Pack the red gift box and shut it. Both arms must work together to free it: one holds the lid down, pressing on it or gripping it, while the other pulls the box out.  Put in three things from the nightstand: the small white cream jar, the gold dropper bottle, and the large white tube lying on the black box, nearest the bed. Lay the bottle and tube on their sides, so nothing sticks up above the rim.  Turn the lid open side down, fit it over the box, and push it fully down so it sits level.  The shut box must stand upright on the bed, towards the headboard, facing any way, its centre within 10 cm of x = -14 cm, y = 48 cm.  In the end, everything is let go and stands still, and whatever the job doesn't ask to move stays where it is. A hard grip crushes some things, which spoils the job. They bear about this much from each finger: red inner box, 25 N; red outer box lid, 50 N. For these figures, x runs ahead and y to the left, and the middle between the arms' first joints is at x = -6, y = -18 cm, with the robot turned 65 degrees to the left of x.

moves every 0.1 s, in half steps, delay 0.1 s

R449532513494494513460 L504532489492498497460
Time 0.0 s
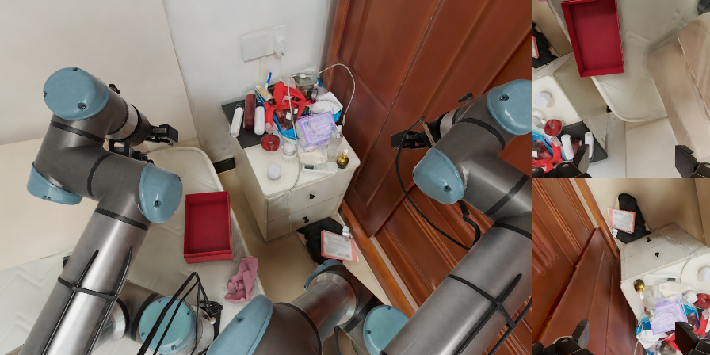C557 R590649368499588547400497503087 L434649372500589545400499501088

R399564526487490525460 L508562477485498493460
R351596537482486536460 L511592466478496491460
R321616544477482545490 L514610458473494487490
R303624547476480549460 L515620454471494486460
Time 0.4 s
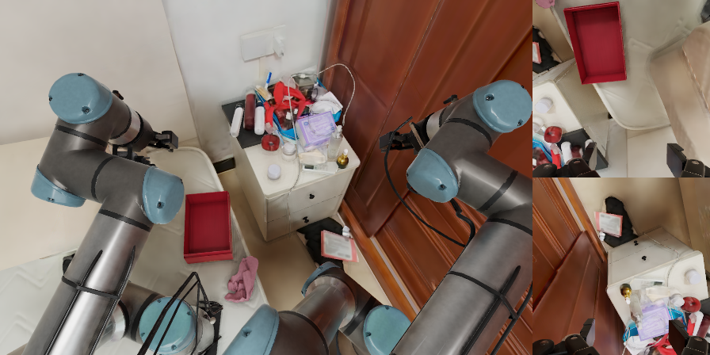C557 R580655370490590543401489500069 L434655370502591541400501501066

R297630547473480550466 L516626453469494486468
R293632548473480550479 L516630451469494486479
R291632547473480550479 L516630451469494486479
R289632546473480550485 L516630453469494486489
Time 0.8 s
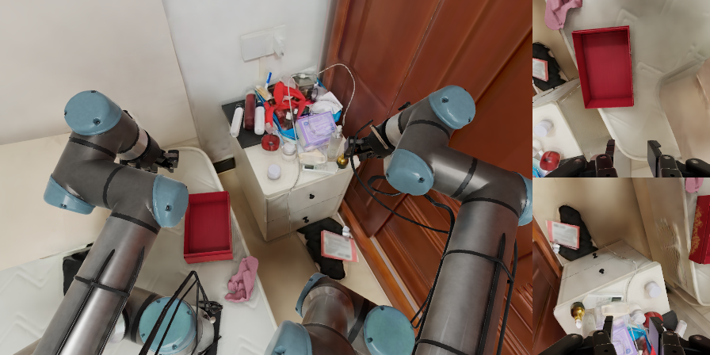C557 R556670376468589532405468494036 L436670364506595529400507498033

R289632546472478552500 L516628453469494486500
R289632546472478552500 L514628456470494488500
R289632546472478552500 L511628459472494489500
R291632545472480552500 L506626468476496490500
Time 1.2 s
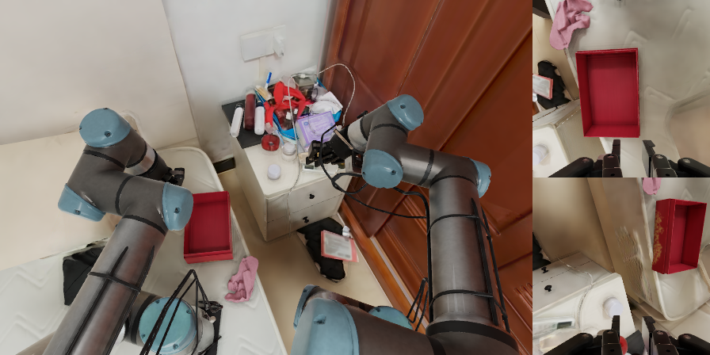C557 R531686383447583519415448491026 L438685358511598517401512494026

R291630545473480550500 L502624475480496491500
R300628537476482547500 L496624486484496492500
R307626531477482543500 L494622492487498494500
R318624522479484537500 L491622497489498494500
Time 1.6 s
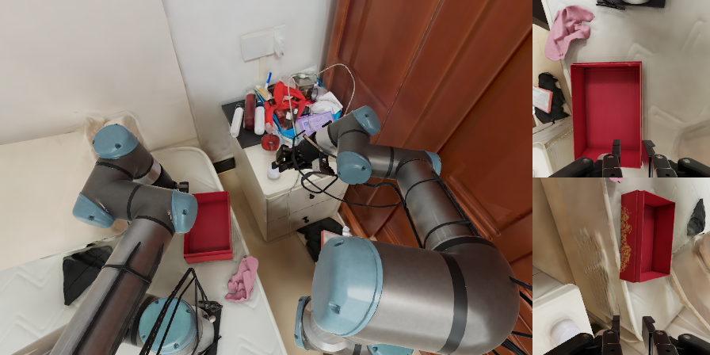C557 R507701388430571505429430491026 L439700355515599508402515491026

R327622515482486534500 L489622501491498495500
R346612508484488529500 L487614502491498495500
R360604504487490527500 L489606503492498497500
R390582502489492520500 L489584501494500498500
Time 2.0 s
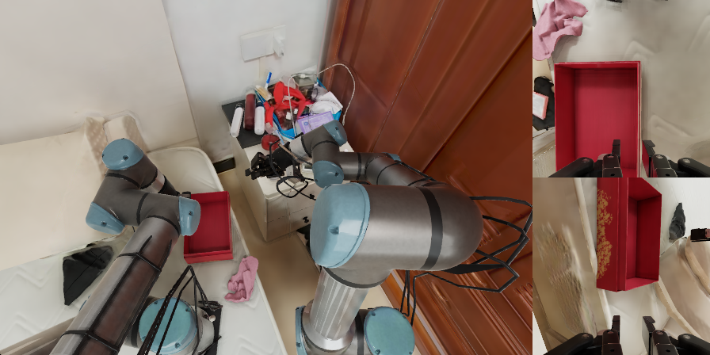C557 R486716391420560495440420493026 L437715355517598504402517489026

R415564502492494516500 L491566501
R445540501495496509500 L496542501
R466524499498498506500 L497526501
R481512500 L498514499
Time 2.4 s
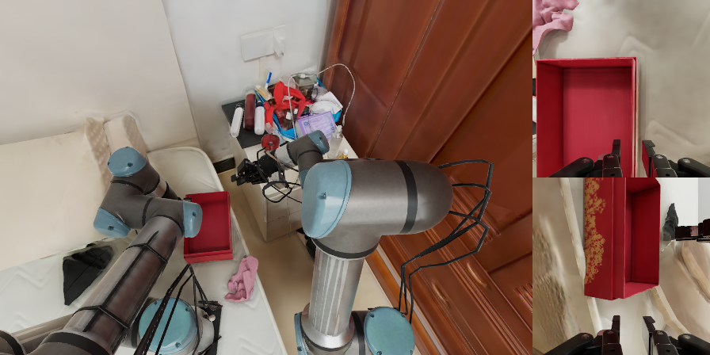C557 R475724391416554491446416494026 L436723356517598503402517489026

R491506501 L500508500
R496504501
hold
hold
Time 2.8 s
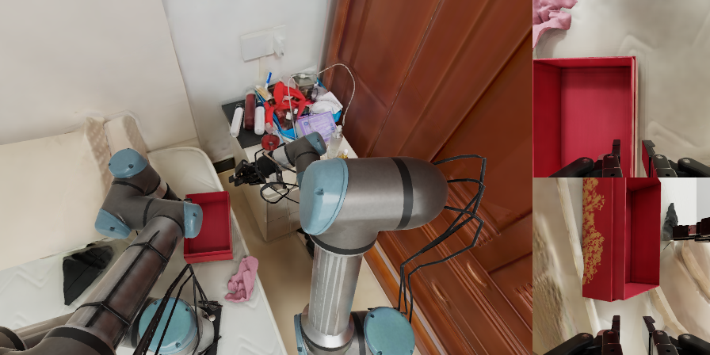C557 R473725391416553491447415494026 L436724356517598502402517489026

hold
hold
hold
hold
R468518494500498500475 L502526501498498499500
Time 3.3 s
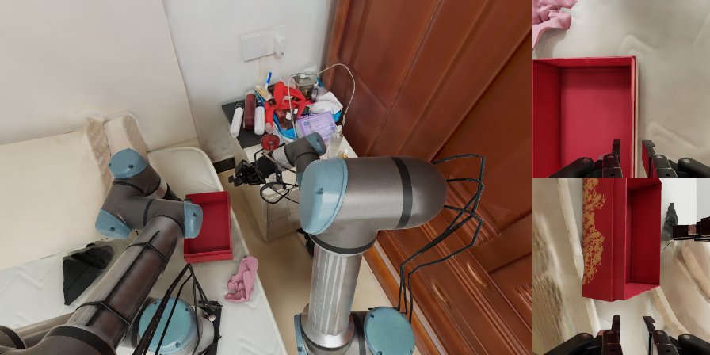C557 R473726391416553491447415494026 L436725356517598502402517489026

R437538488500498500474 L506552502
R436546483500498500475 L506564502
R444546479 L506566502
R464536482500498500485 L504548501
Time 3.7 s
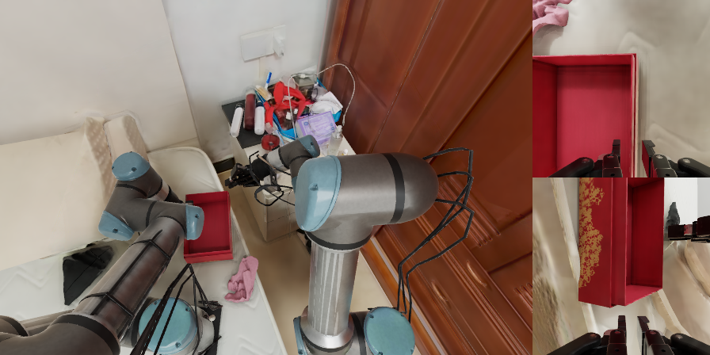C557 R469728390416553490447415494015 L437728356518598502402518489026

R480528485 L502532501
R490522491 L502516501500500500478
R496516494 L500508500500500500478
R497514495 L500504500500500500478
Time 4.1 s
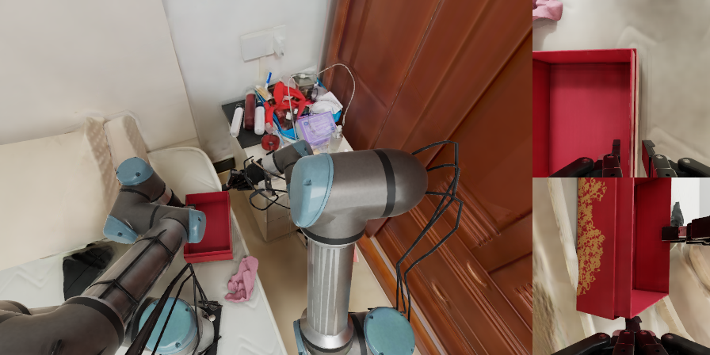C557 R464732388416553490447415493001 L437734356518598502402518488026

R500510494
R500508494 L500500500500500500491
R499506496
R501506496
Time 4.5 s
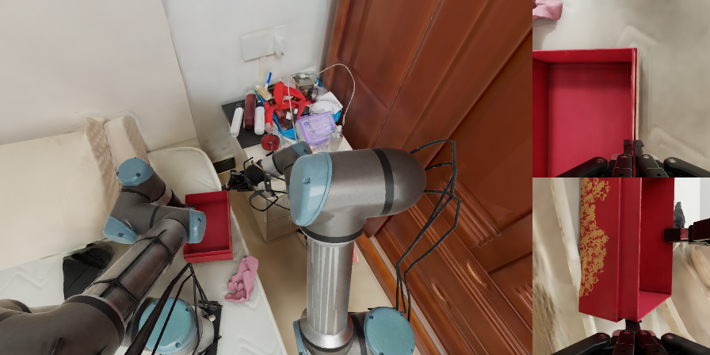C557 R464733388416553490448415493001 L437734356518598502402518488005

R501506496
R501504496
R501504496
R501504496
R501504496
R501504496
R501504496
R501504496
R501504496
R501504496
R501504496 L500488500
R501504496 L500476500
R501504496 L501446503
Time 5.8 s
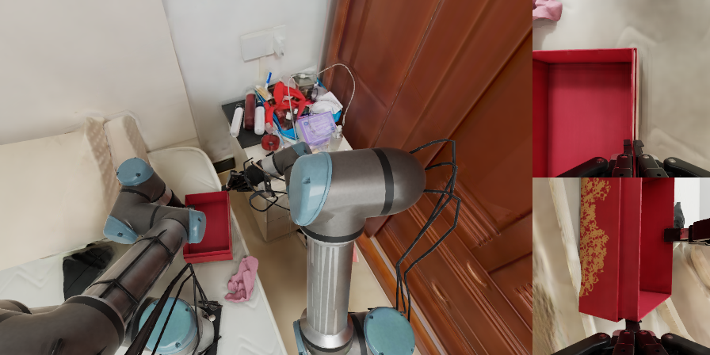C557 R464734388416553490448415493000 L437734356517598501402518488005

R501504498 L501420503
R501504498 L501408504
R501504498 L501406504
L501424503
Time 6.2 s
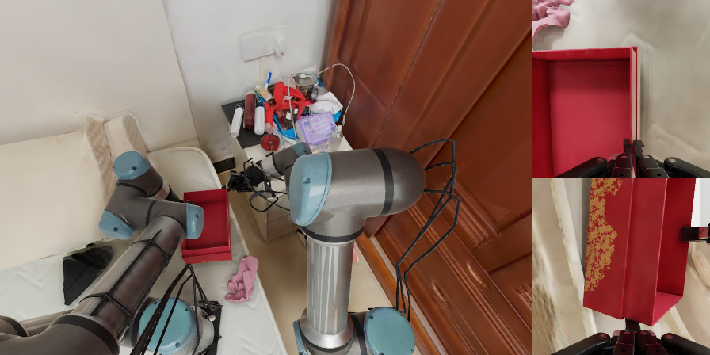C557 R464734388416553490448415493001 L437726356517598501402517488005

L501444503
R515490505 L502464501
R528478509 L501478503
R532472513 L501488503
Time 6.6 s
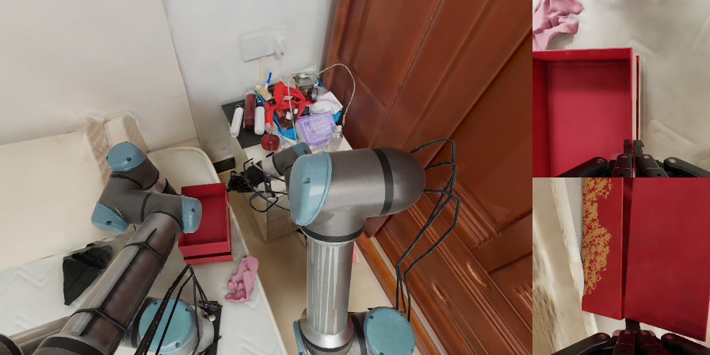C557 R464734387416553489447415493001 L437719356517598501402517488005

R532470513 L501494503
R523476512 L501496503
R516484509 L501496503
R508488507
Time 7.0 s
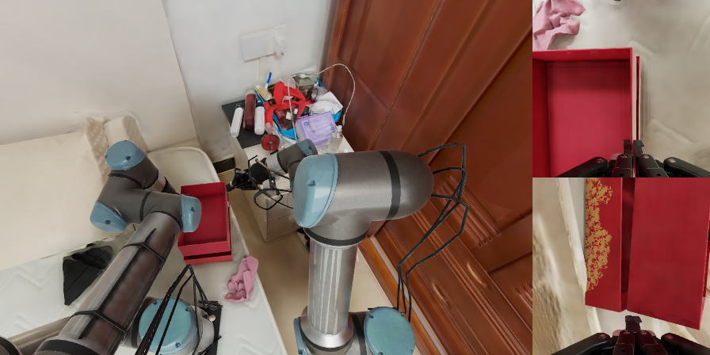C557 R468732388416553489447415494001 L437718356517598501402517488005

R504492506
R503492505
R501494504
R501496503
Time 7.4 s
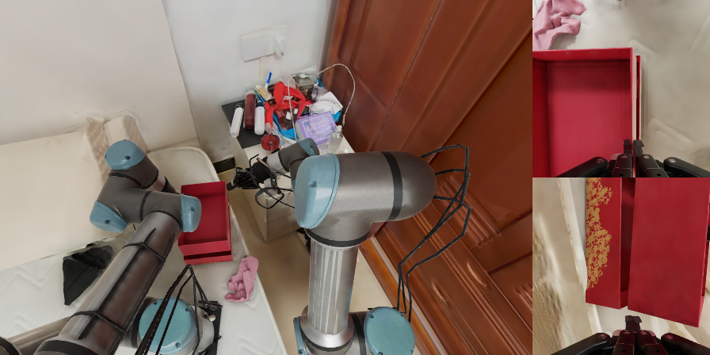C557 R469731389416553489447415494001 L437718356518598502402518488005

hold
hold
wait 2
R533474475510506495500 L486500537
R570446454521512488500 L469500574
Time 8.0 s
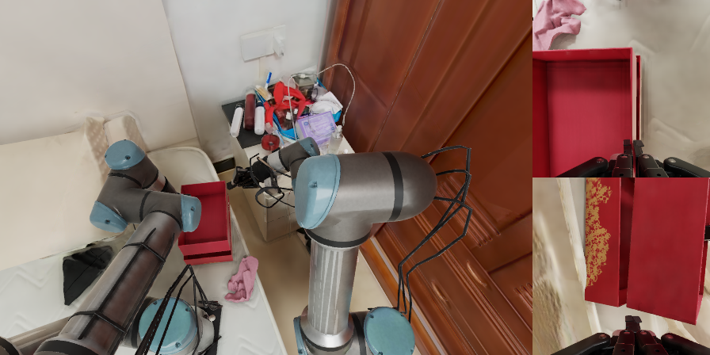C557 R469730389416553490447415493001 L437718356518598502402518488005

R602424433531518483500 L456500610
R626408419537520478500 L446500632
R636410425542522476500 L440500644
R642418433544524475500 L437502652
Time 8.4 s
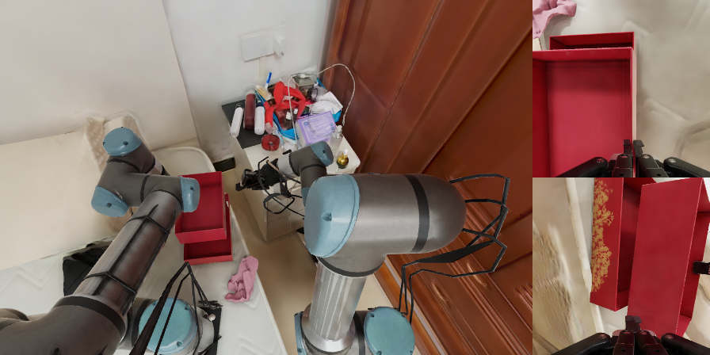C557 R478723384418558499443419488001 L434717365518598502402518488005

R647434451547524473540 L436504656
R647448468549524472540 L434504657
R649464490550526470540 L433506659
R649474507550526470540 L432506661
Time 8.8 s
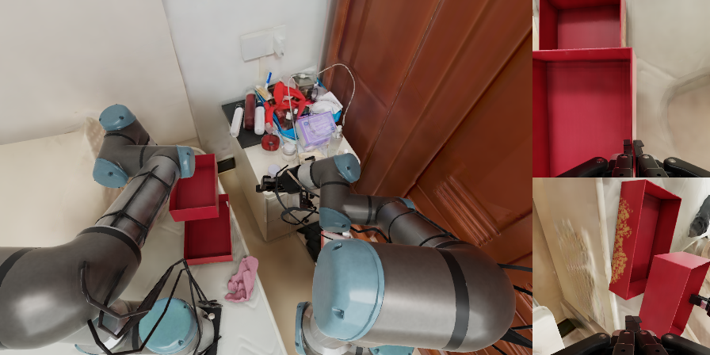C557 R497712377427565521432430479006 L425717386518598502402518488005

R650488524552526469530 L435516651
R651496535552526469514 L438524644
R651504546552526469500 L454564609
R653508553552526469500 L467602575
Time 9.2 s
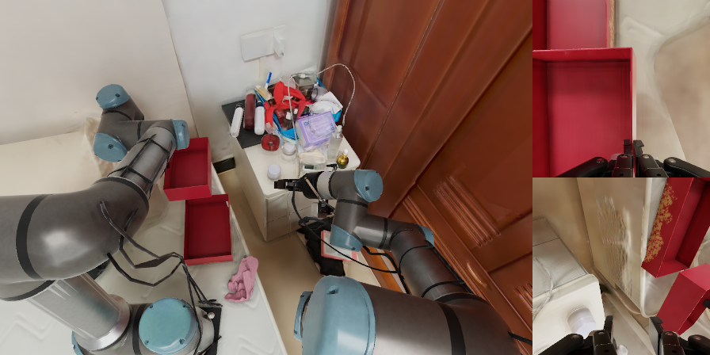C557 R513710378437566540423442473040 L418718402518598502402518488005

R652510556552526469500 L481606544
R654512557553526467500 L490596524
R653512559553528467500 L495568509500500500514
R652512556553528467500 L497546501498500499505
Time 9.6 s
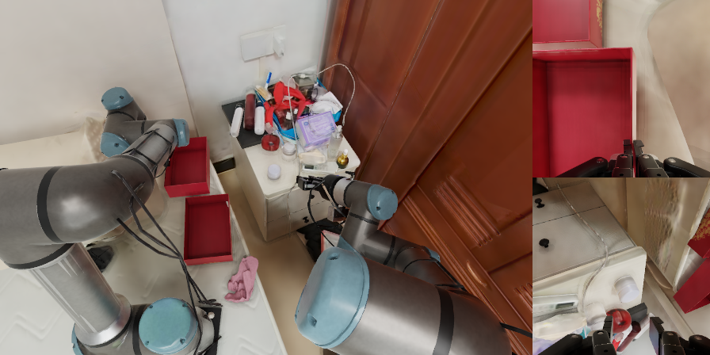C557 R534711386453561563412462471041 L414730412518598502402518488005

R645516558550526470500 L500532500498476499505
R639518558549524472500 L500526500498450499505
R626526558544522475500 L501520490498426499494
R615532559539520477500 L504514480500412500500
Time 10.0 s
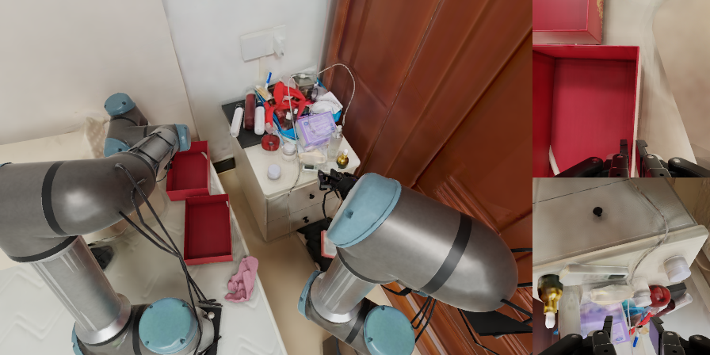C557 R552713394468551580405480475041 L414734412517598503404518480011

R600542560533516482500 L509508465500404500500
R588550565528514484500 L514502456500400500500
R575558567523512487500 L513502462500424500514
R566564568521510488500 L509500472500448500514
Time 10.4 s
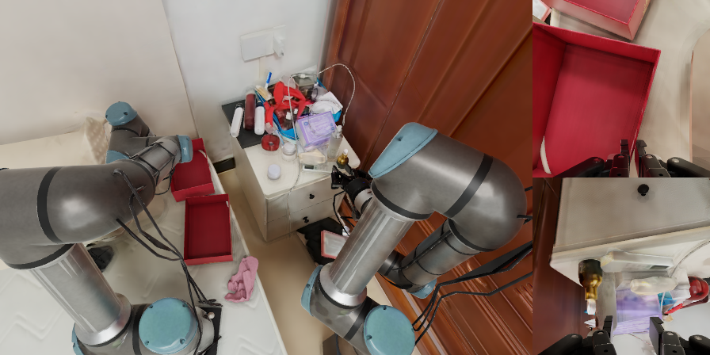C557 R564717401478540589402491480041 L415735409515598509418518445010

R557564565518508491500 L508462484500470500514
R551562561515508492500 L509422492500486500514
R539550549511506493500 L528404511499504502500
R530540537508504494500 L549398531499518504500
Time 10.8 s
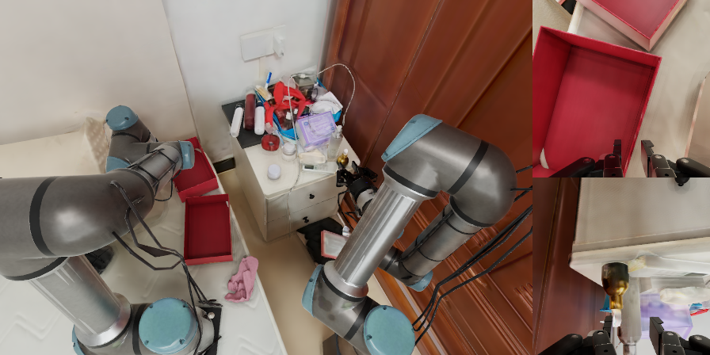C557 R572724409483534593401497483041 L416732406513598512429518432024

R518526523505502497500 L581414554497536508522
R510516514 L607432573497552509522
R504510506 L626448586496560511522
R503506503 L635462595496566513522
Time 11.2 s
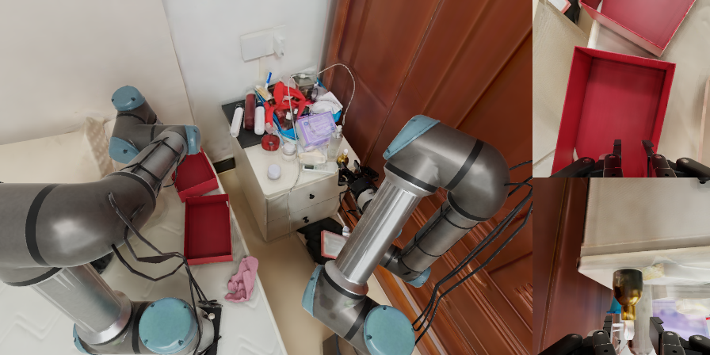C557 R575727413485532594401500484041 L424721412512599510420516442030

R501504503 L639476603496568513509
R500504500 L641488609496568513500
L638502619496564513500
L636514625494562513500
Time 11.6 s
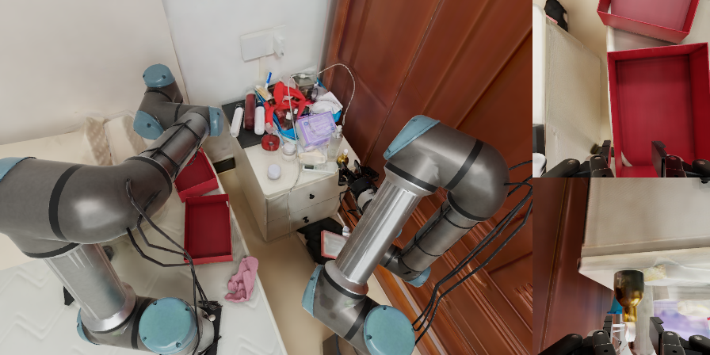C557 R575728413485531594401499484041 L438717423509599506408511462046

L631530632494560513500
L627542639494558511500
L618548634496552511500
L609552629497548509500
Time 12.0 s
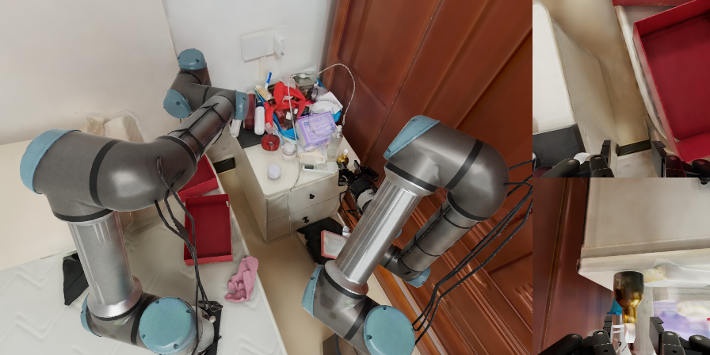C557 R575728413485531594401499484041 L456719440505600501401505490046

L586544602497538508500
L567536579498530506500
L544524550499520504500
L526516530499512504500
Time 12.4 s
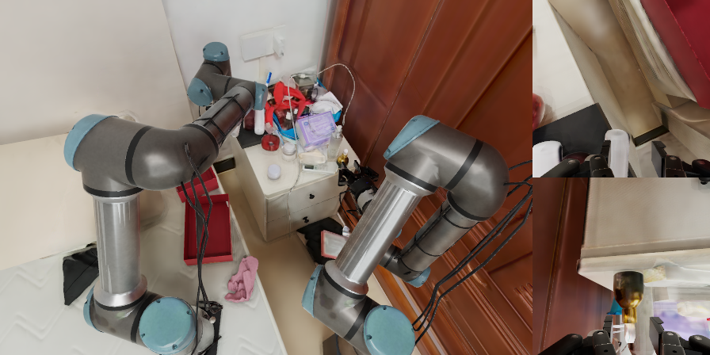C557 R575728413485531594401499484041 L467724454502600500400501507046

L514510515499506502500
L508506507
L504506501
L502504501
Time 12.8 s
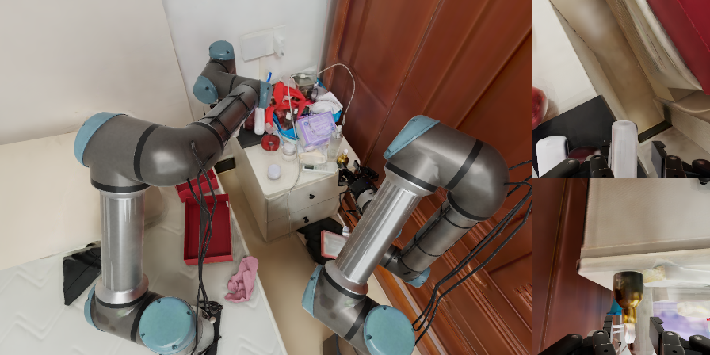C557 R575728413485531594401499484041 L469725457501600500401501510046

hold
hold
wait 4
R498502527501502498500 L506520496
R493506553 L513542494
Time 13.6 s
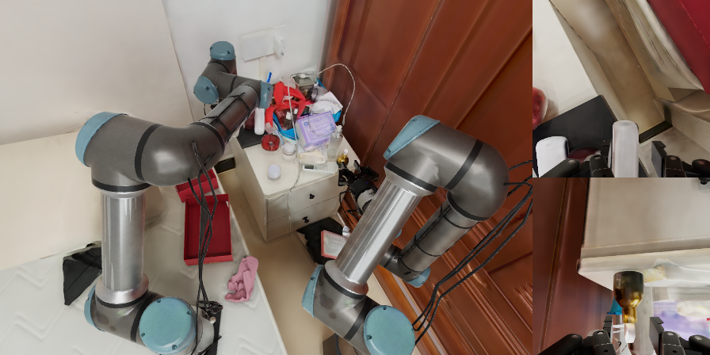C557 R575728413485531594401499484041 L469726457500600500401500511046

R488512574 L513560494
R486518586 L511572493
R488518574 L506562496
R489518558 L503552497
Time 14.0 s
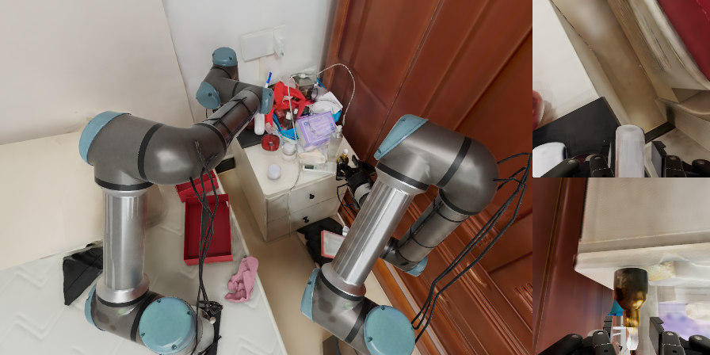C557 R574729419486531594401500485041 L470731456500600500401500511046

R494514538500500500460 L501536498499498502460
R494510523500500500460 L501524498499498502460
R498506514500500500460 L501516498499498502460
R497506508 L501510498
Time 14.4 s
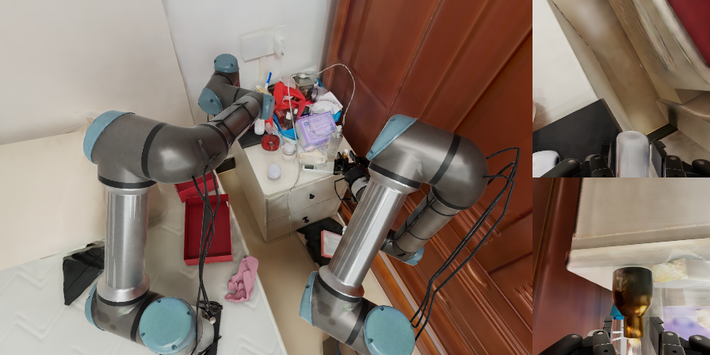C557 R573730426486531594401501485036 L471737456500600500401500510040

R499480497500500500470 L500474494500500500466
R502456488500500500471 L498440487500500500466
R506438458500500500471 L497412476499498502466
R510424430500500500472 L496388467
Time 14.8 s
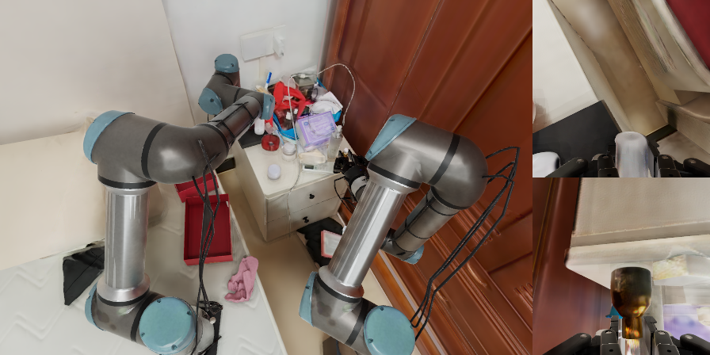C557 R573729426486531594401500485029 L471735455500600499401500510034

R508424404498500499490 L490394440499488508490
R505426388496500499490 L485406411498482514490
R488434389487498496490 L476428374496472520490
R470440393480496491490 L471446345496464526490
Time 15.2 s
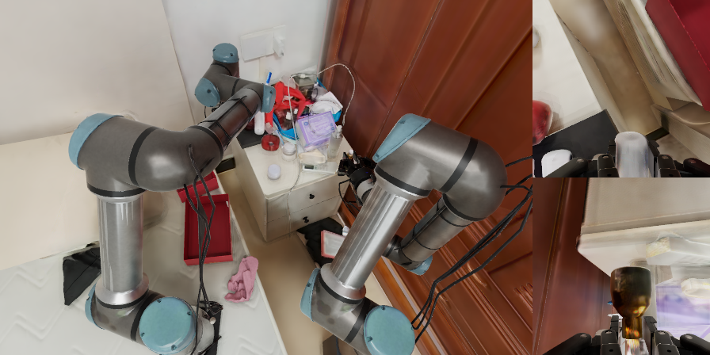C557 R574721418486532594401501485029 L470724450498600499400498508034

R444450408466496487490 L458464334494460530490
R423458420457494484490 L449476329494456532490
R403466430448494479490 L429490340495454534490
R390470437440494476490 L415500350495454534490
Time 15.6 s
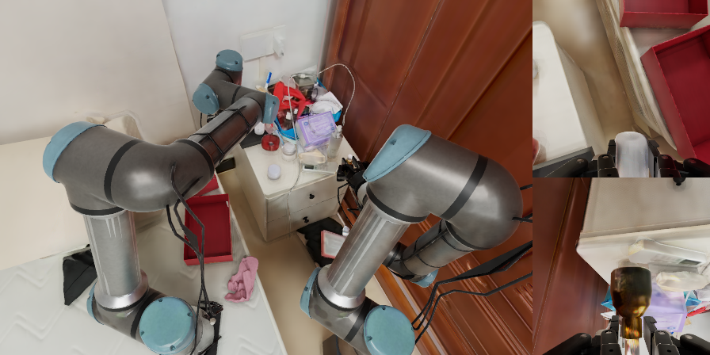C557 R569713406487544589401503484029 L465718430486599495402485491034

R388474442440492476490 L394512366495454534490
R393474448444492477490 L382522379495454534490
R413476457456494481490 L379526395494456532490
R432480465465496484490 L379528408494460530490
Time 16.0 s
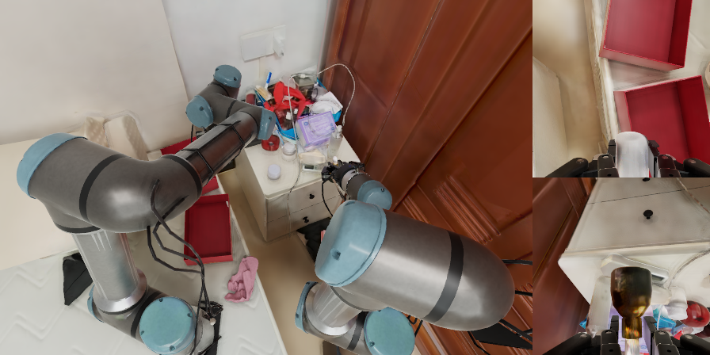C557 R557711400489563577402507480029 L456718415475596490407473475034

R455486477478498491490 L399524429496468524490
R473490485487498494490 L421520447498474518490
R485494493493500496490 L447512464498484512490
R494496498 L467506479499490508490
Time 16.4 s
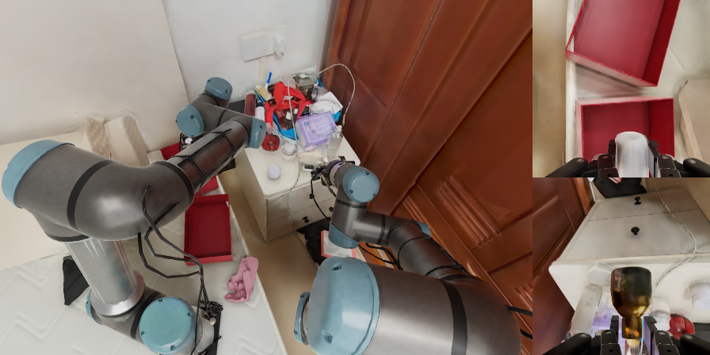C557 R549709396492574567403510477029 L442722404465592482417461461034

L483502488499494504490
L492500493
L495500496
L497500497
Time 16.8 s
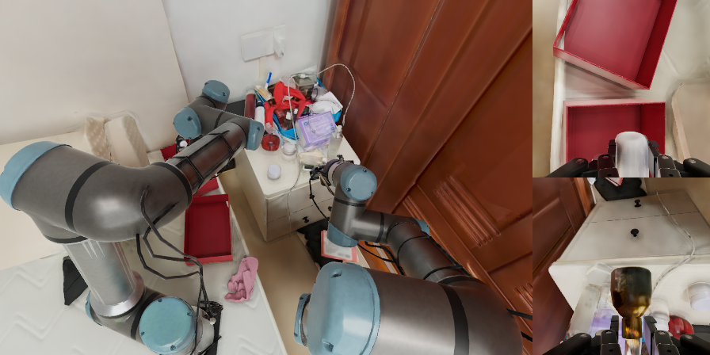C557 R549708396493575566403511477029 L439722402464591481419459459034

hold
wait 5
L485536495
L470574488
L456608481502500501490
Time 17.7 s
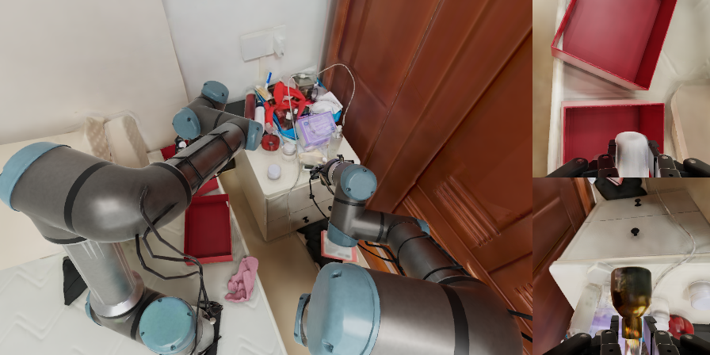C557 R549708396493574566403511477029 L438723402464591480419459458034

L447632476
L452618478
L460600481
L471570486
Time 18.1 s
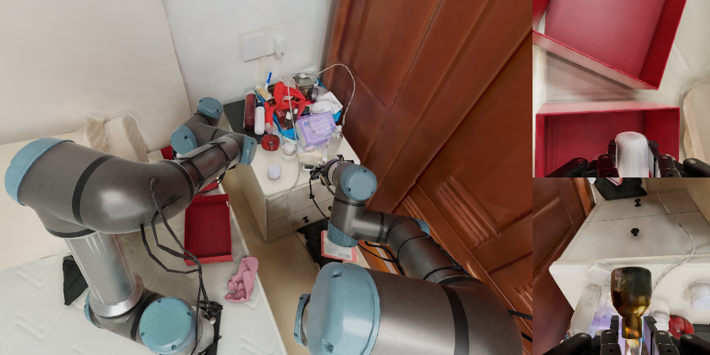C557 R549708396493574566403511477029 L433737399464591481419459458034

L480548491
L489528494500502500514
L494516498500502500508
L496508499500502500508
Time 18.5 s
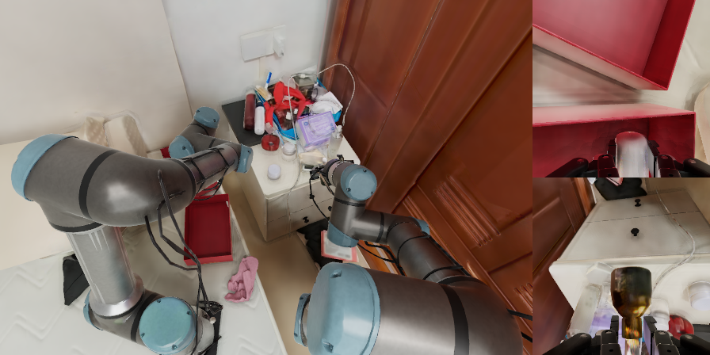C557 R549708396493574566403511477029 L430744398464591481419459458034

L498504499500500500508
L515460507500500500506
L532418517
R448500504487498496490 L548384507501504496500
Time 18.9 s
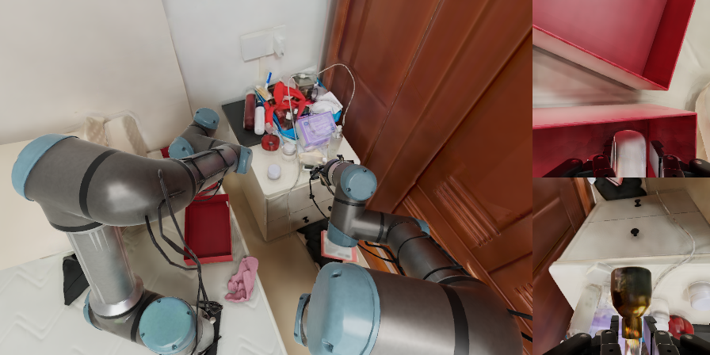C557 R549708396493574566403511477029 L430744398464591482419459458042

R396500510472496491490 L562364497503506491500
R348498515459494484490 L566376446507516479484
R315498517449492481490 L569394400510526470484
R296498517446492478490 L565416361513534462484
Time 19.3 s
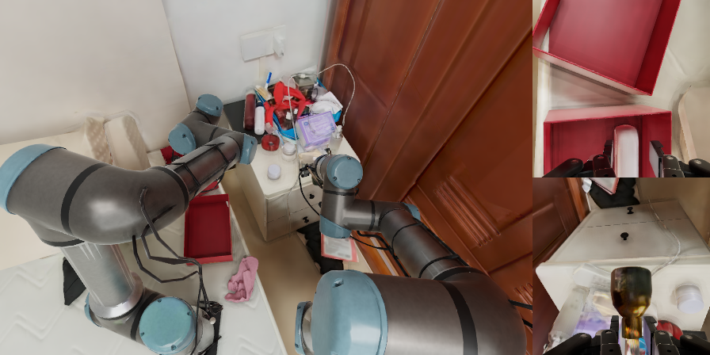C557 R539709397494581558404511475029 L436729397467593484416463460041

R288498517444492477490 L561436335514538456490
R286502518447492476490 L539466330514538456500
R288504519447492476490 L520490332514538456500
R289510519450492479490 L489524343513534460500
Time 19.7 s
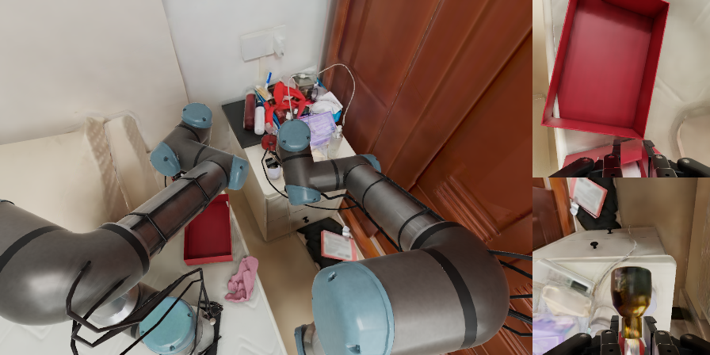C557 R514709399500593538406513469029 L443720379481598493406480471025

R291516520452492480490 L464550353512532464500
R295522521456494481490 L455568380509524473500
R297528522459494482490 L453578405506518481500
R301534523461494483490 L464568431504512489500
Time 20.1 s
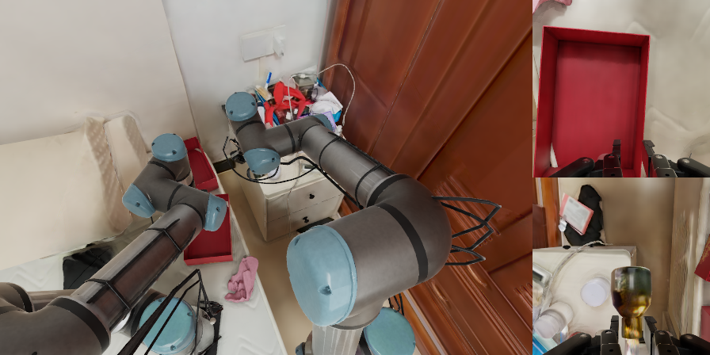C557 R490711402507598518408513463029 L440725361496600499401495483025

R303538524463494486490 L473556453503506492500
R305540522465494486490 L484536472
R305542522466496487490 L490522484
R316540522468496487490 L496510492
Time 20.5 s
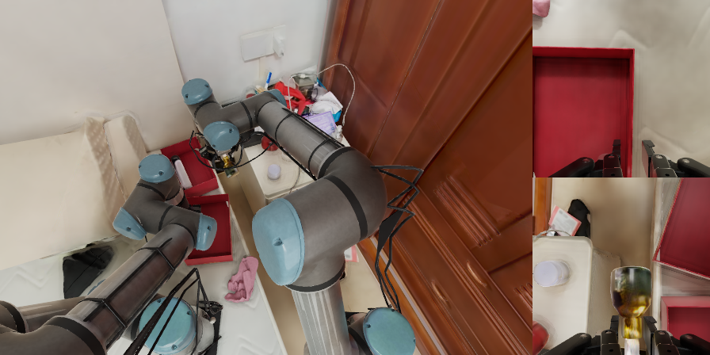C557 R466715405513599503410513458029 L436732355499600500401499487025

R329540520470496488490 L499504496
R362532516476498490490 L501502498
R393526511481498494490
R431516505489498496490
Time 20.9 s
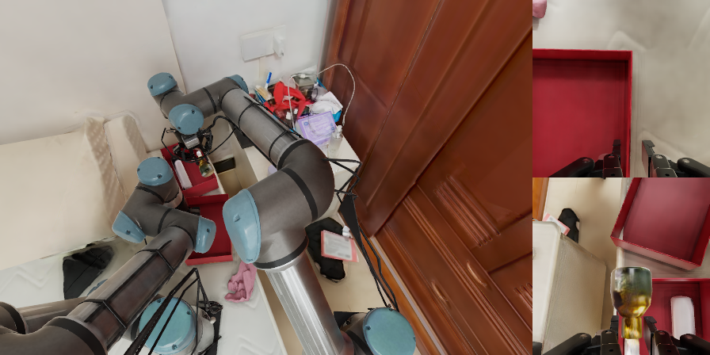C557 R445720408518598491411512455029 L436733354500600500401500487025

R459510503492500497490
R479506501
R489502501
R494502500
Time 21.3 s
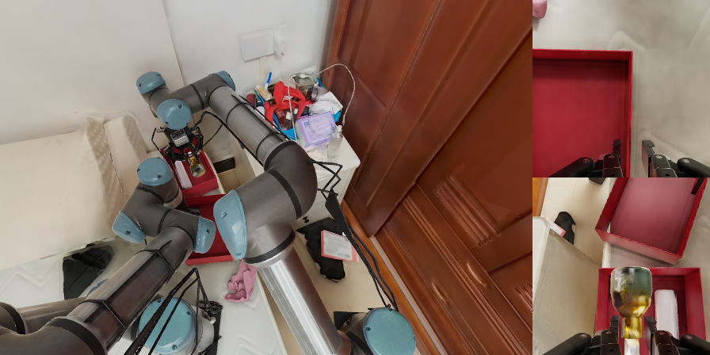C557 R439721409520597487412512455029 L436733354500600500401500487025

hold
hold
hold
hold
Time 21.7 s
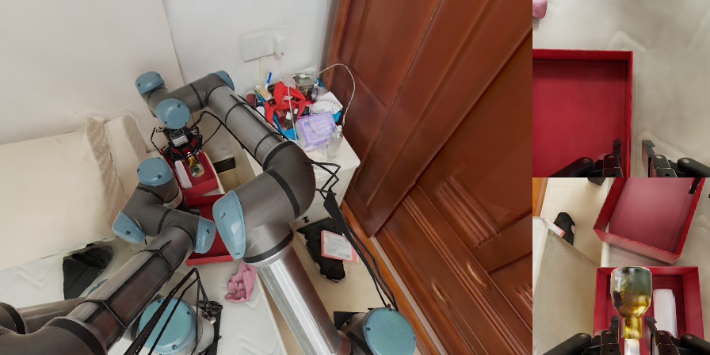C557 R438721409520597486412512455029 L436733354500600500401500487025

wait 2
R502536501 L499506502
R502570501 L501514504500504500500
R504604501 L501526504
R504628501 L499538502
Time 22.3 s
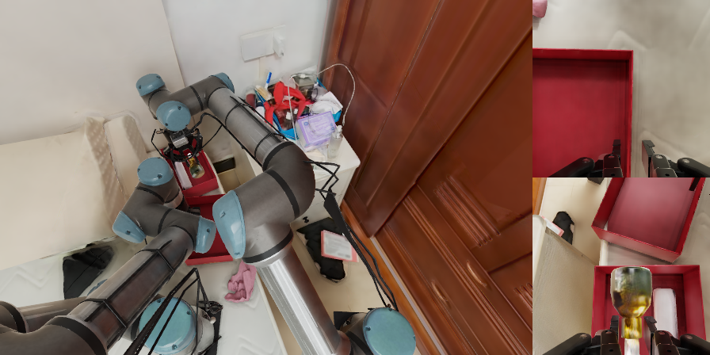C557 R438725409520597487412512455029 L436734354500600500401500487025

R504616501 L500546500
R504600501 L498552499
R504572499 L498542499
R503548499 L498530499
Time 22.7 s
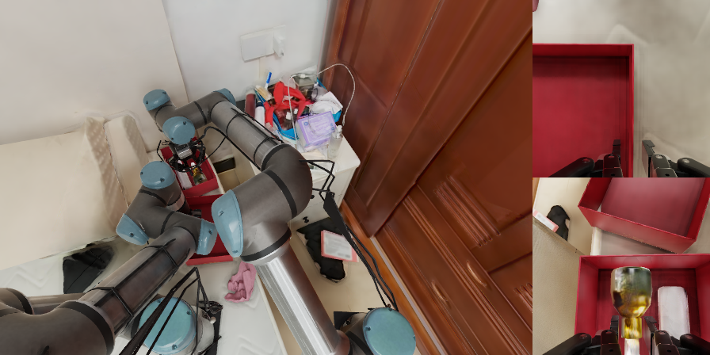C557 R438738409520597487412512455029 L436739354500600500401500489025

R503530499501500498514 L498518499500500500474
R502516501501500498507 L499510497500500500474
R502508501503500499507 L499504497500500500474
R502504501500500500507
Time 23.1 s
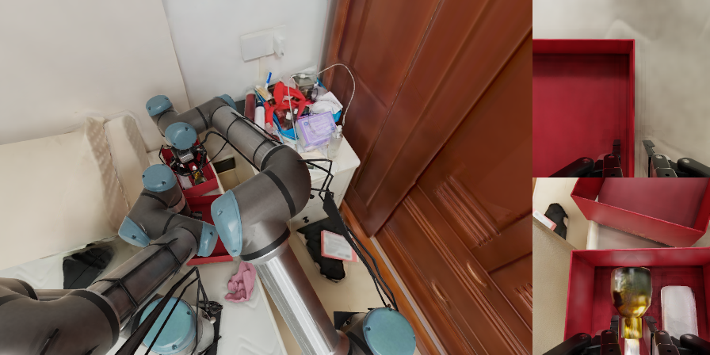C557 R439742409520597487412512455029 L436741354500600500401500489019

R502460501500500500506 L500500500498500499487
R502416501
R508380501500494500500
R514352502501488503500
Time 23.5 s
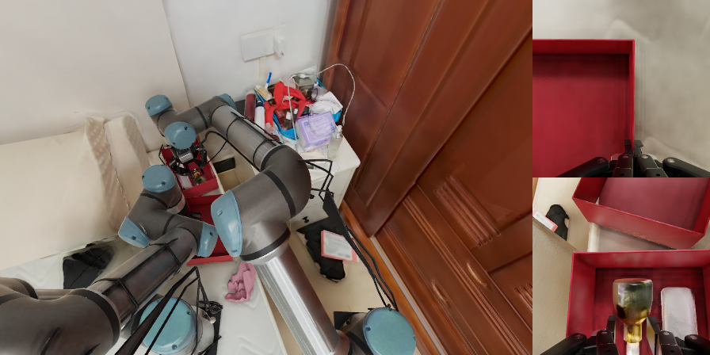C557 R439740409520597486412512455035 L436742354500600500401500489003

R549366504498460506500
R583384504497434509500
R620410506494404513533
R645430506493384515533
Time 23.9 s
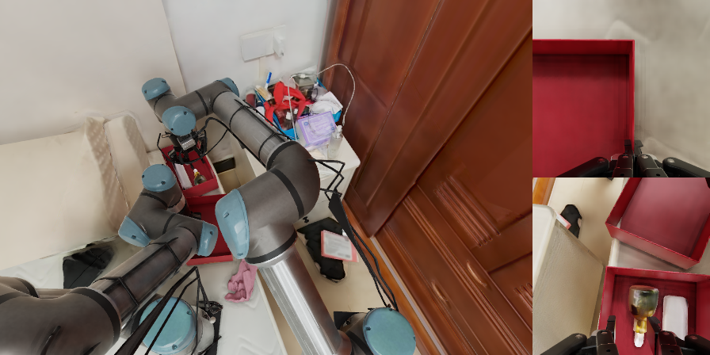C557 R442726409520597488416511447035 L436742354500600500401500489003

R660446506492370516533
R669458505492362516533
R671472506492358516522
R671486504492358516505
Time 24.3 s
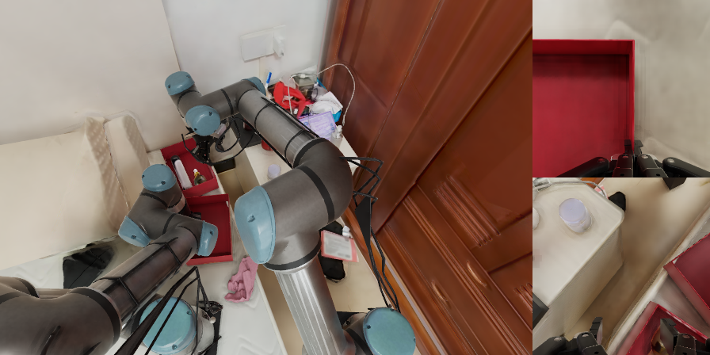C557 R459718410518598494451504413063 L436742354500600500401500489003

R669504505492356516500
R667518504492356516500
R663538503492356518500
R663552503492354518500
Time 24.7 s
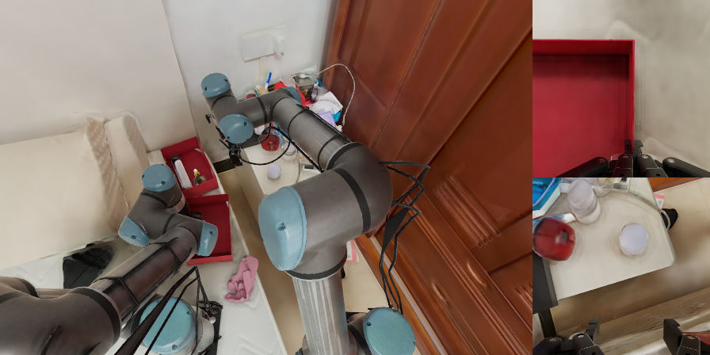C557 R479717411512599500507499400068 L436742354500600500401500489003

R653560502492362516500
R644564503492368516500
R617556503496392513500
R592544503496416511500
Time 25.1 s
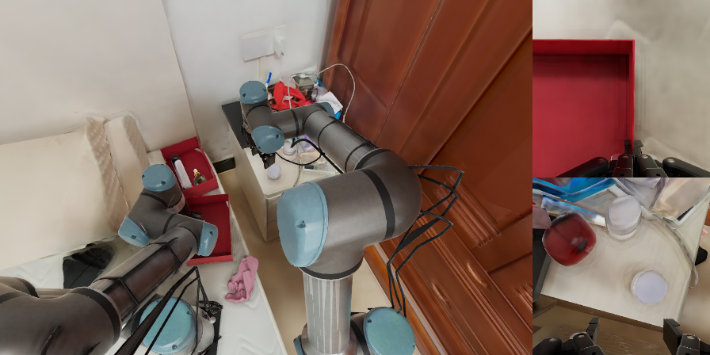C557 R497724411505600501560498420068 L436742354500600500401500489003

R559526500497446508500
R534514501499468504500
R519504500499482502500
R508500501499492502500
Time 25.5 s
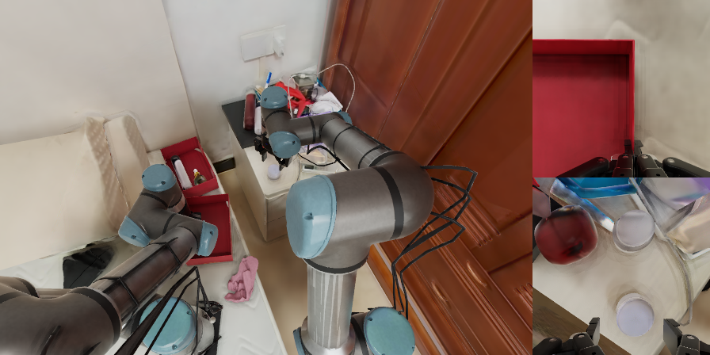C557 R508729411501600500583500444068 L436742354500600500401500489003

R504498501
hold
hold
hold
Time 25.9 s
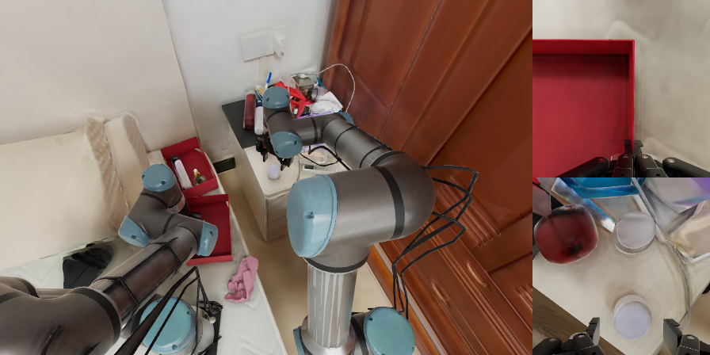C557 R509729411500600500585500447068 L436742354500600500401500489003

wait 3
R501516496 L511474499
R504534495 L521450501
R504552495 L530426499
R504566495 L535408503500498500497
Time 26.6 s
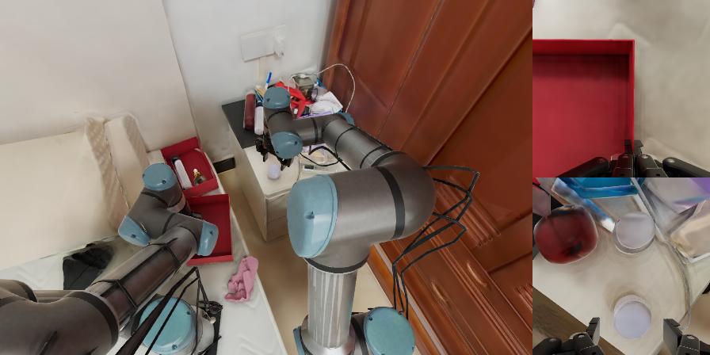C557 R509730411500600500585500447068 L437740354500600499401500489003

R503562497 L525400502496492499497
R501552496 L513394500492486497497
R501538498501500498460 L488392498485476493497
R501528498501500498460 L467392498482468492497
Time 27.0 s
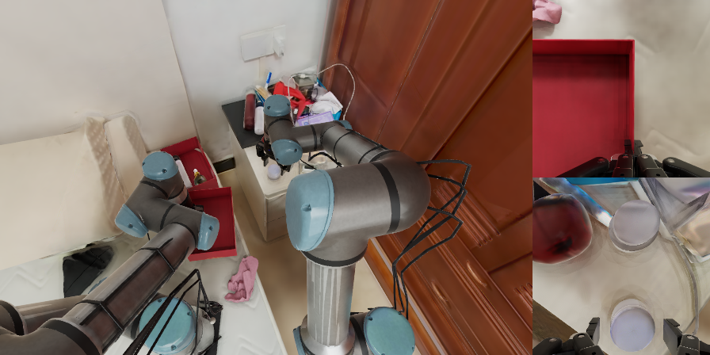C557 R509737411500600500585500447068 L440729354501600498401500486003

R501518498501500498460 L449392496477462488497
R501514498 L440392497475458487497
R491470495500500500460 L435394498471454486497
R484430491500500500460 L434394502469452486497
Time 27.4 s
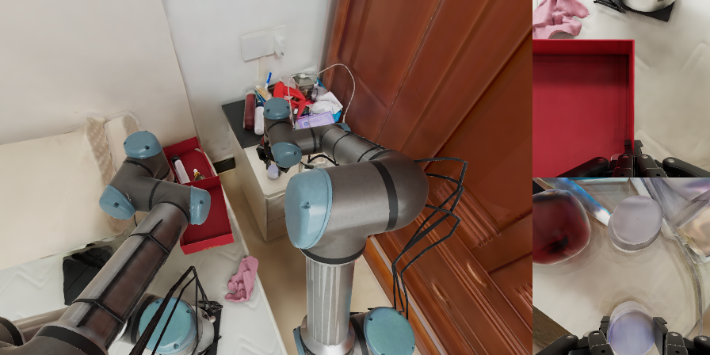C557 R509738411500600501585500447047 L436718354505599491404502474003

R465400493500504500460 L437396505465448484497
R446378499502508501460 L442398510464444482497
R405390513501518503490 L448406512466444482497
R370408525503526503490 L455412517466446482497
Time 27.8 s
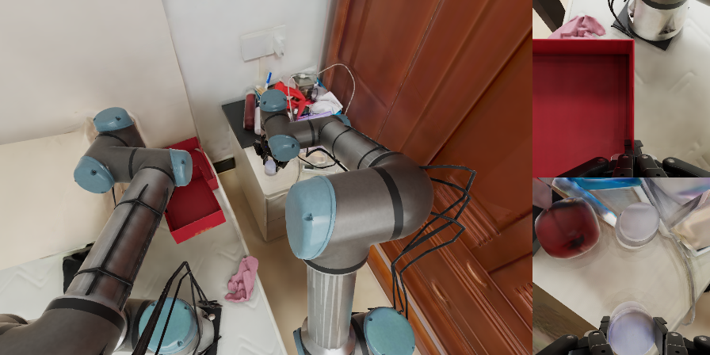C557 R507730410500600501584500446047 L428706354514597479411503454003

R338428537503534503490 L464430513473456487497
R317448545503540503490 L473444512478466491497
R305466548503542503490 L482462509485478493497
R301476548503544503490 L490476505492486497497
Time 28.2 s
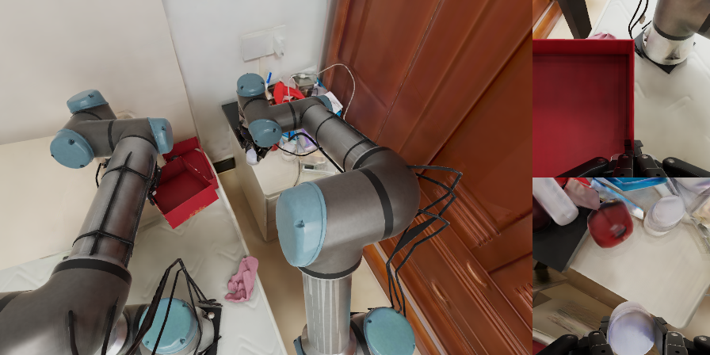C557 R491719414499600502577502437047 L423697356525592471423501437003

R299490548503542503490 L495486503496492499497
R300500546503540503490 L497490501
R300510544503538503490 L500494500
R301518542503536503490 L500494500
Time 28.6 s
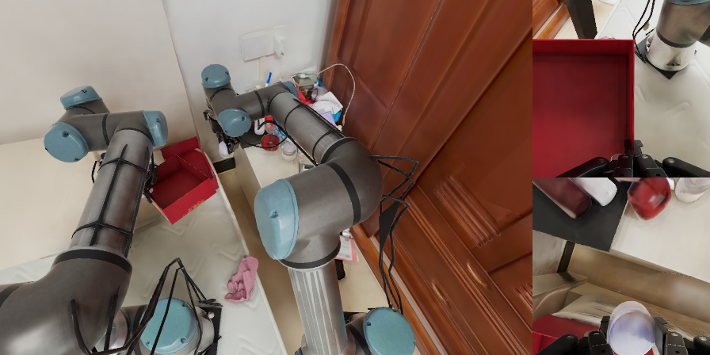C557 R464716420498600504563504423047 L422694356528591469426500432003

R315522538503534503490 L502496501
R327526534503530503490 L502496501
R361524526501524503490
R393520519502518501490
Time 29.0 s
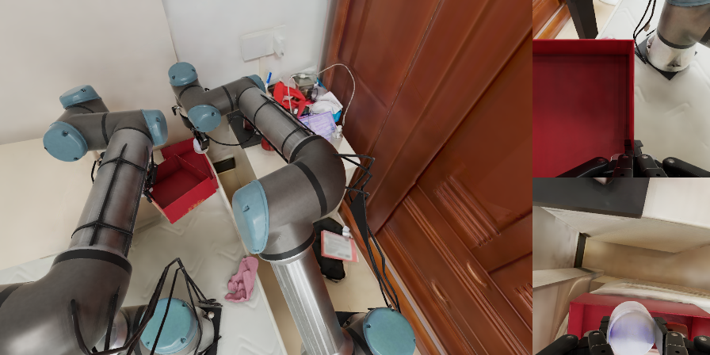C557 R442718426497600506551507414047 L422694356529591469427500432003

R430516513500512500490
R460512508500508500490
R478510503
R489508501
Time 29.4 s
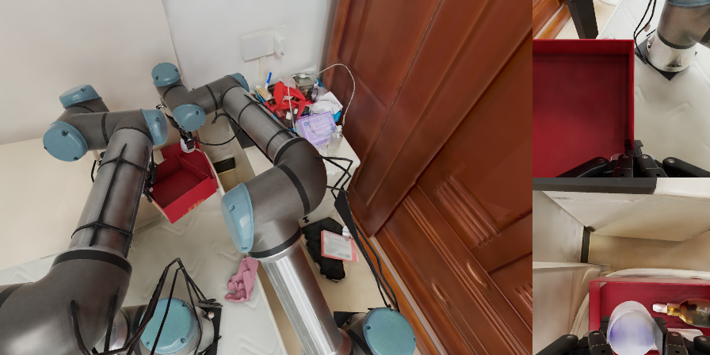C557 R432719427497600506546507411047 L422694356528591469427500432003

R494506500
R496506499
R498506499
R500504500
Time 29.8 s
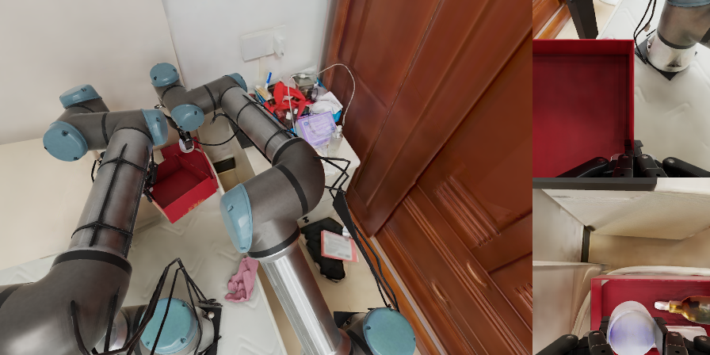C557 R431719428497600506545507411047 L422694356528591469427500432003

hold
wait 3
R500534500
R501568498
R501602498
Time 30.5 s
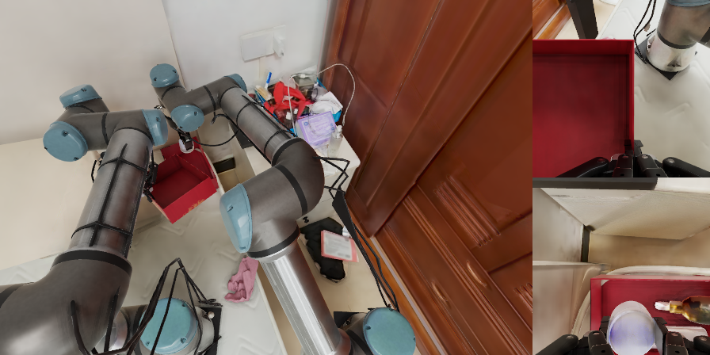C557 R431720428497600506545507411047 L422694356528591469427500432003

R501624496
R501614498
R501598498
R501570498
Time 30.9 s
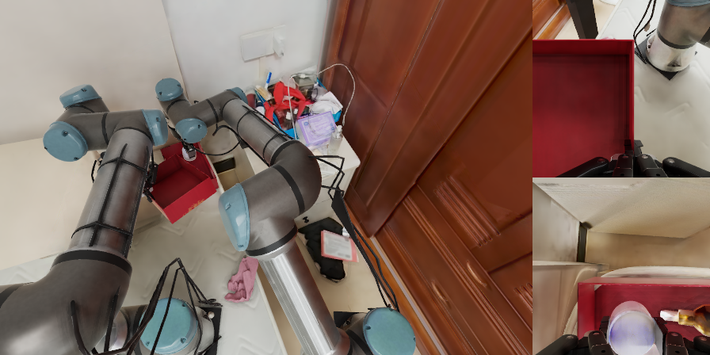C557 R431733427497600506545507411047 L422694356528591469427500432003

R501548498
R501530498500500500514
R501516498500500500509
R501508498500500500509
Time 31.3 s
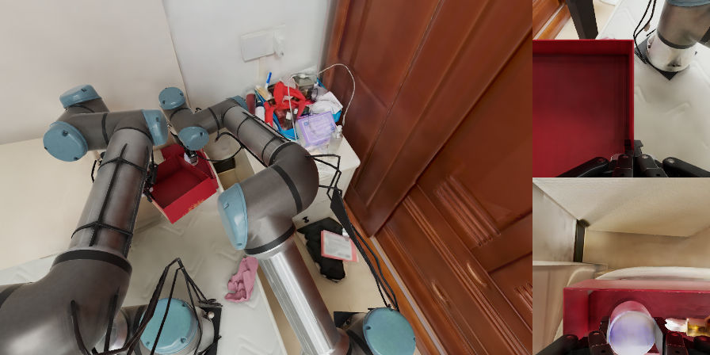C557 R431740427497600506545507411047 L422694356528591469427500432003

R501504498500500500509
R500458500500500500509
R500410500
R511374491505498504500
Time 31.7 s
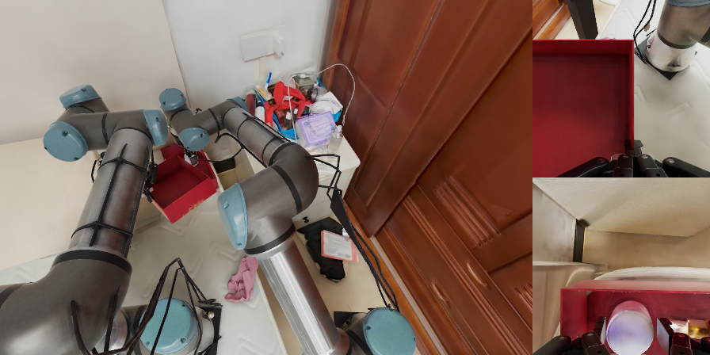C557 R431740427497600506545507411056 L422694356528591469427500432003

R521344486512498508500
R559356461529494520500
R594372438544492531500
R624390419558490540522
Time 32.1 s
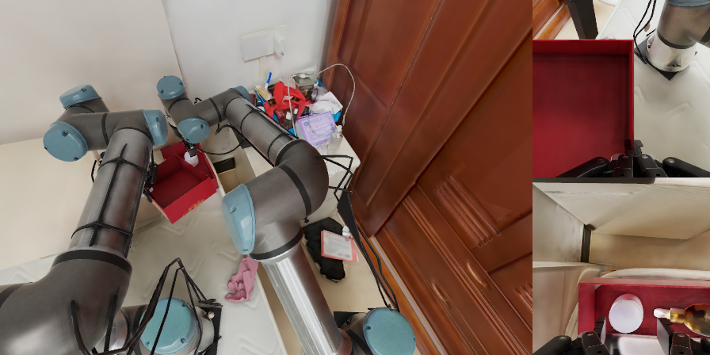C557 R434725425494599511546513412056 L422694356528591469427500432003

R643402404567488547522
R655408395572486551522
R661412389575486552522
R662412385577486553511
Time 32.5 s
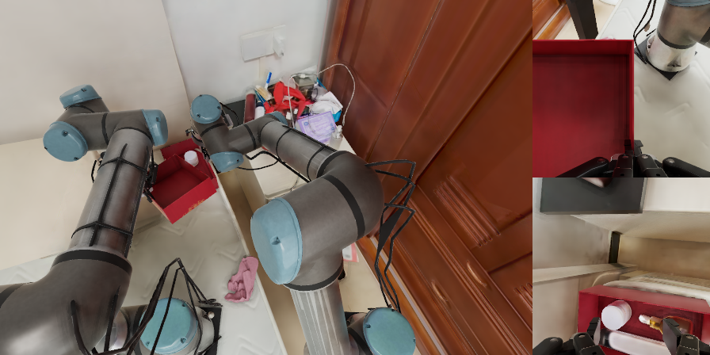C557 R449713416475590535544543421073 L422694356528591469427500432003

R660412384577486553500
R642412381577486553500 L508500526
R626412379576486550500 L516500554
R589414376574486550500 L526500580
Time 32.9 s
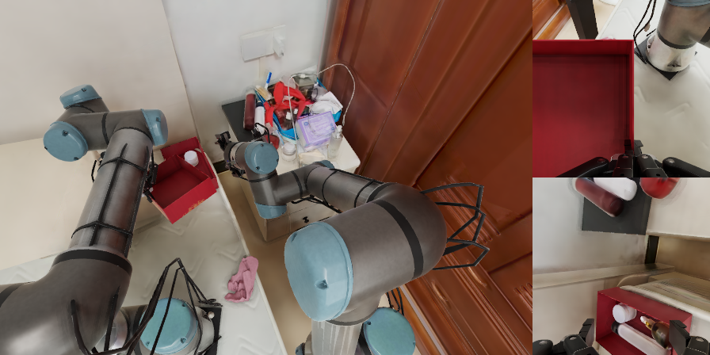C557 R466705405456570556536571439078 L422694356528591469427500432003

R558416374571486547500 L531500597
R515420370569488546500 L535500604
R482426368565488545500 L538500609
R459434375560488541500 L537500605
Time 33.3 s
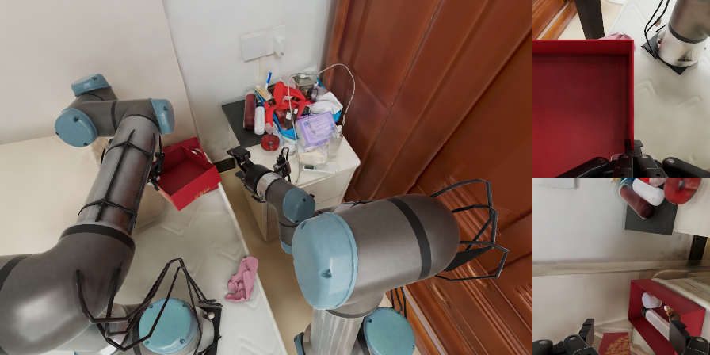C557 R476695391441540570522592466078 L425694366528591469427499432003

R446440381555490539500 L535502598
R452452402542490531500 L529502579
R460464424532494523500 L522502562
R475476450520496515500 L514500540
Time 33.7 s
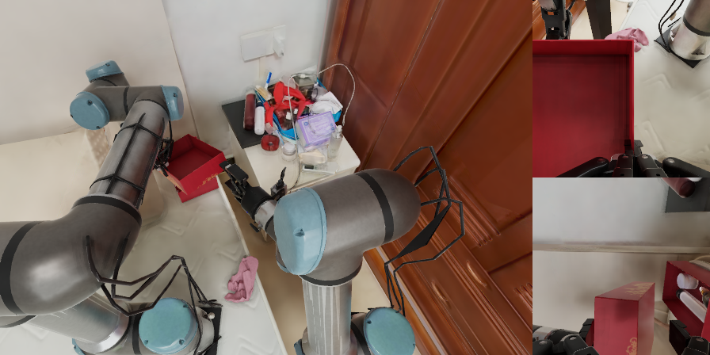C557 R470686375433509574506600493078 L429694379528591469427499432003

R485486470511498510500 L508500526
R490492484507498504500 L506500515
R496494494 L504500508
R496496499 L503500505
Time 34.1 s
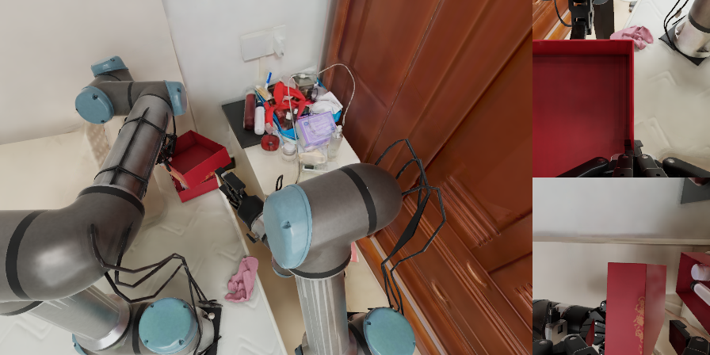C557 R468684370432501573501600499078 L430694382528591469427499432003

L501498503
L501498503
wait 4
R475502523500500506500
R449502546499500510500
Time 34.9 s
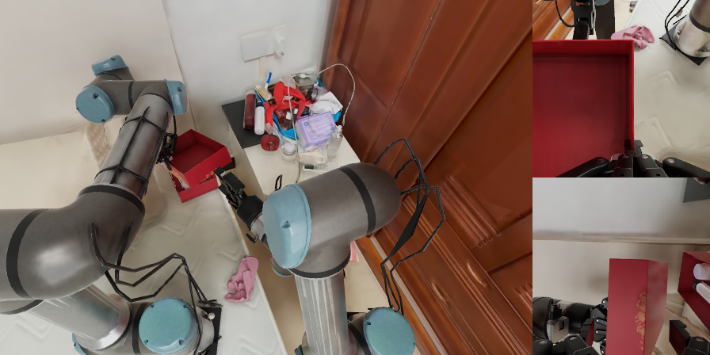C557 R467684370431500573501600500078 L431694383528591469427500432003

R436502559499500510500
R433502562499500508500
R448502550
R463500536
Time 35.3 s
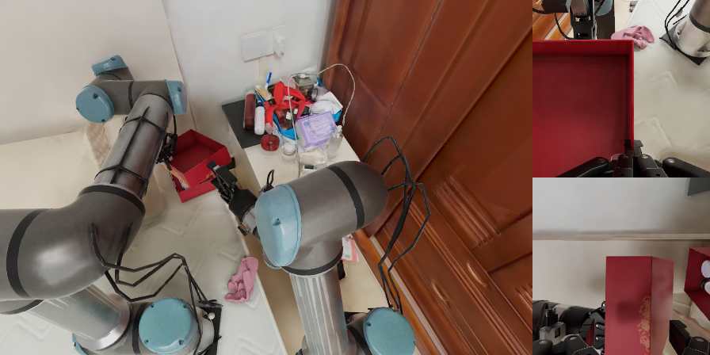C557 R461684376431498573497600500078 L431694383528591469427500432003

R478500522500500500460
R489500513500500500460
R496500507500500500460
hold
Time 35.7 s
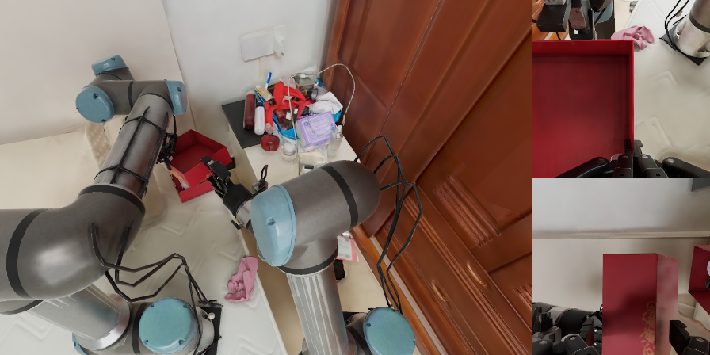C557 R458684379431497573496600500078 L431694383528591469427500432003

R499502502500500500460
R500502500500500500460
R500502500500500500460
R500502500500500500460
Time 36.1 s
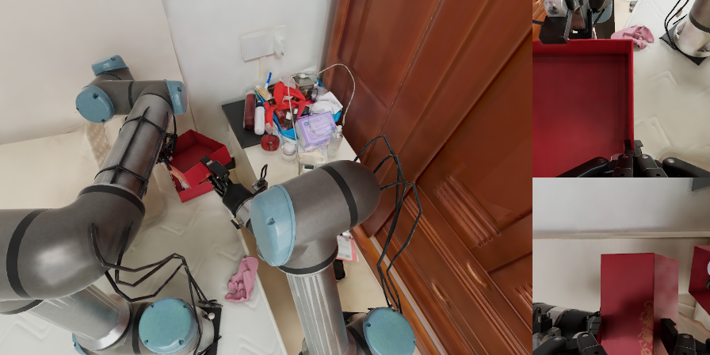C557 R457684380431497573496600500063 L431694383528591469427500432003

L500500500499500497521
L500500500499500497521
L499494502499500497521
L496490505500500500521
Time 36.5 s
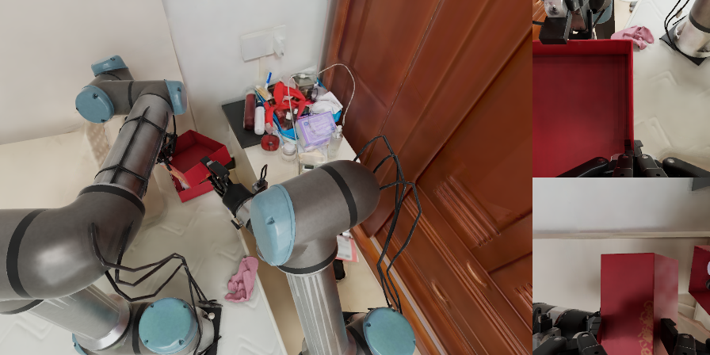C557 R457684380431497573496600500063 L431694383529591469427500432003

L475450517500500500510
L456412525
R497500501492506510490 L438390536505504504500
R494502504486514518490 L425382543508506507500
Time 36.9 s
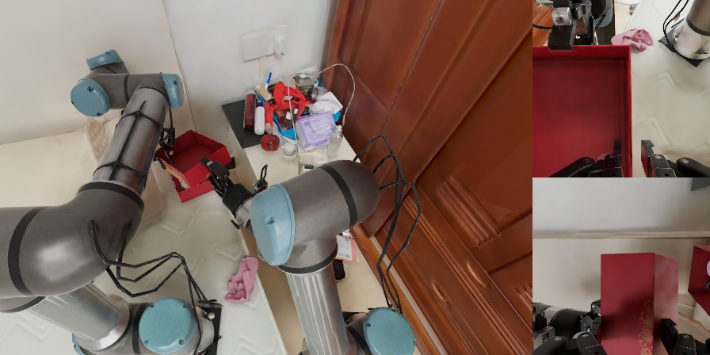C557 R457684380431497573496600500063 L429689384529590469427500432024

R489506509470526539490 L418410551518514514500
R483510513458538558490 L417440555527522519500
R477516518445548579490 L415474560537530527476
R473520518435558596490 L416498565546534532476
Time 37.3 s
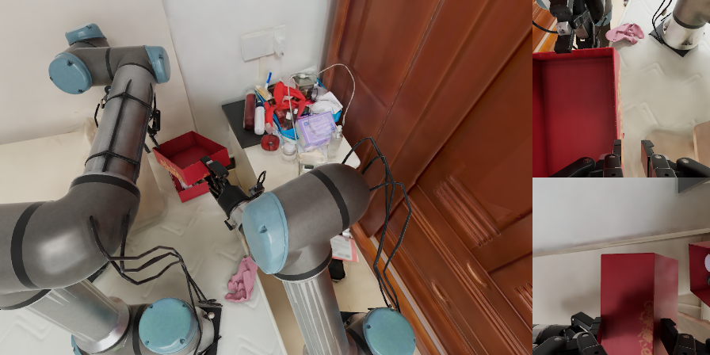C557 R456685381439496579482598491063 L419678390524593473423501436024

R470524520428562609490 L420510564548536533476
R468526521423564618490 L426518560546534532490
R466528520423562624490 L440518548537528527489
R466528520425562627490 L454514537531522521500
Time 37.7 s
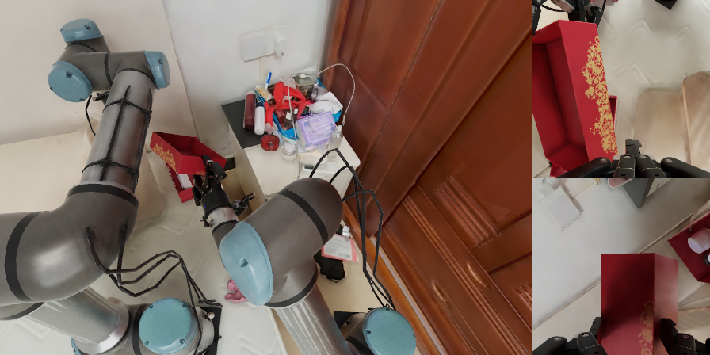C557 R452688384461501592439575474062 L410678398509599489415502448000

R466530520426558629490 L469510524520514515500
R465530522428558630490 L480504515512508508500
R463530522428556634490 L489502507506504506500
R463534524427554640490 L494500504
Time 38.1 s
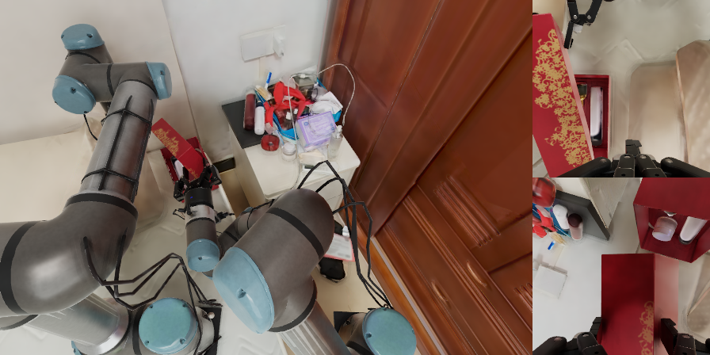C557 R448692387480516597407527476062 L405680401502600498411501454000

R460542525427552646490
R460548527425550652490
R457560528423548658490
R456568532423546664490
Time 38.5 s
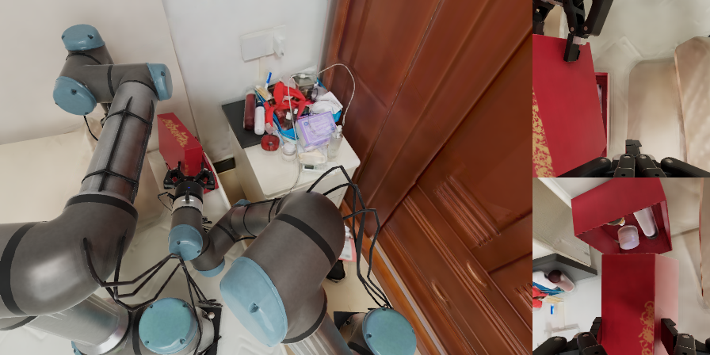C557 R444697389485533593404473493062 L405680401500600499411500454000

R458574531427542657490
R461574529432538648490
R467566523445530623490
R475556517455522597490
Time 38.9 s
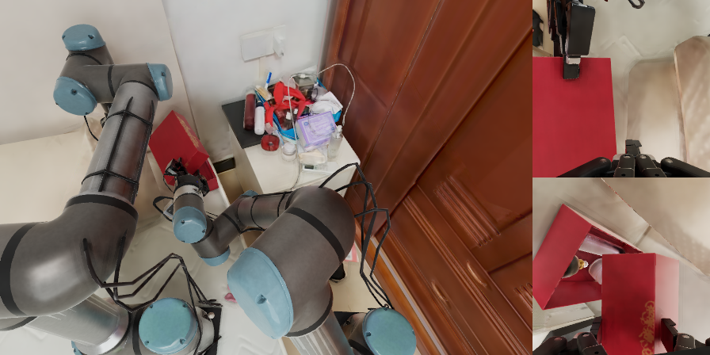C557 R439704393475545585437425521062 L405680401500600500411500455000

R484540511471514562490
R492524506484508537490
R497514503492504518490
R499506502497502509490
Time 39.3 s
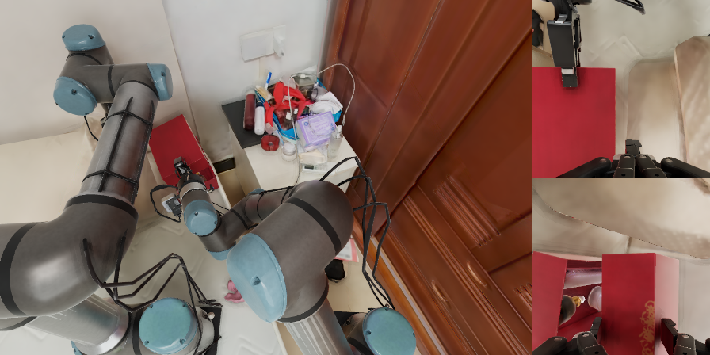C557 R437710395466548581465414536062 L405680401500600500411500454000

hold
hold
hold
hold
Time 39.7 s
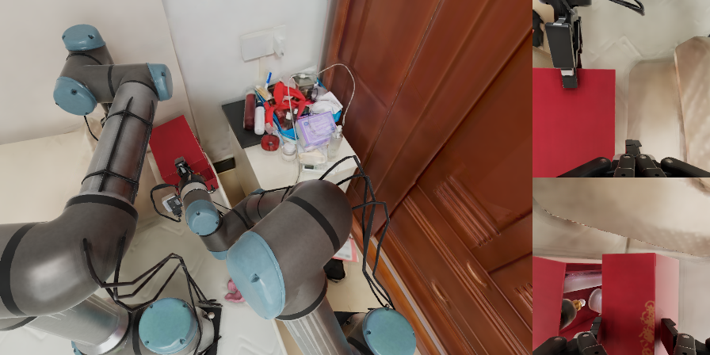C557 R437710395465548580468413537062 L405680401500600499411500454000

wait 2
R504524501496500499490
R509548503494502498490
R508564503494502498490
R506570502
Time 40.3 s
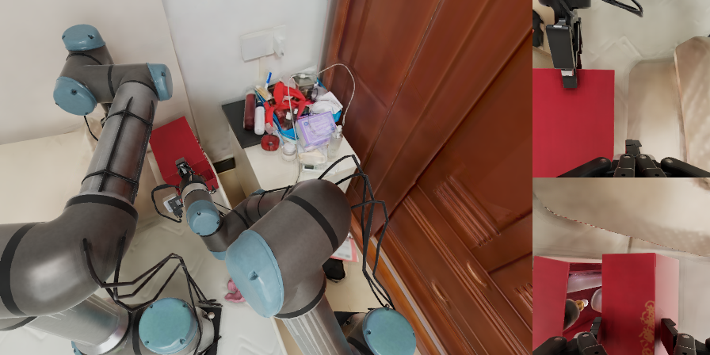C557 R437712395465548580468413538062 L405680401500600499411500454000

R505556497
R504542495
R508528488 L520518509
R509518484 L540534519
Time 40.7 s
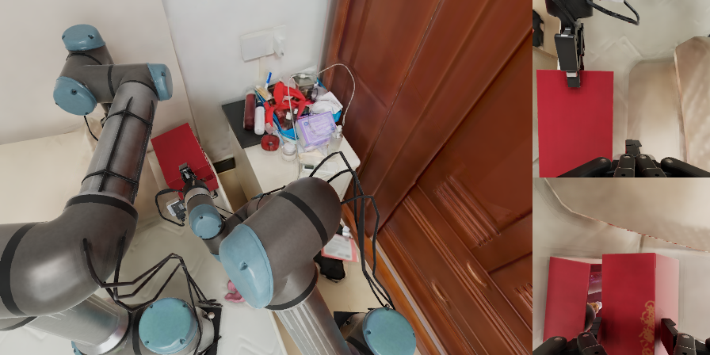C557 R438720395466550580468414540062 L405680401500600499411500454000

R509518484505500504490 L558552528
R507522485509500505490 L572564532
R506524489511500506490 L577570534
R505524491513500506490 L581572535
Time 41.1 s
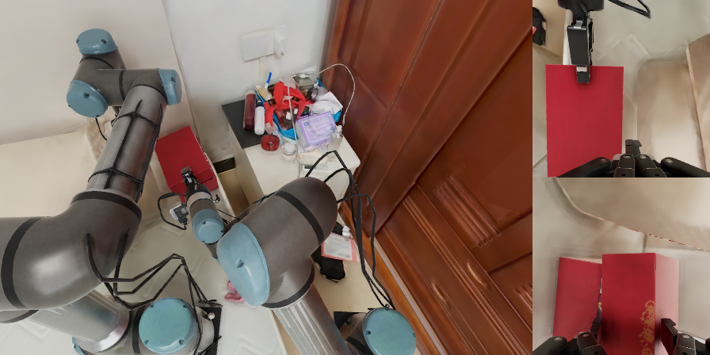C557 R439722393465548580469413539062 L411685404500600500411500454000

R511518497509500503490 L581572535
R516512503508500503490 L581574535
R521510507503500503490 L575574533
R522508509500500506490 L570574531
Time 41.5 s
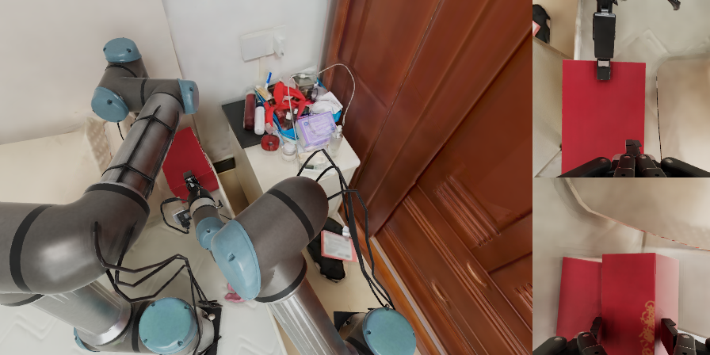C557 R440724393464544582470411535062 L420693409500600500411500454000

R520508509497498509490 L561574526
R516510508494498513490 L552574521
R513510506493500515490 L543574516
R511510506491500514490 L536574512
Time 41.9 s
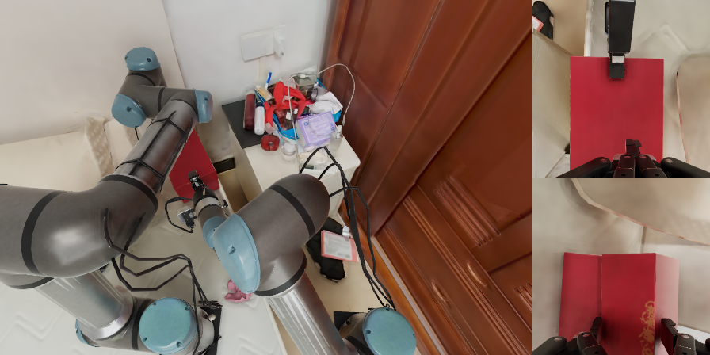C557 R443725394462544582473410536062 L428702413500600500411500454000

R507512504493500515490 L532574511
R507514504494500513490 L528574509
R503522503495500509490 L521556507
R501530503496500505490 L514540502
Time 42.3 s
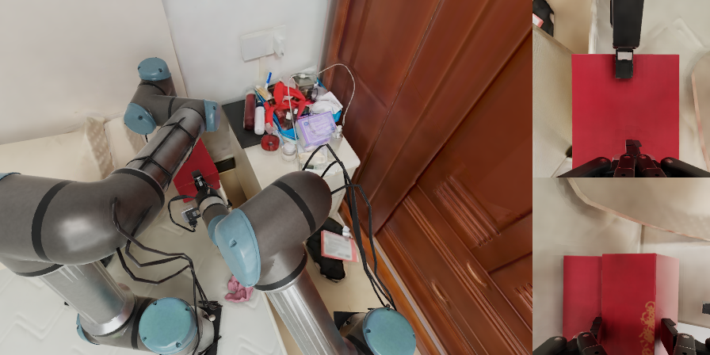C557 R443726394460544581478410538062 L431709414500600500411500454000

R499526502 L508524501
R499520502 L504512499
R499510502 L504508499
R499504502 L503504499
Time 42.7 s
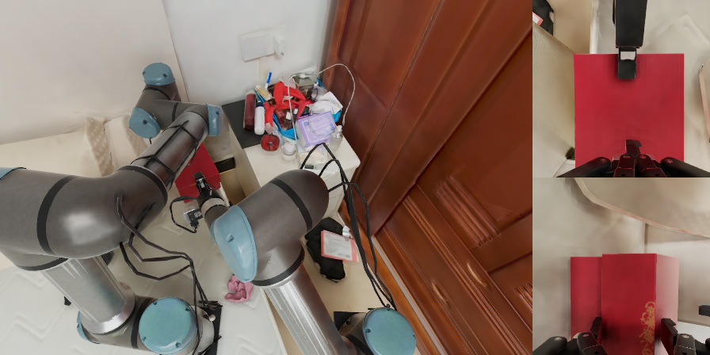C557 R444730394459544580480410540062 L433714415500600500411500454000

L503504499
hold
hold
hold
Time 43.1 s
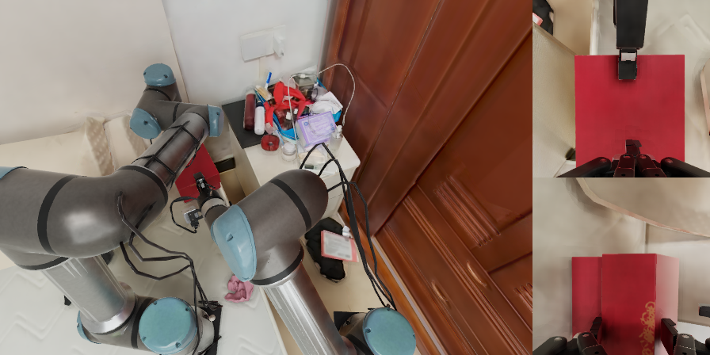C557 R444730395459544580480410540062 L433714415500600500411500454000

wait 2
R500500500500500500514
R500500500500500500509
R501498496500500500509
R503496491500500500509
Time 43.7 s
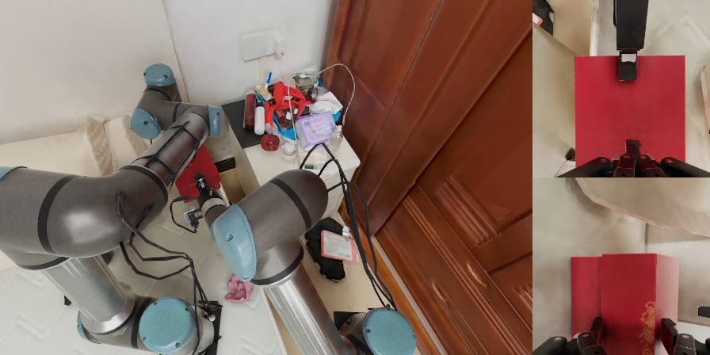C557 R444730395459544580480410540062 L433714414500600499411500454000

R514482471500500500509 L497528501
R524468453 L495560503
R530446440 L495576503
R535432433 L496584501
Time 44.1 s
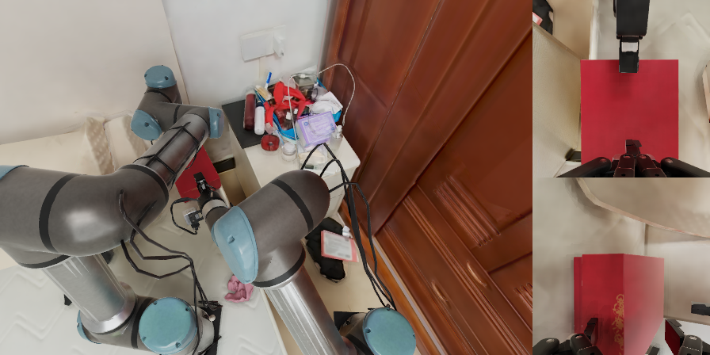C557 R445729392459544580480410540071 L433717415500600500411500454000

R535422432 L498578499
R535418432 L498568499
R532420435 L498554499
R531424439 L500540500
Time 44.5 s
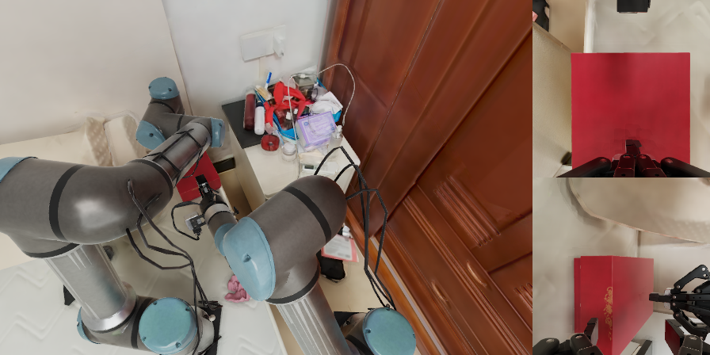C557 R449721385459544580480410539071 L433725415500600500411500454000

R524438451 L500530500
R519452462 L500522500
R513468475 L500516500
R508482484 L500510500
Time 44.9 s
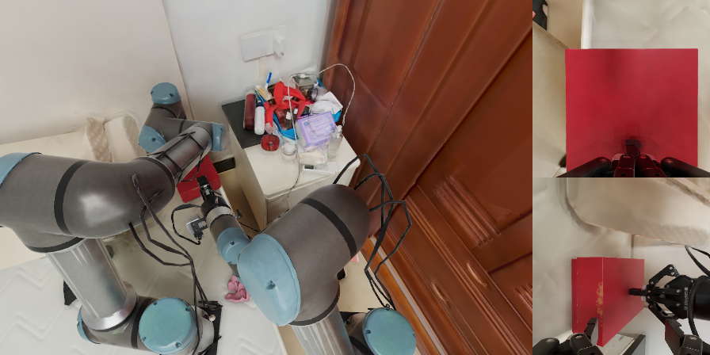C557 R452712378459544580480410539071 L433730415500600500411500454000

R505490491 L498490499
R504496495 L499472497
R501498496 L498428487500500500540
L497388478503500499540
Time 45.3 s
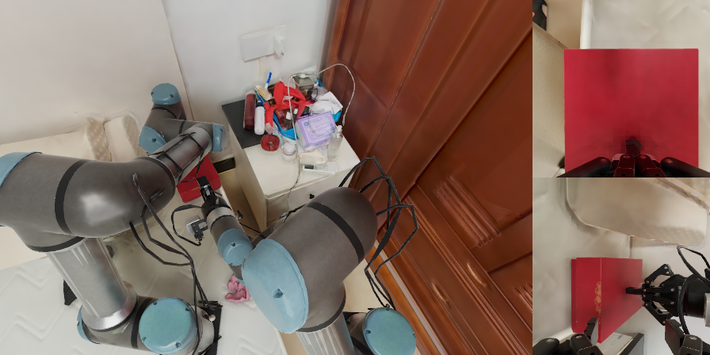C557 R453711377459544580480410539071 L432731415500600499411500454000

L497366472503500499540
L497358465502500501540
L497380470500500500527
L497404476500500500511
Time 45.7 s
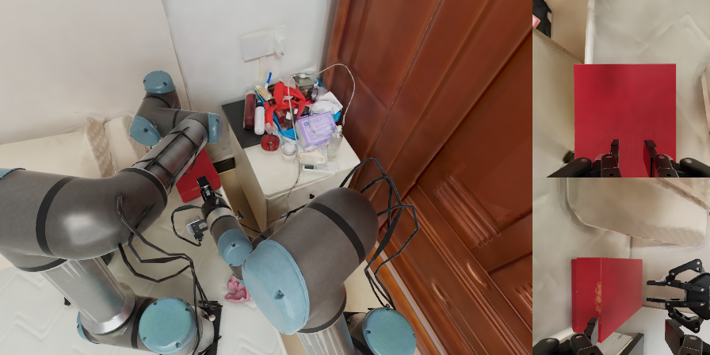C557 R453710377459544580480410539071 L432718412500600500411500454029

L499436485
L501462492
L501478496
L501488498
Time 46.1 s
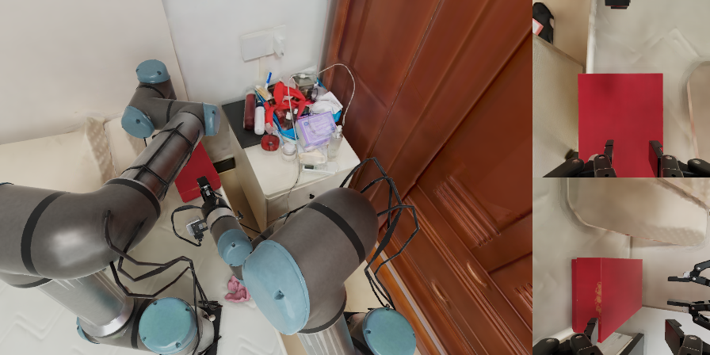C557 R453710377459544580480410540071 L432707409500600499411500454040

L500492500
L500494500
hold
hold
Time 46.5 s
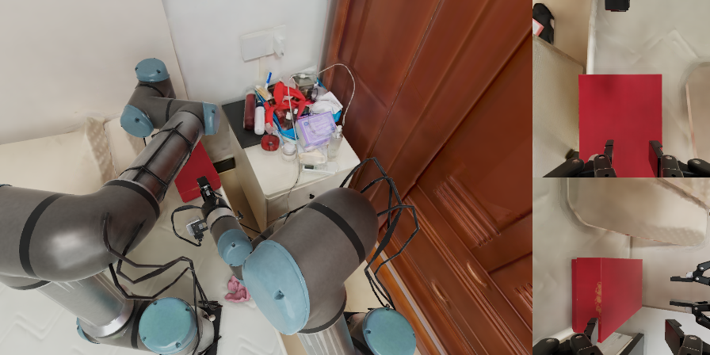C557 R453710377459544580480410540071 L432706409500600500411500454040

hold
hold
hold
hold
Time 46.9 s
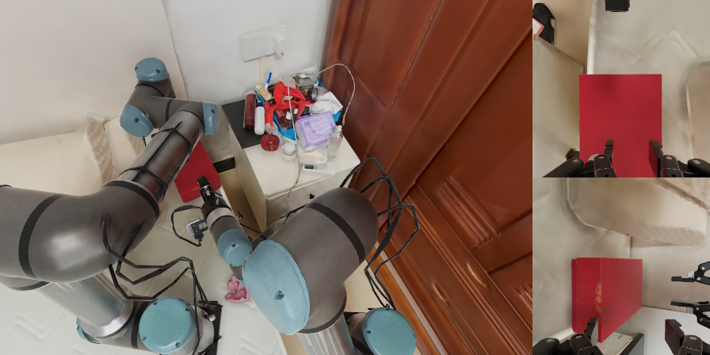C557 R453710377459544580480410540071 L432706409500600500411500454040

hold
hold
hold
hold
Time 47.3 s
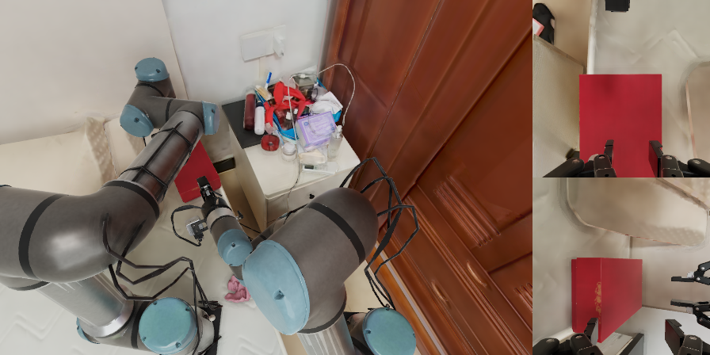C557 R453710377459544580480410539071 L432706409500600500411500454040

hold
hold
hold
hold
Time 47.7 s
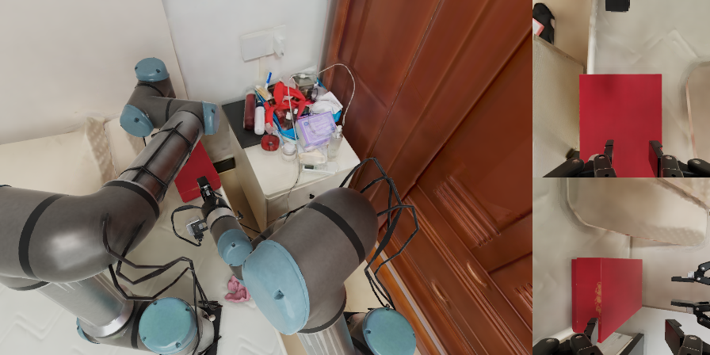C557 R453710377459544580480410539071 L432706409500600500411500454040

hold
hold
hold
hold
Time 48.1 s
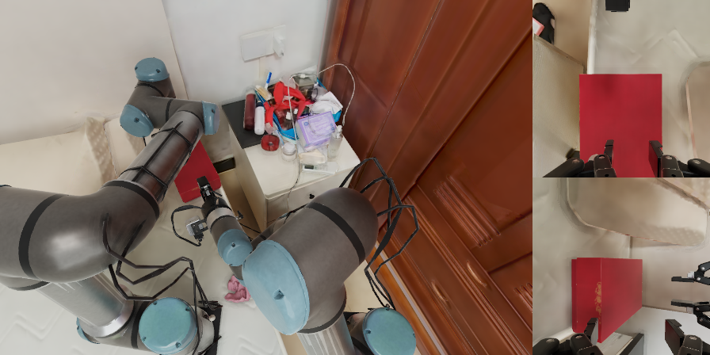C557 R453710377459544580480410539071 L432706409500600500411500454040

done
